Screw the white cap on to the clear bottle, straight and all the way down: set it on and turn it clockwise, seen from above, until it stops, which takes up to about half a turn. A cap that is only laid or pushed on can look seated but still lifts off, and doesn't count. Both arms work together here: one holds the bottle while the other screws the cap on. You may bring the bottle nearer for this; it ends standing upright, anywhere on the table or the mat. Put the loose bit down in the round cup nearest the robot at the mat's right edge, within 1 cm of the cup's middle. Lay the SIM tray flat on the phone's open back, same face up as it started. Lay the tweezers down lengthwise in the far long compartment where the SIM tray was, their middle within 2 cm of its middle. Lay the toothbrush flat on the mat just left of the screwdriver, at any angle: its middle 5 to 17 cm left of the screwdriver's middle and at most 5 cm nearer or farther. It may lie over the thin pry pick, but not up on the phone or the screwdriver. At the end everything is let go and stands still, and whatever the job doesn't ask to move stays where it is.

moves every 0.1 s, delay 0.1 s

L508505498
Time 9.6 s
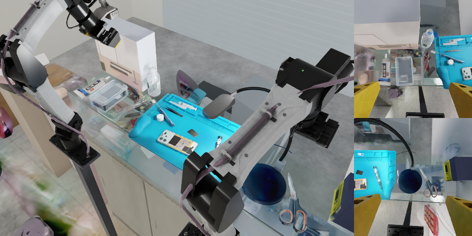C545 R574621362531586540579499439094 L436623471529587539578502437094

L515510497499500501500
L531519493498500501495
L542526492498498501495
L553536489496497502493
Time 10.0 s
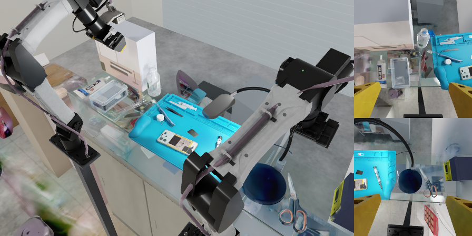C545 R574621362531586540579499439094 L445629468530588536575501434090

L557541489495495503495
L559543489495493504493
L559543490496492504495
L559542490496492503494
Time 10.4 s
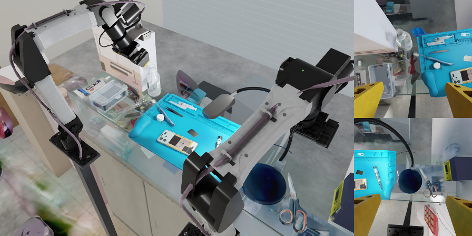C545 R574621362531586540579499439094 L464642464527591531573501432082

L559542490496493503500
L560542489496494503493
L564538489497495502495
L569531491499495499493
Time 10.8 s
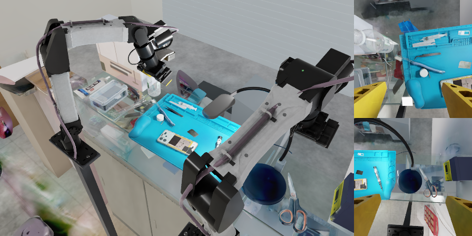C545 R574621362531586540579499439094 L486662458517596524575503434073

L571528492499495498495
L571529491499496498493
L571531490498496498495
L569531490498497498494
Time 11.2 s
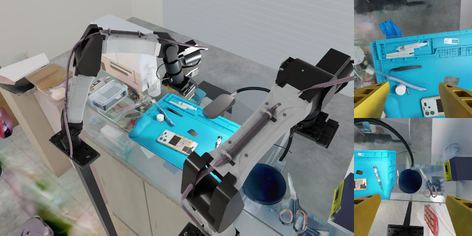C545 R574621362531586540579499439094 L505674454515597521575503434065

L567530489498497499500
L554525490498497499495
L544522492498498498500
L529515495499498498500
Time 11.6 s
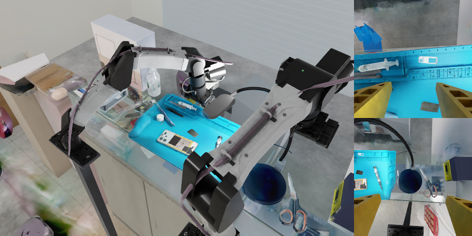C545 R574621362531586540579499439094 L524687451512597518576503435058

L523511498500498497500
L516510497
L513512497
L509507497
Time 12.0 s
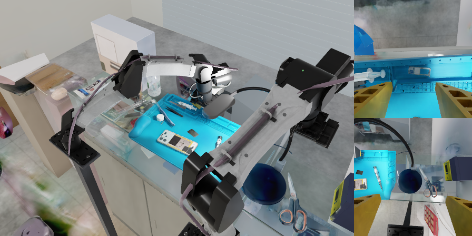C545 R574621362531586540579499439094 L529693451511598518577503437057

L509503497
L509500497
L508500497
L508500497
L508499497
L508500497
L508500497
L508500497
L508500497
L508500497
L508500497
L508500497
L508499497
L508500497
L508499497
L508499497
L508500497
L508499497
L508500497
L508500497
L508499497
L508500497
L508499497
L508499497
L509502497
L510505498500501498500
L511506498
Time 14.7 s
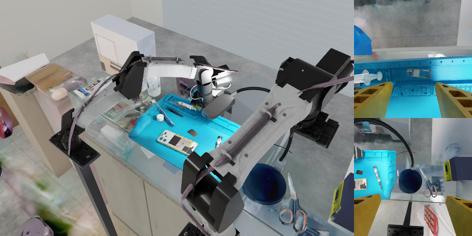C545 R574621362531586540579499439094 L529695451511598518577503437057

L512507498
L512505499500502497500
L512504499500502497500
L511504498500502497500
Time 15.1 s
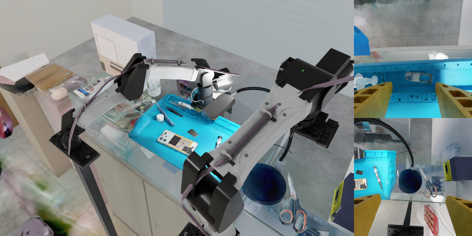C545 R574621362531586540579499439094 L530698451510598518577503437057

L511505498500502497500
L510505498
L507508497
L506510497499501500500
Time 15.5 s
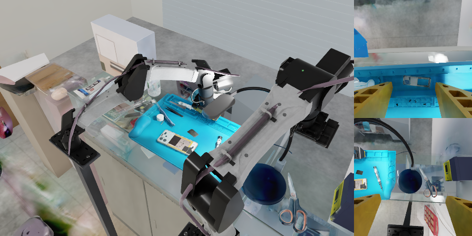C545 R574621362531586540579499439094 L531699452512598518577502437057

L503512496
L502514496
L500500500500500500500
L500500500
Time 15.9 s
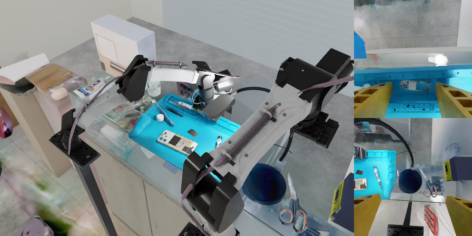C545 R574621362531586540579499439094 L531700452512598518577502437057

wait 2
L501500500500500500495
L501500500500500500495
L502500500500500499493
L502500500500500499493
L500500500500500500493
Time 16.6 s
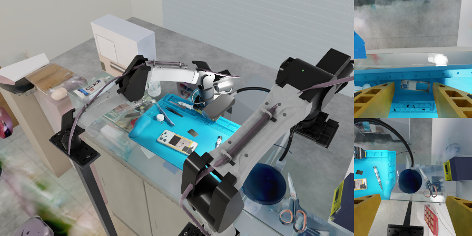C545 R574621362531586540579499439094 L531700452512598518577502437047

L500500500500500500493
L500500500500500500493
L500500500500500500493
L500500500500500500493
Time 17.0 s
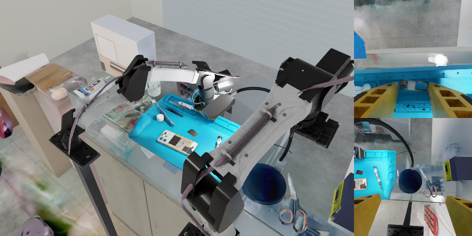C545 R574621362531586540579499439094 L531700452512598518577502437038

L500500500500500500493
L501500500500500500493
L500500500500500500495
L501500500500500500506
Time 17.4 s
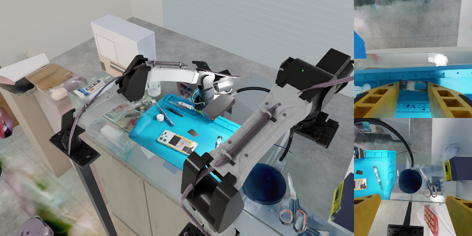C545 R574621362531586540579499439094 L531700452512598518577502437036

hold
hold
hold
hold
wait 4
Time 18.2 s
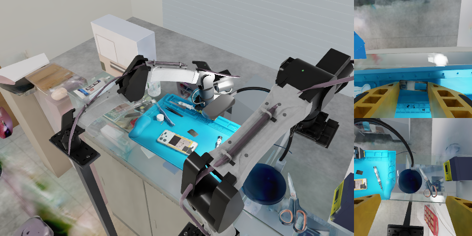C545 R574621362531586540579499439094 L532700452512598518577502437036

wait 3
L501490500501500498500
L502480501501500496500
L501466499502500493500
L501453498503500491500
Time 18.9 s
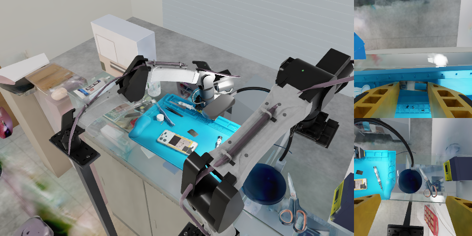C545 R574621362531586540579499439094 L532700452512598518577502437036

L493448490503502490500
L487448482503504491500
L470461465501506494500
L460474453501508496500
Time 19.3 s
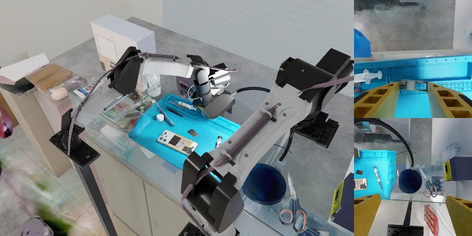C545 R574621362531586540579499439094 L528690448519596520576498435036

L449483444500509499500
L446485442500510499500
L447485445500509498500
L448486448500508497500
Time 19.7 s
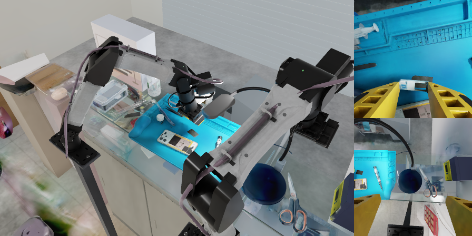C545 R574621362531586540579499439094 L511688429519597517568499427036

L456489456500506497500
L463493464500505497500
L477504478500502499500
L484513487501500501500
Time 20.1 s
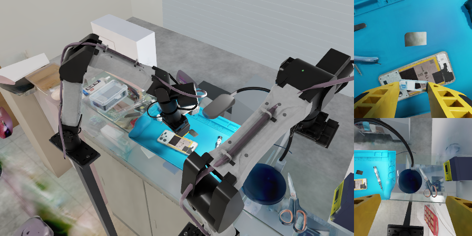C545 R574621362531586540579499439094 L500688417521597515562499422036

L493520495501499502500
L495527498501499504500
L495528500501499505500
L493525500501499505500
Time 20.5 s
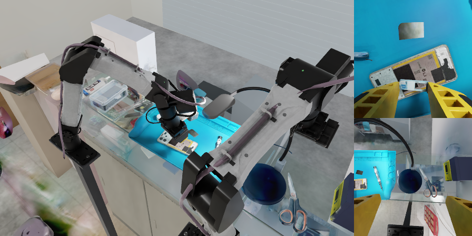C545 R574621362531586540579499439094 L499694415518597514562500422036

L494518500501500503500
L495515500
L494512500
L492509500
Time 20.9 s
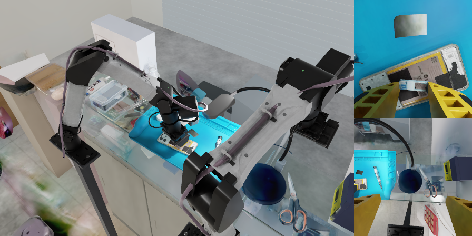C545 R574621362531586540579499439094 L500697415517598514562501422036

L491507500
L491507500
L491506500
L492506500
L492506500
L492506500
L492506500
L492506500
L492505500
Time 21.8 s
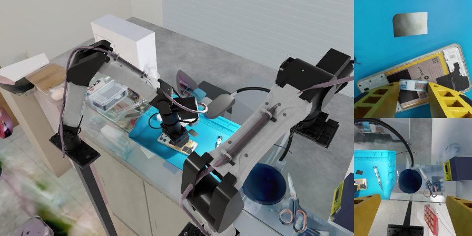C545 R574621362531586540579499439094 L500698415517598514562501422036

L492505500
L492505500
L492504500
L492505500
L493504500500500502520
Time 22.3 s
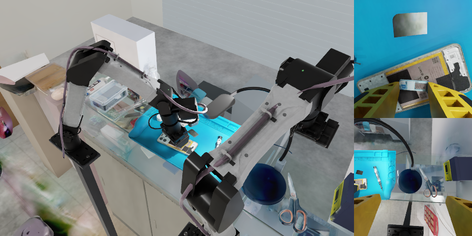C545 R574621362531586540579499439094 L500698415517597515562501422036

L492504500500500502520
L493504499500500502512
L493505499
L493504499
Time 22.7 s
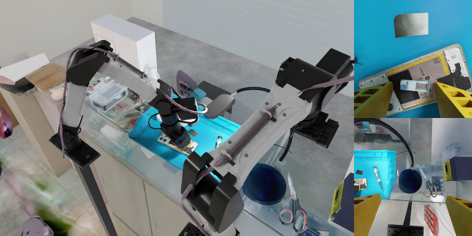C545 R574621362531586540579499439094 L499698415517597516562502422056

L493504499
L494495499500500499500
L495484499500500497500
L496472501499500493500
L499460503499500489500
L499460515500512490495
L497469525501525493495
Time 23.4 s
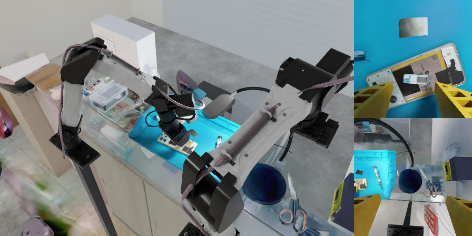C545 R574621362531586540579499439094 L499691416524596515561498420054

L493483536503535496493
L491489539503542497494
L491489537503547497493
L494487535503550496494
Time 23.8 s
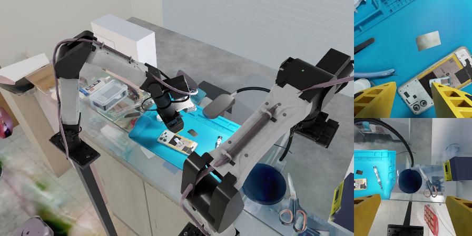C545 R574621362531586540579499439094 L496690429527596511539500408046

L495486533503551494493
L497485533503552494493
L500485534503552493493
L504486536504552492494
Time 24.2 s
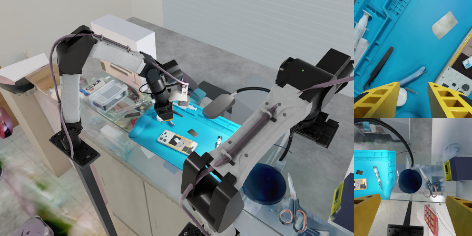C545 R574621362531586540579499439094 L491689445528596498491500400034

L504491533503551492493
L505493530503549492494
L509498521502537492500
L510501514501525492500
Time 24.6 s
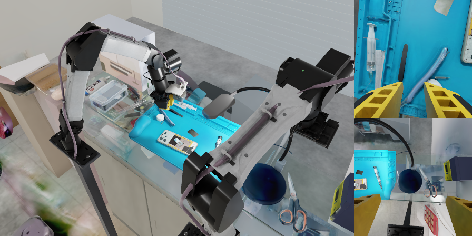C545 R574621362531586540579499439094 L490690455525596488454501411027

L510504506499514494500
L510505504498508495500
L509500503498504495500
L509495503498503495500
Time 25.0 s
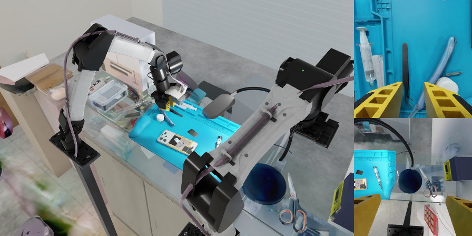C545 R574621362531586540579499439094 L490695457523596484441501419026

L509491503498502494500
L509491503498501494500
L508491503498501495500
L508491503498500495500
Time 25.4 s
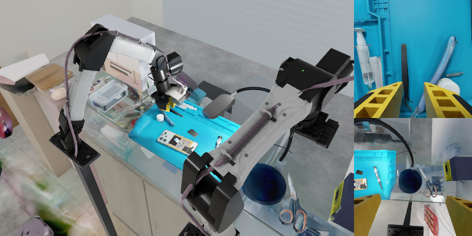C545 R574621362531586540579499439094 L491695457524596484440501420026

L508491503498500495500
L507491503498500495500
L507491503498500495500
L507491503498500495500
L507492503498500495500
L507492503498500495500
L506493502499500496500
L506493502499501496500
L506493502499501496500
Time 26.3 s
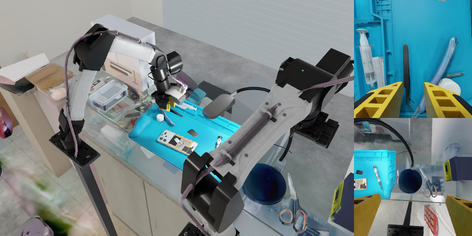C545 R574621362531586540579499439094 L491694457525595483440501420026

L506493502499501496500
L506494502499500497500
L506494502499500497500
L505494502499500497500
L504494502499500497500
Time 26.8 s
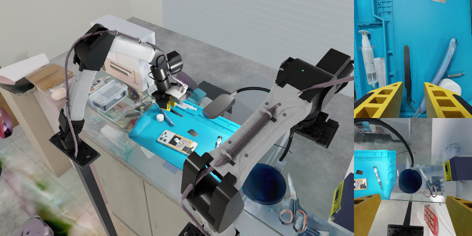C545 R574621362531586540579499439094 L492694457525595483440502420026

L504495501499500497500
L504495501499500497500
L504495501499500497500
L504495501499500497500
L504495501499500497500
L504495502
L504495502
L503496502
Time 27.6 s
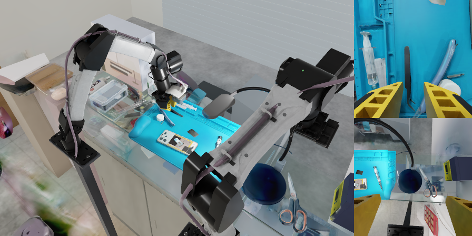C545 R574621362531586540579499439094 L492694457526595482440501420026

L503497501
L502497501
L502497501
L504499503
L506501504501500498500
L506502505
L505505504500500499495
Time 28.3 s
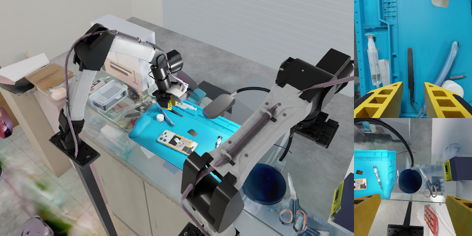C545 R574621362531586540579499439094 L493693458528594482440503420026

L504507504500499499495
L504506504
L501507502
L500509500499500501500
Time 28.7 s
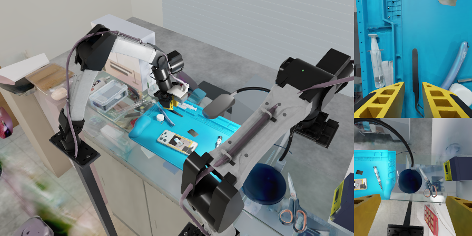C545 R574621362531586540579499439094 L495695459530594484441505420022

L499510499
L498512498498500502500
L499511499
L499510499498500502500
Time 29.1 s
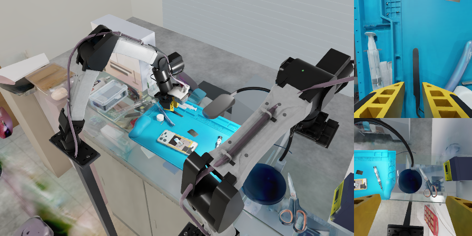C545 R574621362531586540579499439094 L495697459529594483441504420022

L497511498498500503500
L497511498498500503500
L498508498
L498508498498500502500
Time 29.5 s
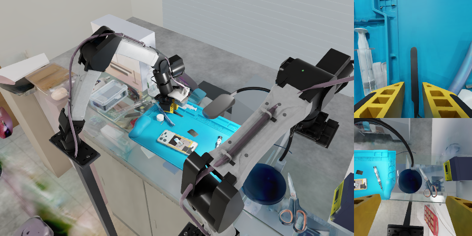C545 R574621362531586540579499439094 L494700459527594481441501420022

L497510498498500503500
L500500500500500500500
hold
hold
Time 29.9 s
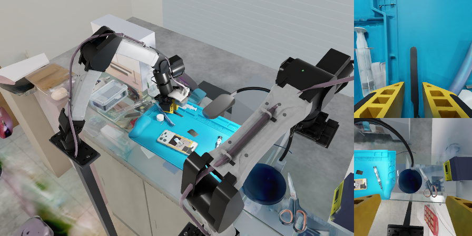C545 R574621362531586540579499439094 L494700459527594481441501420022

hold
L500501500500500500495
L500500500500500500495
L499501500500500500492
L500501500500500500492
L499501500500500500494
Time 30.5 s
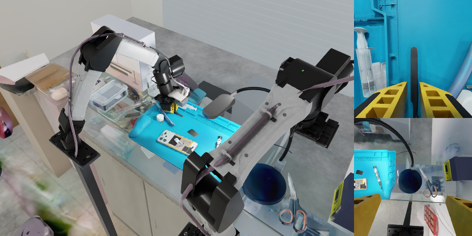C545 R574621362531586540579499439094 L494700459527594481441501420013

L499501500500500501495
L499501499500500501495
L499501499500500501495
L499501499500500501495
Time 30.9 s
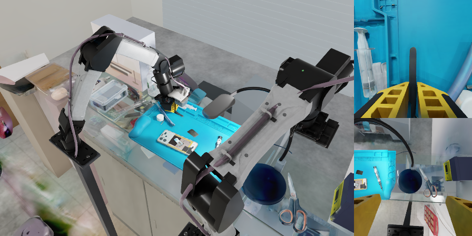C545 R574621362531586540579499439094 L494700459528594481441501420008

L499501499500500501506
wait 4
L500491501501500499500
L501481502503500497500
L505469502505500493500
L509456502507500491500
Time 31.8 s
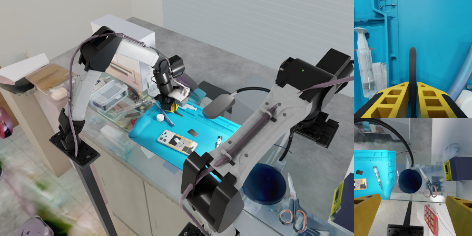C545 R574621362531586540579499439094 L495700459528594481441502420009

L519456498507500492500
L528463495505501494500
L545476486503501497500
L557486480502501499500
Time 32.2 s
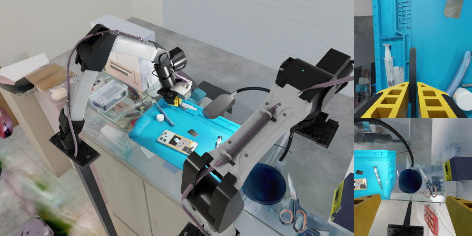C545 R574621362531586540579499439094 L503688459534593486440510421009

L563500477500501502500
L563507476500500505500
L557506481501499504500
L551503485
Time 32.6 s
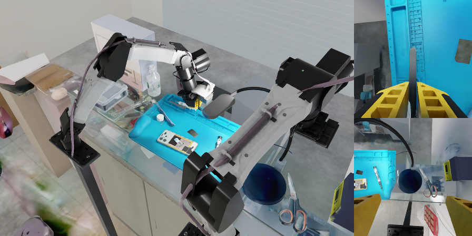C545 R574621362531586540579499439094 L524690451530594484436508424009

L536504491
L526507495501498500500
L514512498
L510515499
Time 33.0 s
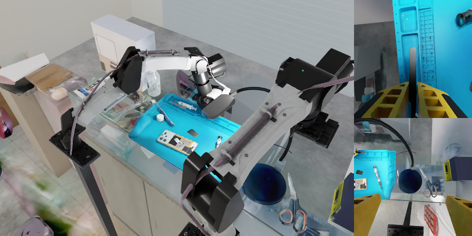C545 R574621362531586540579499439094 L534691449531594485436508423009

L505511498
L503504497
L504499497
L504498497
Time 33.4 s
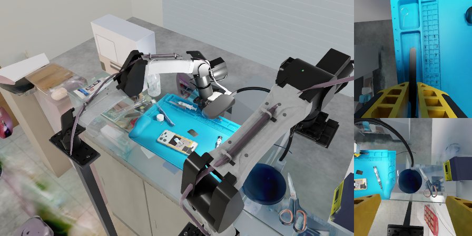C545 R574621362531586540579499439094 L534695449529595485437507423009

L504498497
L504498497
L504498497
L504498497
L504498497
L504498497
L504498497
L504499497
L503499497
L502500497
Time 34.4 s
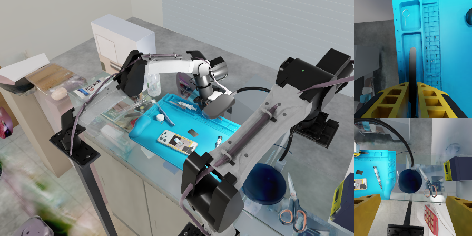C545 R574621362531586540579499439094 L535694449529594485437507423009

L502500497
L502500497
L502500497
L502500497
L502500497
L502500498
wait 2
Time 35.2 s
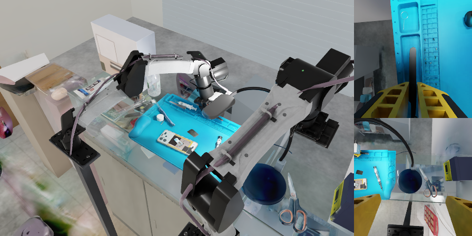C545 R574621362531586540579499439094 L535695448529595485437507423009

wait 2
L502502502500499500500
L503505503
L502507503500498500500
L500510502
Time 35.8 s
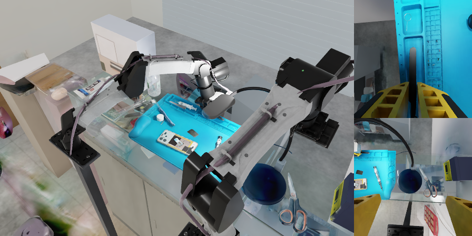C545 R574621362531586540579499439094 L536695448530594486437508422009

L499510502499499502500
L495513500499499504500
L495515500499499504500
L495513500499500503500
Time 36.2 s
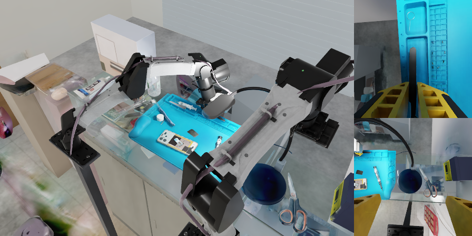C545 R574621362531586540579499439094 L537697449530594486438509422009

L496511499
L496514499499500503500
L496516499499500503500
L496517500499500503500
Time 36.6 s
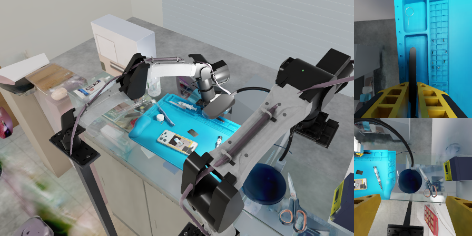C545 R574621362531586540579499439094 L537698449530595486438508422009

L500500500500500500500
hold
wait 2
L500501500500500500514
L500501500500500500508
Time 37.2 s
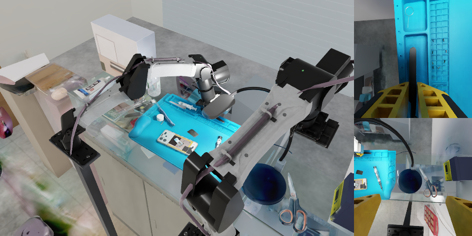C545 R574621362531586540579499439094 L537698449529595486438507422011

hold
L503500504
L502501503
L502501503
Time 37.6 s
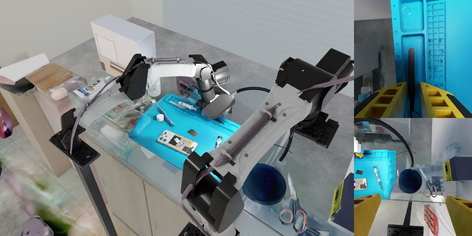C545 R574621362531586540579499439094 L536698448528595486438507422016

L502501503
L502501503
L502501503
L502501503
L502501503
L502501503
L502501503
L502501503
L501501503
L502501503
L501501503
L502501503
L501501503
L501501503
L501501503
L501501503
L501501503
L501501503
L501501503
L499491505501500498500
L497481508501500497500
L492469512502500496500
L488456514503501494500
L474455516503503496500
L461456515504505498500
L444468513504510501500
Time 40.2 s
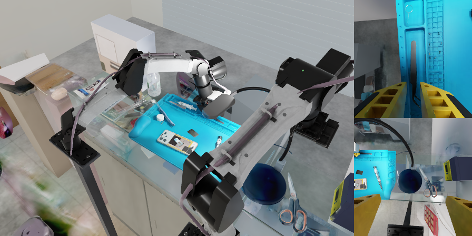C545 R574621362531586540579499439094 L532693451530595487438509422016

L431479510505513504500
L420486509506515506505
L417488510506516506505
L419487510507517506500
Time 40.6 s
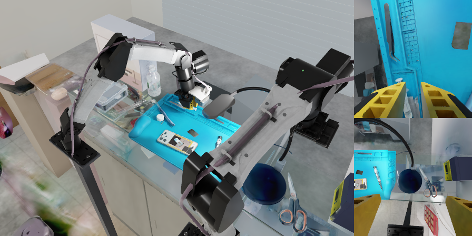C545 R574621362531586540579499439094 L511690454523597487430507429020

L422488510507518505500
L436491508506516504500
L447494506505514503500
L465500503503511502500
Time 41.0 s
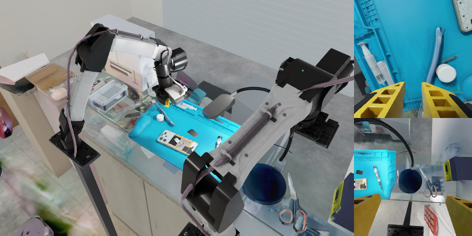C545 R574621362531586540579499439094 L489689458515598489421505439021

L476505501501508502500
L486507500500505502500
L489509499499503502500
L489508498499501503500
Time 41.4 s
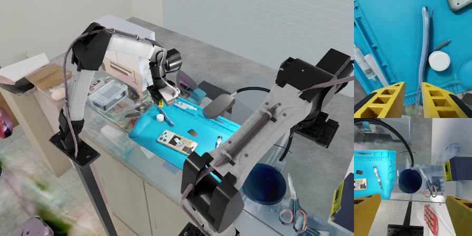C545 R574621362531586540579499439094 L485691460514599491416506446021

L488508497498501504500
L487508496497500504500
L487507496497500504500
L487506496497500503500
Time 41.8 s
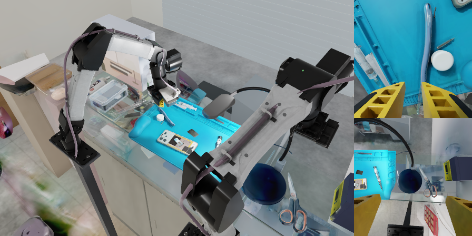C545 R574621362531586540579499439094 L485692460513599491416507446021

L488506496497500503500
L488506496497500503500
L488506495497500503500
L488506495497500503500
L488506495497500503500
L487506495497500503500
L487506495497500503500
L490503496498500503500
L492501497
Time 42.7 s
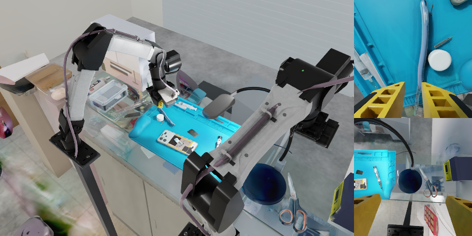C545 R574621362531586540579499439094 L484693460512599490416505446021

L493501497
L493501497
L493501497
L493501497
L493501497
L493501497
L494501498
L494501498
L494501498
L494501498
L494501498
L492504497498501502506
L492506497498502503506
L493506497498502503500
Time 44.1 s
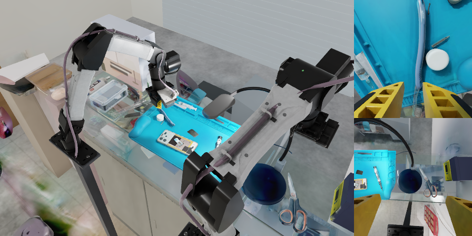C545 R574621362531586540579499439094 L483694460511599489416504446025

L495507498498501502500
L495510498498501503500
L496510498498501503500
L497511498498501503500
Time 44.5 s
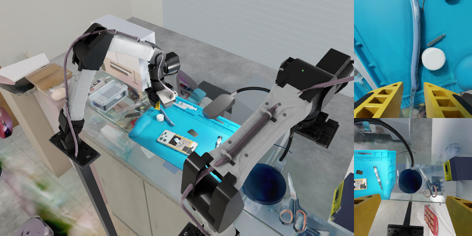C545 R574621362531586540579499439094 L481695459509599488415501447026

L498510499498500502500
L498509499
L499509499498500501500
L499510499
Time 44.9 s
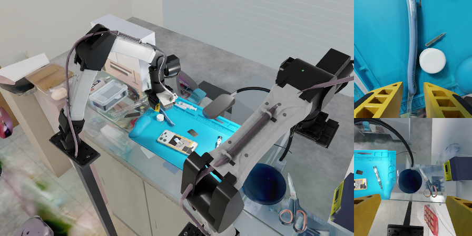C545 R574621362531586540579499439094 L481697459507599486415499447026

L500510499498500501500
L500510499498500502500
L500511499
L501509500499500501500
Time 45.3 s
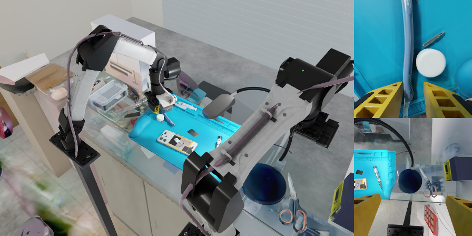C545 R574621362531586540579499439094 L480700458504599485415496448026

L500500500500500500500
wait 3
L501501501500500500495
L501500500500500500495
L501500501500500500492
L501500501500500500492
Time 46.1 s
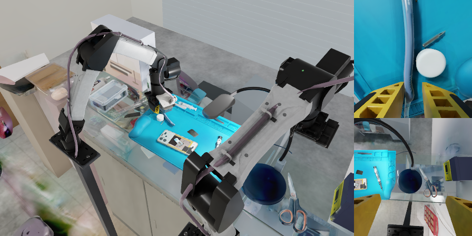C545 R574621362531586540579499439094 L480700458504599485415496448021

L501501501500500500492
L501500501500500500493
L501501501500500500495
L501500501500500500495
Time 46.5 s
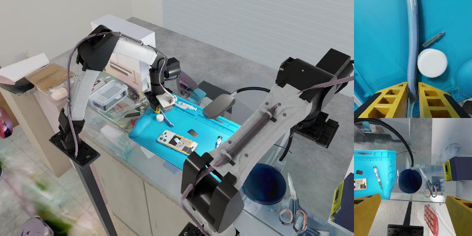C545 R574621362531586540579499439094 L480700458504599485415496448012

L501500501500500500495
L501500501500500500495
L501501501500500500506
hold
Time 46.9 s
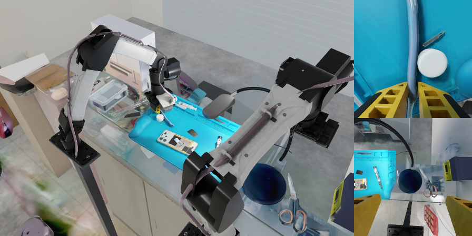C545 R574621362531586540579499439094 L480700458504599485415496448012

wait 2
L502490501502500497500
L503479502504500495500
L506467501506500492500
L509455500508500489500
L518457489506496490500
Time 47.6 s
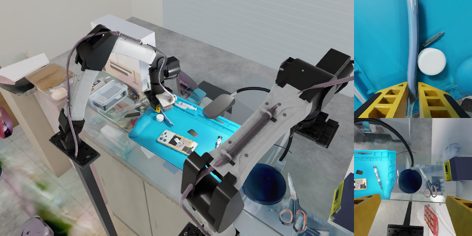C545 R574621362531586540579499439094 L480696459508599487415500447012

L525468477503491494500
L537482459499486498500
L548487448498481499500
L554488446497477498500
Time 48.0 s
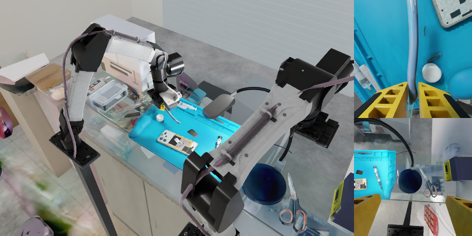C545 R574621362531586540579499439094 L489690449512599490419504442012

L553494447496475500500
L543498458496476501500
L537499467497478500500
L525507481498484501500
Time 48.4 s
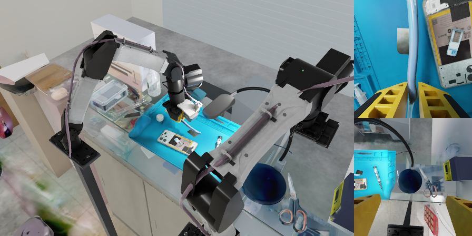C545 R574621362531586540579499439094 L503691434512599489431500427012

L519515490499489501500
L513517495499494502500
L513514497500496500500
L513507497500498499500
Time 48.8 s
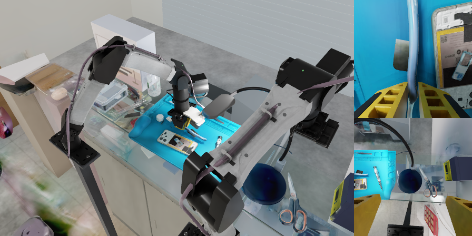C545 R574621362531586540579499439094 L504698432507599488438495422012

L513503497
L511503496
L509502496
L508502495
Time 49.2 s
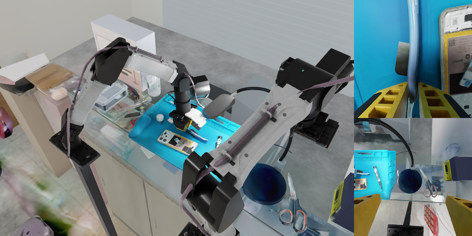C545 R574621362531586540579499439094 L506700432508599488438495421012

L507502495
L507502495
L507502495
L507502495
L507502495
L506502495
L504502496
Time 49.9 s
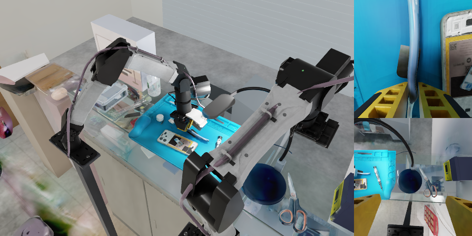C545 R574621362531586540579499439094 L507700432509599488439496421012

L502502498
L500502499
L500501499
L500501499
hold
hold
hold
L500501499
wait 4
L500501499500500501514
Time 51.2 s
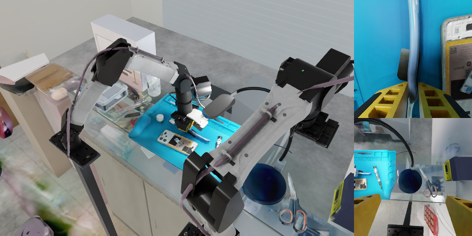C545 R574621362531586540579499439094 L508700431509599488439496421012

L500501499500500501509
hold
L502500502
L501499501
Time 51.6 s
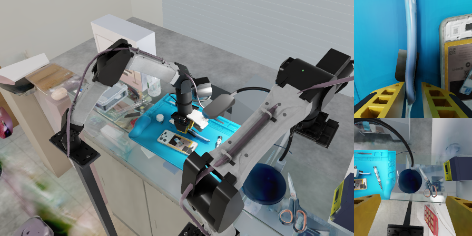C545 R574621362531586540579499439094 L507700431508599488439496421021

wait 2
L502490501501500497500
L504480501501500495500
L503468502502500492500
L503456503503500489500
L493454509504497490505
L481456514504493494505
L462467524505487500511
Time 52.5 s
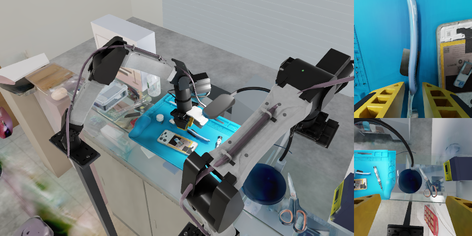C545 R574621362531586540579499439094 L508695431513599490439500421024

L446477532506482504509
L437481539507479506513
L435481540508479506509
L446483533507481505510
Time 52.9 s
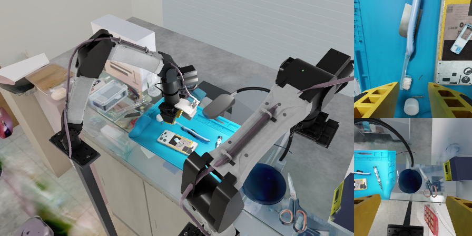C545 R574621362531586540579499439094 L491691440507600497454501411042

L455486527506484505506
L470493519504489503500
L478499513503493502500
L486501509502496501500
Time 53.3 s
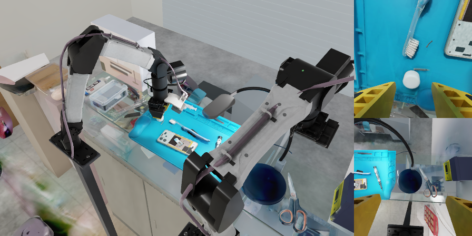C545 R574621362531586540579499439094 L481692446500600501465501406047

L491503507501497501500
L494501507
L493501506
L493499506
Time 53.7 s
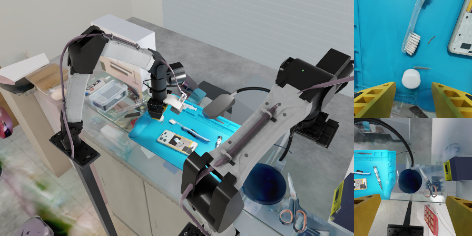C545 R574621362531586540579499439094 L481694446499600501466501406047

L493497506
L493496505
L494496504
L494496502
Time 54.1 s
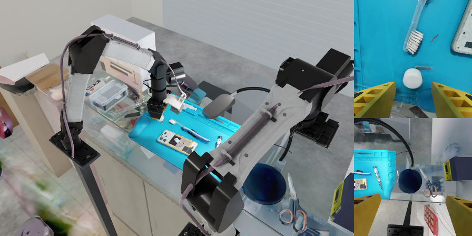C545 R574621362531586540579499439094 L481694447500600501467501406047

L494496502
L494496502
L495496502
L494496502
L496496502
L496496501
L496496501
L496496501
L497495501
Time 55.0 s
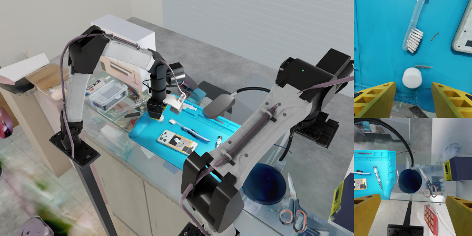C545 R574621362531586540579499439094 L480694447499600501467501406047

L497495502
L497495502
L497495502
L497495502
L497495502
L497495502
L497495502
L498494501
L500494501
L501494501
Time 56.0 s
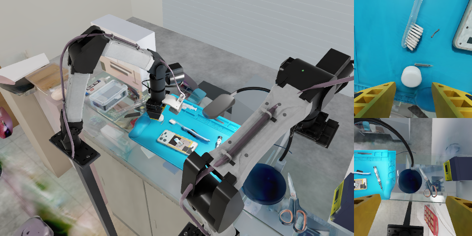C545 R574621362531586540579499439094 L479694448498600501468500405047

L501494501
L501494501
L502499502
L503504504
L502509503501500500500
L500512501499501502500
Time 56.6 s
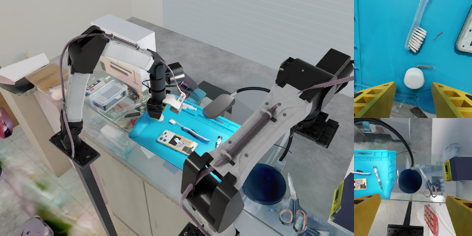C545 R574621362531586540579499439094 L480695448500600502468502405047

L498511500499501503500
L498511499499501503500
L498509499
L498508499
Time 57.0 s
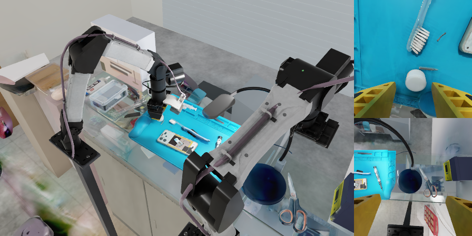C545 R574621362531586540579499439094 L481695449501600502468502405047

L498508499499501503500
L498508499499501503500
L498508499499501503500
L498508499
L498508499
L499506499
L499504499
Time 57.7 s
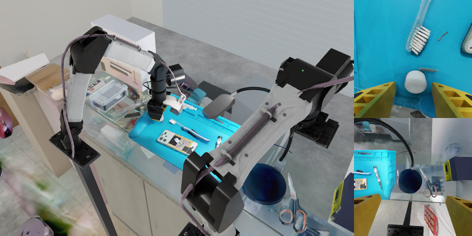C545 R574621362531586540579499439094 L480697449499600502468502405047

L499504499
L499504499
L499504499
L499504499
L500503499
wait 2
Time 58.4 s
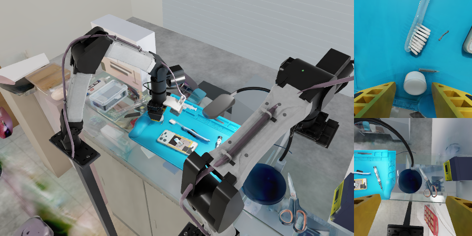C545 R574621362531586540579499439094 L480698449498600502468501405047

hold
hold
L501501499
L502502498
L501501498
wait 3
L500501500499500500460
L500501500499500500460
L501501500499500500472
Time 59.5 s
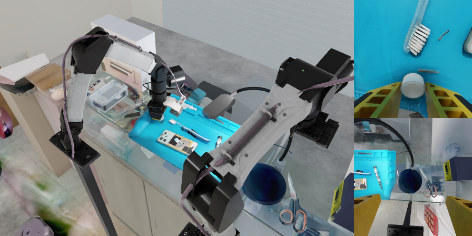C545 R574621362531586540579499439094 L480698449498600501468500405029

L501500500500500500472
L501499500500500499472
R492505503 L501488500
R484509506499499501500 L501477500
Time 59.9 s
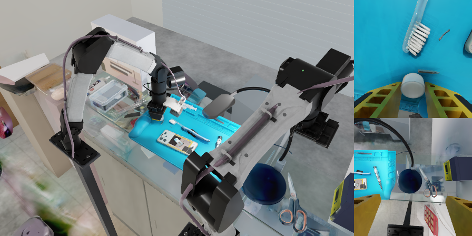C545 R574621362531586540579499439094 L480699449497600501468500405029

R469519511498499503492 L500461501
R458525515497499503492 L503446503502500496490
R448532518496501504489 L499442504504487493490
R445535519496503504493 L495445504505473492490
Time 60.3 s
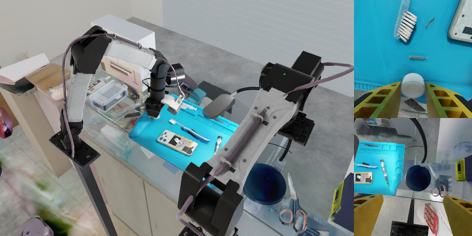C545 R562627368525588540585500447085 L476692447491600498469495405029

R444538519496505504489 L488454503504456493490
R445538518496506504492 L485462503504445495490
R446538518496507503489 L482467502503438496490
R446538520496508503492 L479470500502435497490
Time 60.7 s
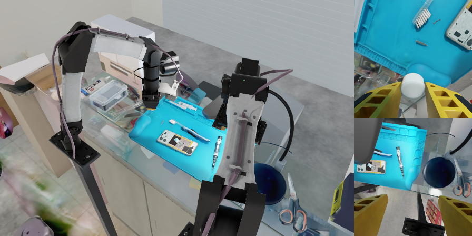C545 R537641377516592536589502454069 L472679447494600499513500401029

R447541524495508504489 L476472499502433497490
R448543527494507504492 L474474497502432498490
R450542532494506504489 L474475496501432498490
R452541536494505503492 L474475497501432498490
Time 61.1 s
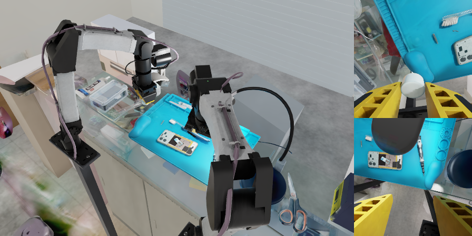C545 R517654387510595531589505455055 L465672446495600498569502428029

R456539543495504503488 L474476497501432498490
R458533552497502504492 L474476496501432498490
R461526560498501505489 L473477495501432498490
R461526563498499506492 L473477495501432498490
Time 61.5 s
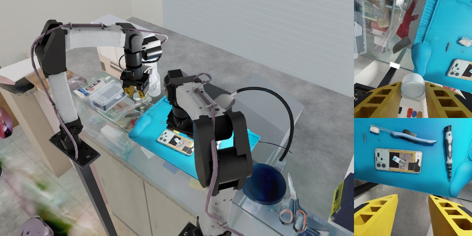C545 R505667401509597523589503455042 L459667446496600497597504476029

R463526566498498507489 L473478495501432498490
R464526567497497507492 L474478495501432498490
R467524565497497507490 L476481495501437498490
R469525561496496507493 L478482495501443498490
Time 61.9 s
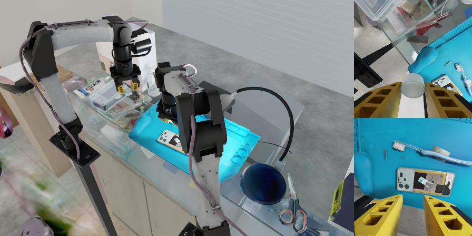C545 R495677423503598520590506456027 L452661445497600497592504539029

R475523549497496506493 L485488496500460498490
R480521538498496505500 L491492497500476498490
R487518524498497503500 L495495497500487499490
R491517517 L496495496500493499490
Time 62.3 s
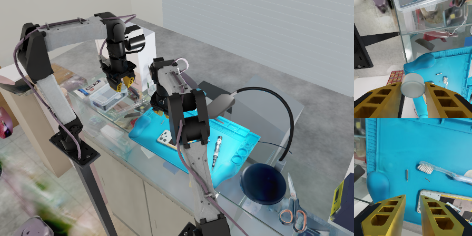C545 R487685440497599516591509459019 L449658446498600498571503571029

R494518510 L496495496500495499490
R496519506 L496495497500496499490
R498515503 L496495497500497499490
R498510504 L496495497
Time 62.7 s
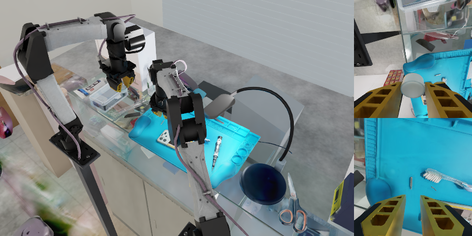C545 R486690442497599515591509459019 L449658445498600497569503572029

R498507503 L496495497
R498506503 L496495497
R498506503 L496495497
R498506503 L497495498
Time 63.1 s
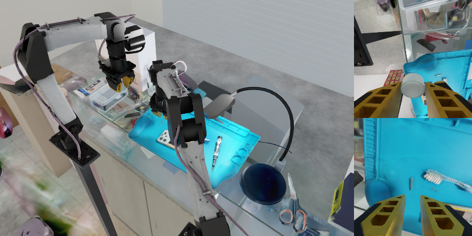C545 R486690442497599515591509459019 L448658445498600497568504573029

R498506503 L498496498
R499506503 L499498499
R499506503
R498506503
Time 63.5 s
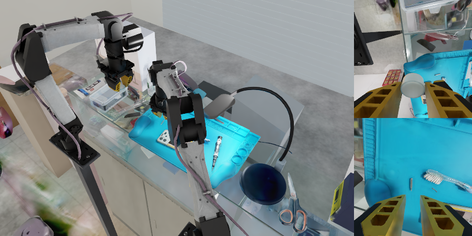C545 R486690442497599515591509459019 L448657445499600498568502574029

R498506503
R498506503
R498506503
R498506503
R498506503
R498506503
R498506503
R498506503
R498506503
R499504503
R499502502
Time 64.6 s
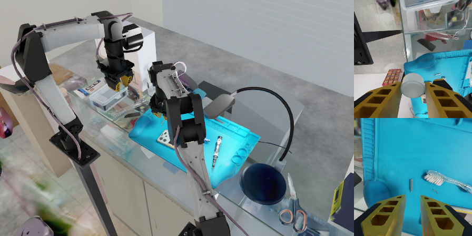C545 R486691442497599515591509459019 L448657445499600497567502574029

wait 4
R499502501500501500500
R498505502
R498507502
R498509501
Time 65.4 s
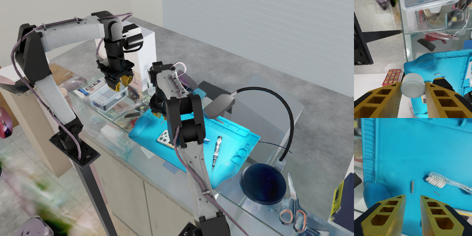C545 R486692443496599515591509459019 L448657445499600497567502574029

R498509500499501500500
R498508500
R498510499
R498511499498501500500
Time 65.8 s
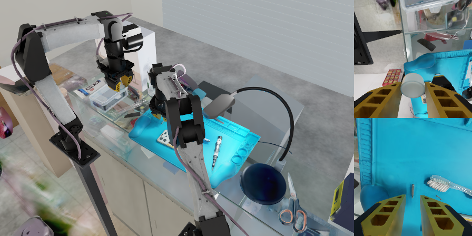C545 R486695444496599515591509459019 L448657445499600497567502574029

R499509498
R499511497497501500500
R499510496497502499500
R499509497
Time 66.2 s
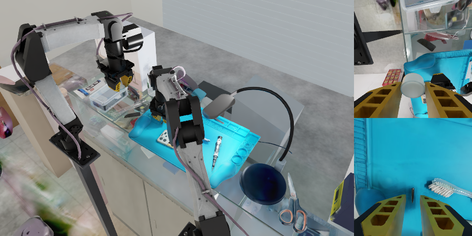C545 R485698444496599514591509459019 L448657445499600497567502574029

R500509496497501499500
R500509495497501499500
R500509495497501499500
R500500500500500500500
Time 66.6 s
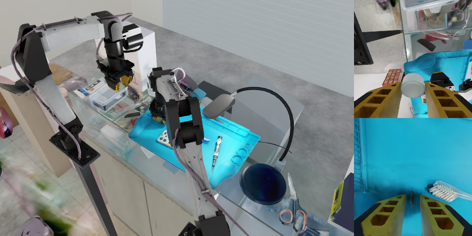C545 R485699444497599513591508459019 L448657445499600497567502574029

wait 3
R500500500500500500495
R500500500500500500495
R500500500500500500493
R500500500500500500494
R500500500500500500495
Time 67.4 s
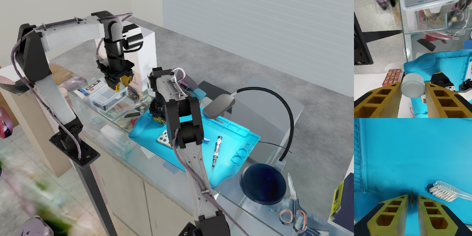C545 R485699444497599513591508459009 L448657445499600497567502574029

R500500500500500500495
R500500500500500500495
hold
hold
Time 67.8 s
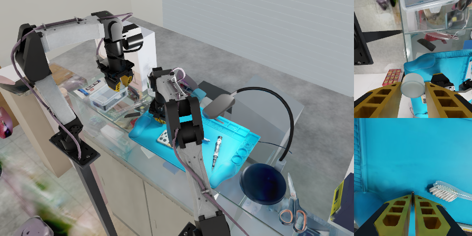C545 R485699444497599513591508459003 L448657445499600497567502574029

hold
R500500500500500500506
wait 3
R500490501502500500500
R500480502504500501500
R500466502507500502500
R501452502509500503500
R508448489508503503500
R514450481507505503500
R525464461504509503500
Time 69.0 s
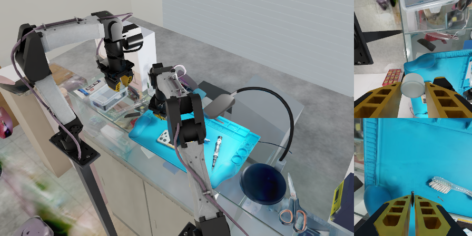C545 R486690443495598520591513460003 L448657445499600497567502574029

R535477449501513503500
R545485437498516503500
R547486434498518503500
R546486433499518504500
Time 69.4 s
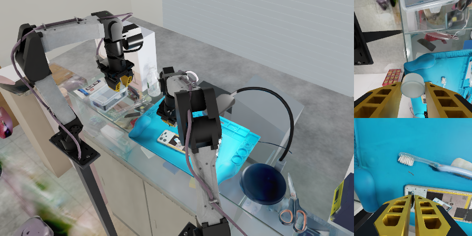C545 R496688428495598520586514451003 L448657445499600497567502574029

R544487433500518504500
R544489433499518504500
R543491432499518504500
R546494438499517504500
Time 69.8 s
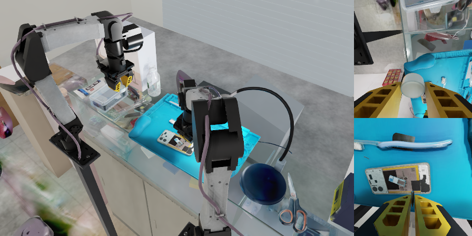C545 R512685406496598518575515436003 L448657445499600497567502574029

R548496444500517504500
R553499461499516503500
R556501474499515503500
R558504490498512503500
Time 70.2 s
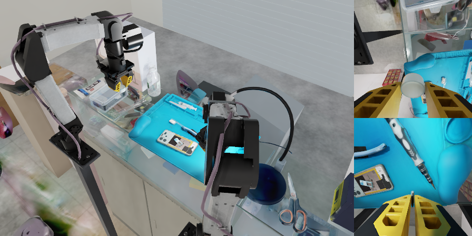C545 R533684391497598519557518420003 L447657445499600497567502574029

R559507498497511503500
R548509505497508503500
R539507509498506503500
R522508507499502503500
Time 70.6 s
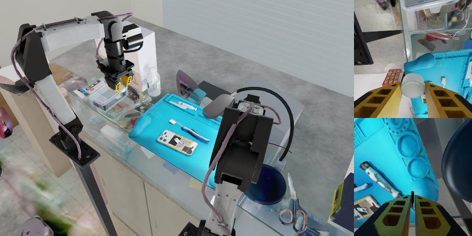C545 R550687391497599517545516412003 L447657445499600497567502574029

R513510505498500502500
R505513503498499502500
R503513504499499502500
R503507503
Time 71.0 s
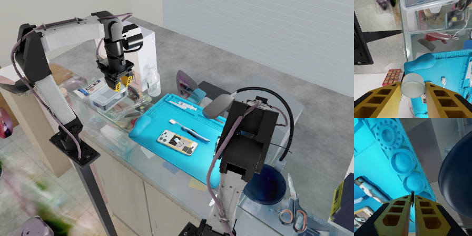C545 R555692393495599514544515411003 L447657445499600497567502574029

R502502501
R502497501
R502497501
R502497501
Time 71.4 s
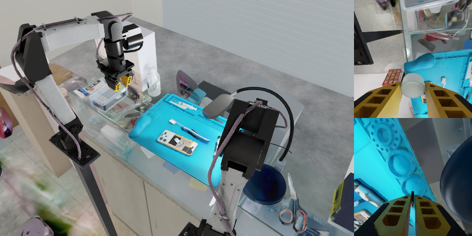C545 R555694393493599513544515412003 L447657445499600497567502574029

R502497501
R502497501
R502497501
R502497501
R501497501
R500497501
R500497501
R500497501
R500498500
R500498500
R500498500
R500498500
R500498500
R500498500
R500498500
R500498500
R500498500
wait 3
R501501501
R502504502
R502507502
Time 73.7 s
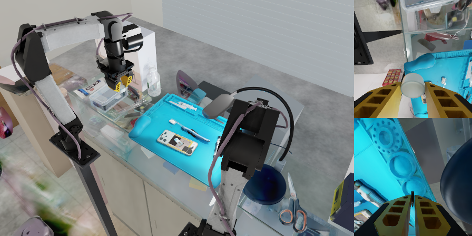C545 R555693394494599514544516412003 L447657445499600497567502574029

R501510501
R500513498497500501500
R499515496495500502500
R498517496495500502500
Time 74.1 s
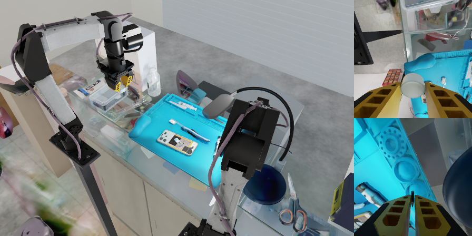C545 R556693396495598517544517412003 L447657445499600497567502574029

R499518496495500502500
R499515497496500501500
R499513496496500501500
R499512496496500501500
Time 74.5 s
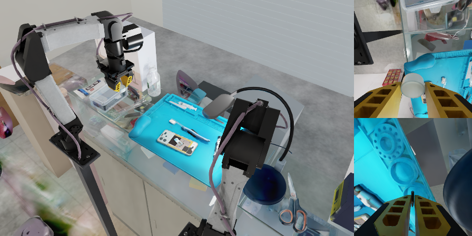C545 R556695396494599515544516412003 L447657445499600497567502574029

R499512496496500501500
R499512496496500501500
R499511496496500501500
R499511496496500501500
R499511496496500501500
R499511496496500501500
R499511496496500501500
R499509497497500501500
R500504498
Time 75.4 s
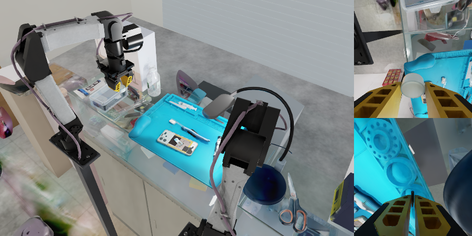C545 R556698395493599513544515411003 L447657445499600497567503574029

hold
hold
hold
R500501499499500500514
R500501499499500500507
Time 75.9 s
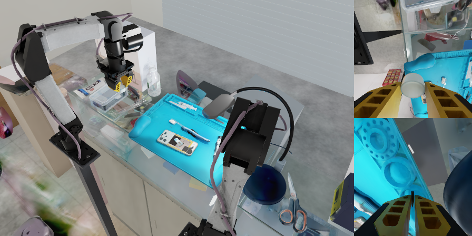C545 R556698395493599513544514411006 L447657445499600497567503574029

hold
R500501499
hold
hold
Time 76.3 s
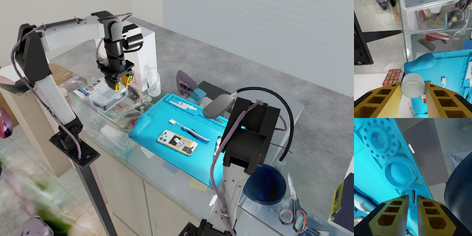C545 R556698395492599513544515411010 L447657445499600497567503574029

hold
R501490500502500498500
R501480501505500497500
R501466502509500495500
R500452502513500493500
R494451495516492489510
R488460484515484487510
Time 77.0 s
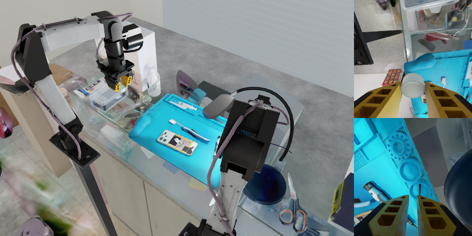C545 R556688397497597522545521413012 L447657445499600497567503574029

R481473473513476483519
R476479471513470481515
R473481468514466479521
R473482468514465478514
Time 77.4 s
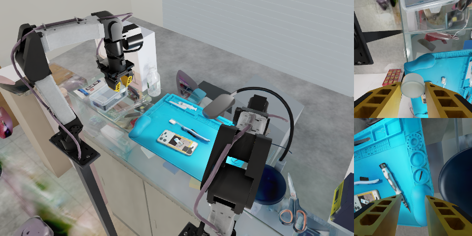C545 R550676389506591542569526433041 L447657445499600497567503574029

R472483469514465477520
R471484470514464477514
R471485470514464478520
R470486471514463478514
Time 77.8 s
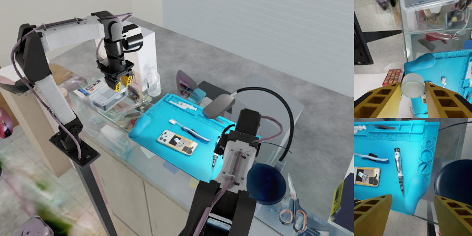C545 R543668379512580559592514463067 L447657445499600497567503574029

R472491476511467482513
R475497480508472486507
R482503488504481492500
R488507493501488497500
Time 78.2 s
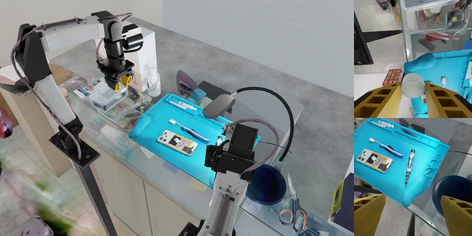C545 R537662374508571570599500489080 L447657445499600497567503574029

R492508496500493500500
R493510496499496501500
R493510496498497502500
R493510496498498502500
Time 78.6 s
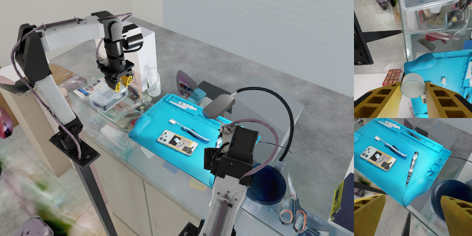C545 R536662373506569572600497495080 L447657445499600497567503574029

R494510496499498502500
R495510496
R495510496
R494510496499498502500
R494509497499498502500
R494509497499498502500
R494509497499498502500
R494509497499498502500
R494509497
R495507497
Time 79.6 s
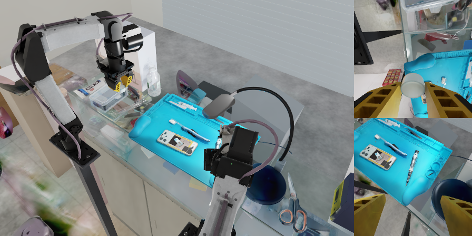C545 R536663373506570571600497495080 L447657445499600497567503574029

R496506497
R496506497
R495506498
R495506498
R495506498
R495506497
R496506497
R496506497
R495506498
R487507504501497502500
R480507510503496502500
R466509523507494503500
R457512531508494504500
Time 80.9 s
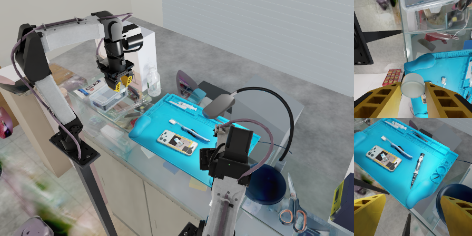C545 R529662378499565576600497504080 L447657445499600497567503574029

R449517536507495505500
R447519538507496505500
R448520540507496504500
R451520541508496503500
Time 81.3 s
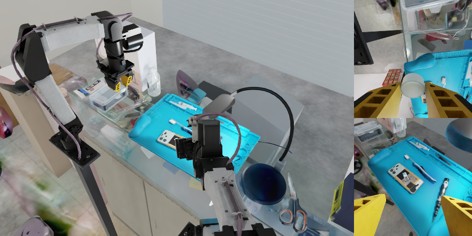C545 R511663392486554583598499518080 L447657445499600497567503574029

R456521546508496503500
R459520551509495503500
R466516559511496504505
R469504568516497506505
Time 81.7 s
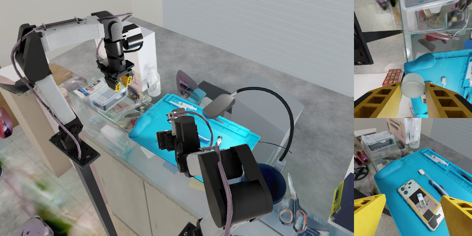C545 R495671410477543587597499526081 L447657445499600497567503574029

R475501573518496506500
R479504573517495506500
R482507573517495506500
R484506574517494506500
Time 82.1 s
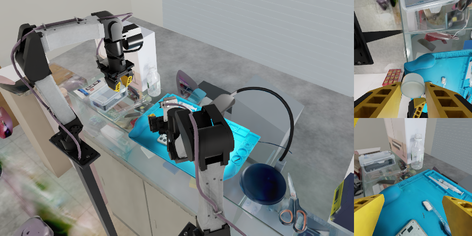C545 R487673435473522594596500528084 L447657445499600497567503574029

R485508574513494504500
R485509573510493503500
R485506566508494503500
R486508559506494502500
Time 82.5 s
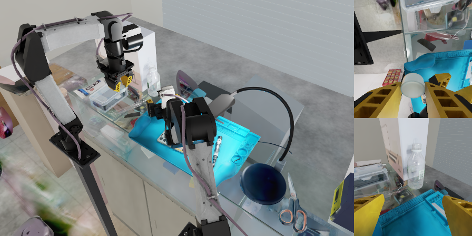C545 R483677461468507595595500532084 L447657445499600497567503574029

R489508542504495502500
R493506529503496502500
R496503515502497501500
R498500507
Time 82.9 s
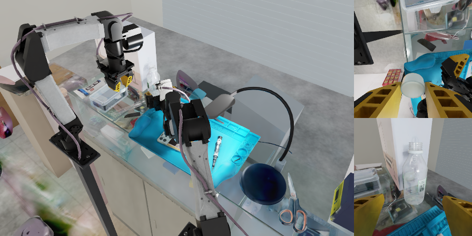C545 R479680475465502593593500535084 L447657445499600497567503574029

R499500503
R500501502
R500501502
R500502502
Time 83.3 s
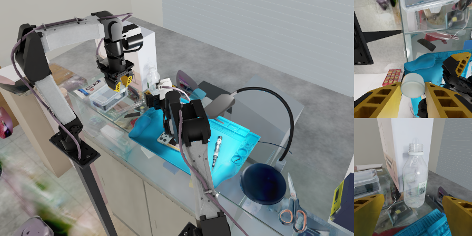C545 R479679476464502593593499536084 L447657445499600497567503574029

R500502502
R501502502
R500502502
R500502502
R501502502
R501502502
R501502502
R500502502
R500502502
R500502501
R500502501
R500502501
R501502501
R501502501
R500502501
R500502501
R500502501
R500502501
R500502501
hold
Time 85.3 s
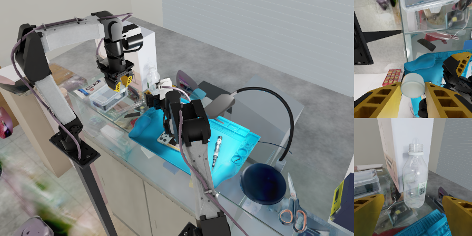C545 R479680476463501593593499537084 L447657445499600497567503574029

hold
hold
R497502510
R493505518
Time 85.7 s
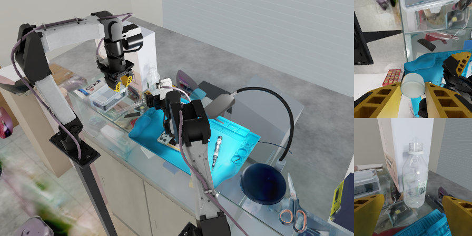C545 R479680477463502593593500537084 L447657445499600497567503574029

R490506524
R488506525
R487503525
R487500524
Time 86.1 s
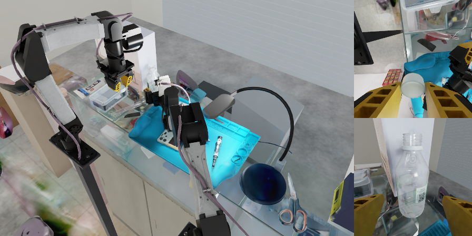C545 R477683486463503593593500537084 L447657445499600497567503574029

R488498521
R487499519
R488499510
R490499503
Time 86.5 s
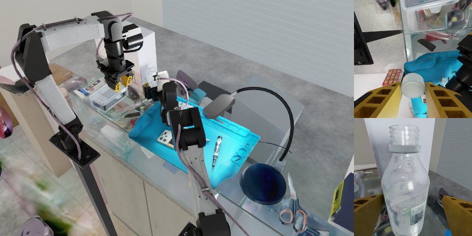C545 R475683493463502593593500537084 L447657445499600497567503574029

R491500499
R491499499
R491500498
R491501498
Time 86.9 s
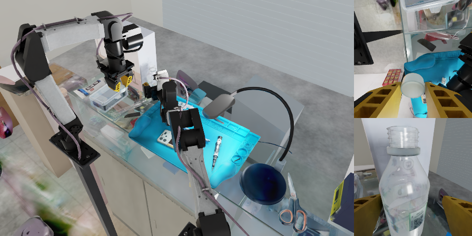C545 R475682494463501593593499537084 L447657445499600497567503574029

R491501498
R492501498
R492501498
R492501498
R492501498
R492501498
R493501498
R496501499
hold
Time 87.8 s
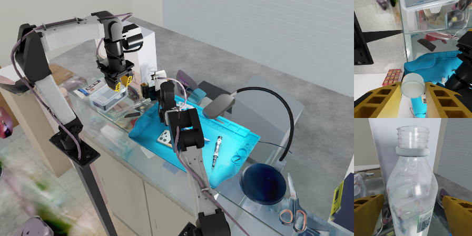C545 R473682493462501593593500538084 L447657445499600497567503574029

R502501501
R502501501
R502501501
R502501501
R502501501
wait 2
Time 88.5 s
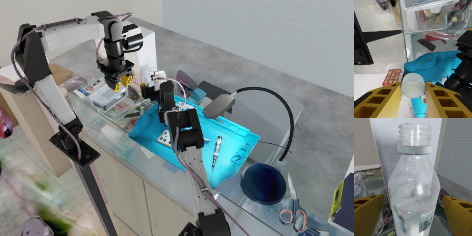C545 R473683493463502593593500537084 L447657445499600497567503574029

hold
hold
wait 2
R501500500500500500460
R501500500500500500460
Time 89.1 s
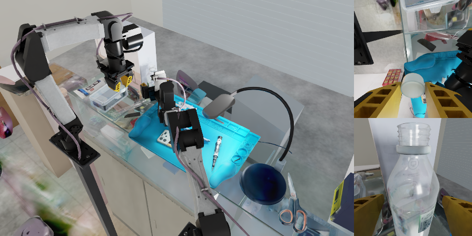C545 R473683493463502593593500537064 L447657445499600497567503574029

R501500500500500500460
R501500500500500500460
R501500500500500500460
R501500500500500500460
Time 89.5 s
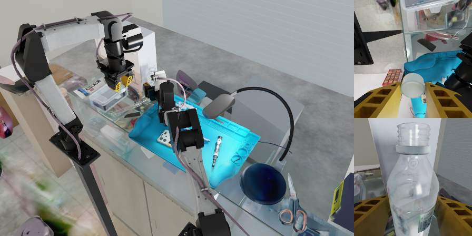C545 R473683493463502593593500537059 L447657445499600497567503574029

R501490499
R502480497
R502467495
R503454494
R505443490
R506432487504500501490
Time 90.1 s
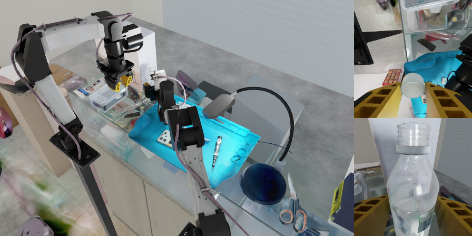C545 R473682492463506593593501537059 L447657445499600497567503574029

R510433476506500501490
R512439466507500502490
R515454455506500501490
R516469450504500501490
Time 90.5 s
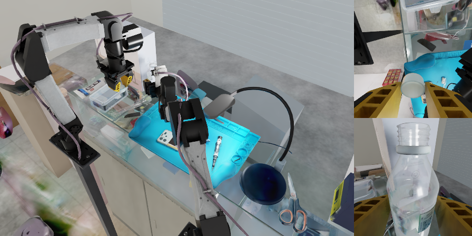C545 R475671482463505593593501537059 L447657445499600497567503574029

R517476447504500501490
R518477447504500501490
R519478450504500501490
R519477453505500501490
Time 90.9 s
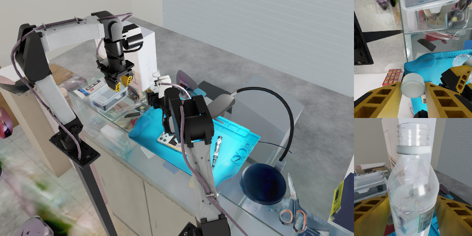C545 R479673467463506593593501537059 L447657445499600497567503574029

R515486465505500501490 L509500502
R510497476504500501490 L517499504
R506509487503499501490 L534497509500498499490
R504518494 L548495512501497499490
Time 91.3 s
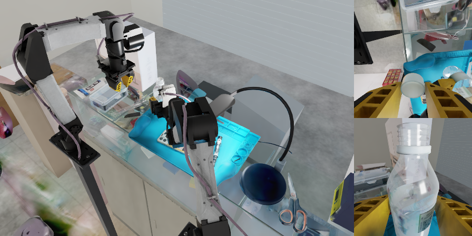C545 R483673457464503593593500536059 L449657446499600497567503574029

R503526496 L560494514501496499490
R503526497 L566494514500495499490
R502512498 L561495513500494500490
R502502499503499500490 L554496511500494500490
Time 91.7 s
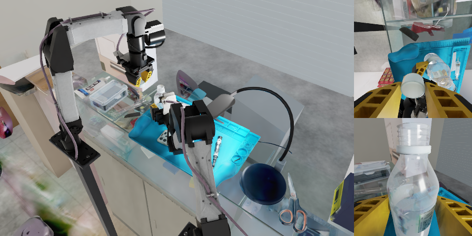C545 R483682456464504593593501536059 L468655451499600497566503575029

R502501499 L540500508500495499490
R502501499 L531503506501497499490
R502501500 L521507503
R502501500 L518509502
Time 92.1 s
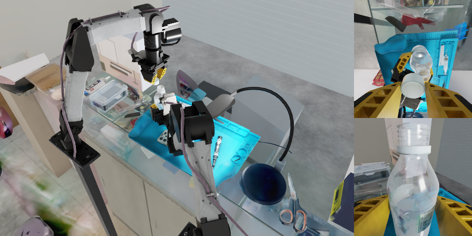C545 R483682456464502593593501536059 L479655454499600498562502578029

L513507501
R502501499 L511505501
R502501499 L510502500
R502501499 L510501500
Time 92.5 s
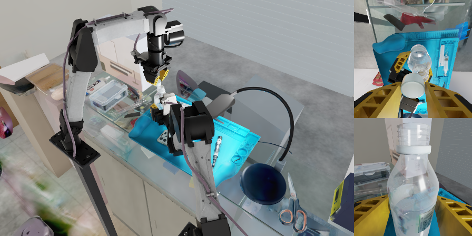C545 R483682456464502593593500536059 L480657454498600497562504578029

R502501499 L510501500
R502501499 L510501500
L510502500
L509502500
L509502500
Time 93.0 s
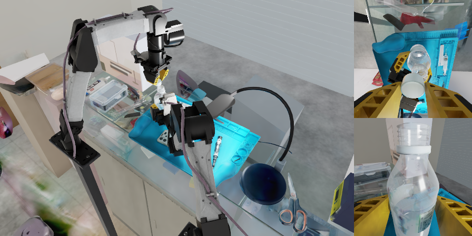C545 R483682456463502593593500537059 L481657455498600497562503579029

L509502500
L509502500
L509502500
L507502500
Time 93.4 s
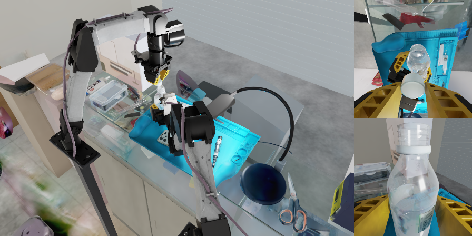C545 R483682456463502593593500537059 L481657454498600497562503578029

L505502500
L503501500
hold
hold
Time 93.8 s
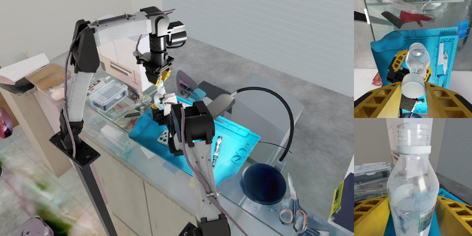C545 R483682456463502593593500537059 L482658454498600497562503578029

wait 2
L502502504
L503505507
L502508507
L500509506
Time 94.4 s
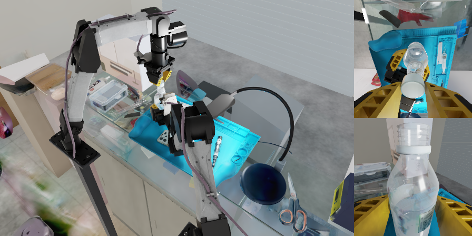C545 R483682456463501593593500537059 L484658455499600498562502578029

L497506504
L495506502
L494505501
L494506501
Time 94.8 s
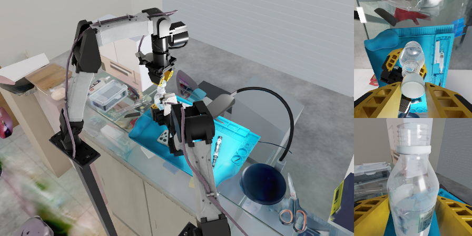C545 R484682456463501593593500537059 L485659456501600499562501578029

L494506501
L493506501
L493506502
L493506502
L493506501
L493506501
L493506501
L493506501
L493506501
L494505500
L496503501
L496502501
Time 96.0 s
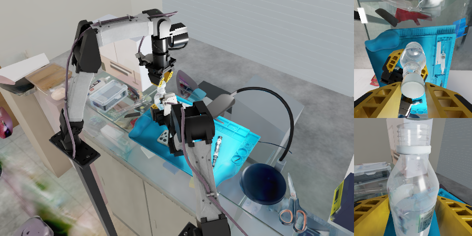C545 R484682456463501593593500537059 L485660455500600498562502578029

L496502501
L496502501
L496502501
L496502501
L497501501
L498500501
hold
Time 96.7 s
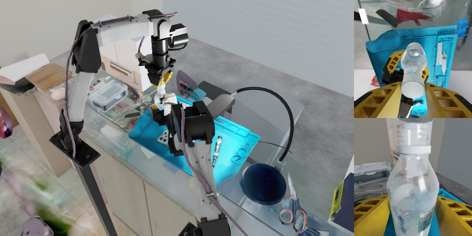C545 R484682456463501593593500537059 L484660455499600498563503578029

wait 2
L498503500
L499506500
L499506500
L499504500
L499504499
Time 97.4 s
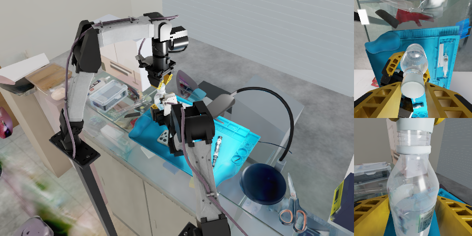C545 R484682456463501593593500537059 L484663455498600497563504578029

L499503499
L499502499
L499503499
L499504499
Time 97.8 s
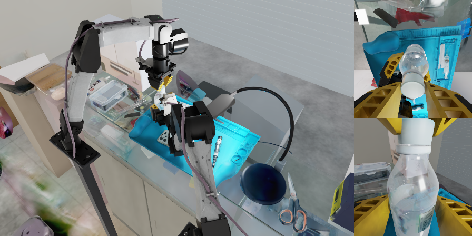C545 R484682456463501593593500537059 L484665455498600497563503578029

L499507499
L499510499
L499511499
L500500500500500500490
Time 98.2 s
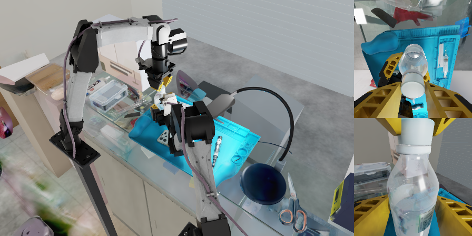C545 R484682456463501593593500537059 L484665455500600498563501578029

hold
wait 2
L501500501501516500490
L502502501501533500490
L501504501501547500490
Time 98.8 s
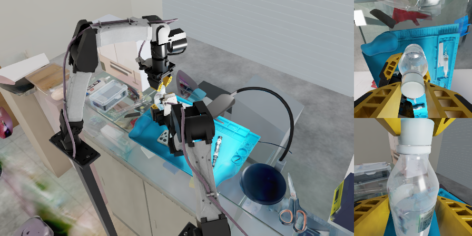C545 R484682456463501593593500537059 L484665455500600499571501570029

L500505500501554501490
L500507500501558501490
L500508500501560501490
L500509500501561501490
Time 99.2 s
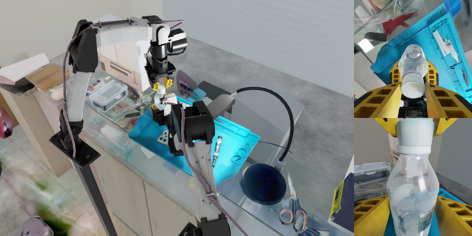C545 R484682456463502593593500537059 L484665455500600499597501525029

L500507500501561502490
L499508500501562502490
L500509500501562502490
L500511500501563502490
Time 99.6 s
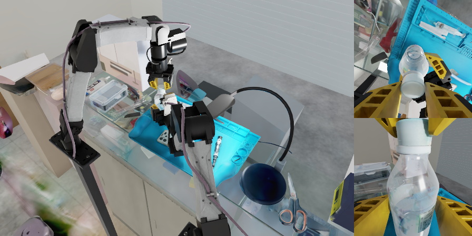C545 R484682456463502593593500537059 L483665454500600499596500472029

L500512500501566502490
L500500500500500500490
L500500500500500500490
L500499500500495500490
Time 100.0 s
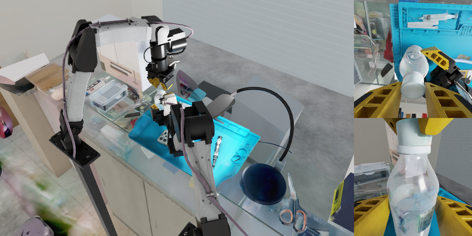C545 R484682456464501593593500536059 L483665455500600499586500448029

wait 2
L501500500501511500490
L501501500501526500490
L500501500502539501490
L500500500500500500490
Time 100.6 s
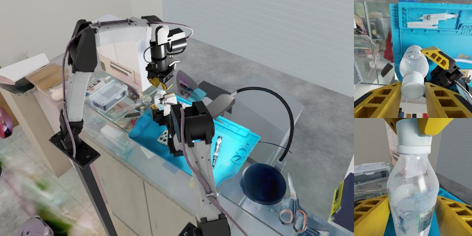C545 R484682456464501593593500536059 L483665455500600499582499443029

L500500500500500500490
hold
hold
L500500500500499500534
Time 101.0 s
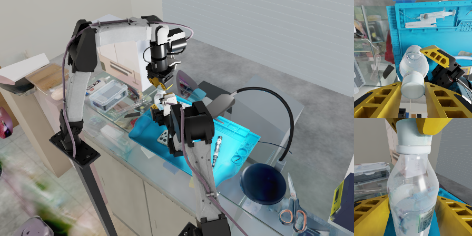C545 R484682456464501593593500536059 L483665455500600499581499441029

L500500500500499500534
L500500500500499500527
hold
hold
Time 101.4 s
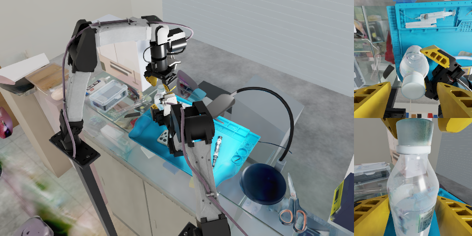C545 R484682456464501593593500536059 L483665455500600500581500441062

hold
R500500501500500500537 L500492500501499497500
R500500501500500500537 L500484500503499495500
R502494494499500500529 L498474499505499491500
R502484488500499500500 L495465499506499488500
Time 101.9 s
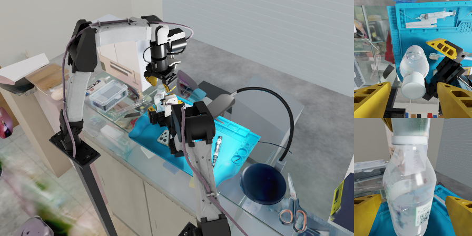C545 R485685455465505593594501535094 L483665455501600500581499441062

R503473480500498499500 L483464496505499487500
R504451479503498500500 L473470495503500488500
R504442478505498500500 L464479492500501489500
R503444478505498500500 L463484490499502489500
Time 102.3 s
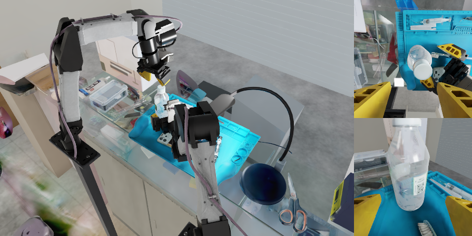C545 R490684446466515593594502534094 L475657455511599505583494444062

R501453481504497500500 L471487489499503490500
R500460485504497500500 L480487489499504491500
R497466493506497501500 L491490491499505493500
R494471499507497501500 L498492493499504494500
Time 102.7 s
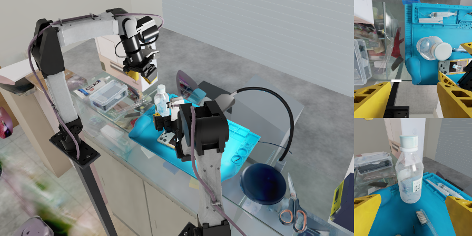C545 R492678440467518593594502534094 L467655454516599505583490445062

R492475502507497501500 L501493494499504495500
R492475502507497501500 L502492494500503495500
R492475502507497501500 L501492495500503495500
R492475503507497501500 L501492495500503495500
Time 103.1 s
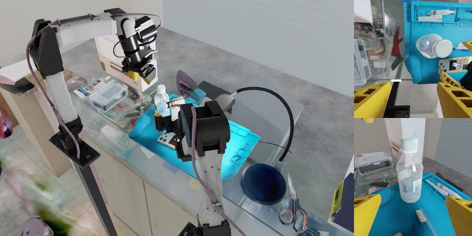C545 R492677439466518593594501534094 L466656453516599503582489444062

R492474503507497501500 L501492495500502495500
R492474503507497501500 L501492495500502495500
R492474503507497502500 L501491495500502495500
R492474503507497502500 L501491495500502495500
R493474503507497502500 L501491495501502495500
R493474503507497501500 L501491495501502495500
R493474503507497501500 L501491495501502495500
R492474503507497501500 L501491496500502496500
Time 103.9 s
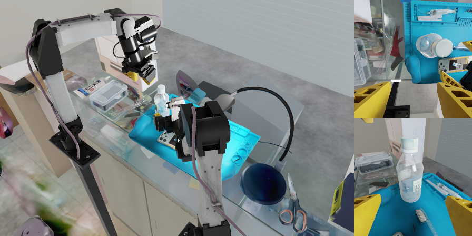C545 R492677439466518592594501534094 L466656453517599503582488443062

R492474503507498502500 L502491496500502496500
R492474503507498502500 L502491496500502496500
R492474503507497502500 L502491496500502496500
R492474503507498501500 L502491496500502496500
R492474503507497501500 L502491496500502495500
R492474503507497501500 L502491496500502495500
R492474503507498501500 L501491496501502496500
R492474503507498502500 L501492497501502496500
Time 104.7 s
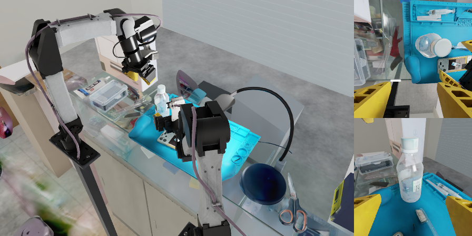C545 R492677439466518592594501534094 L466656453517598503581487443062

R492474503507498502500 L501492497501502496500
R492474503507498502500 L501493497501502497500
R492474503507498501500 L501493497501502497500
R493474503507498501500 L501493497501502497500
R494476503506498501500 L501493497501502497500
R494479503506498501500 L501493497501502497500
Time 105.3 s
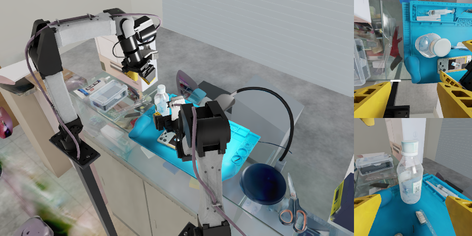C545 R492676439466517593594501534094 L466655453518598503581487443062

R493480503505498501500 L501494497500501497500
R493481503505498501500 L501496497
R494481503505498501500 L501498498
R494480503505498501500
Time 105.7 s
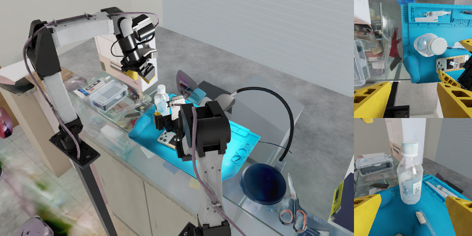C545 R492676439466517593594501534094 L466654452520598503580486442062

R494480503505498501500
R493481503505498501500
R493481503505498501500
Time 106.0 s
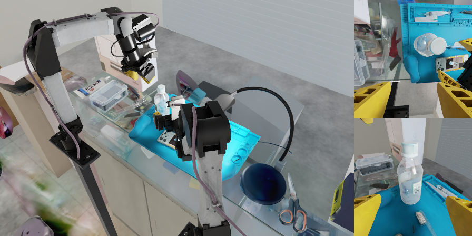C545 R492676439466517593594501534094 L466654452520598503580486442062

done
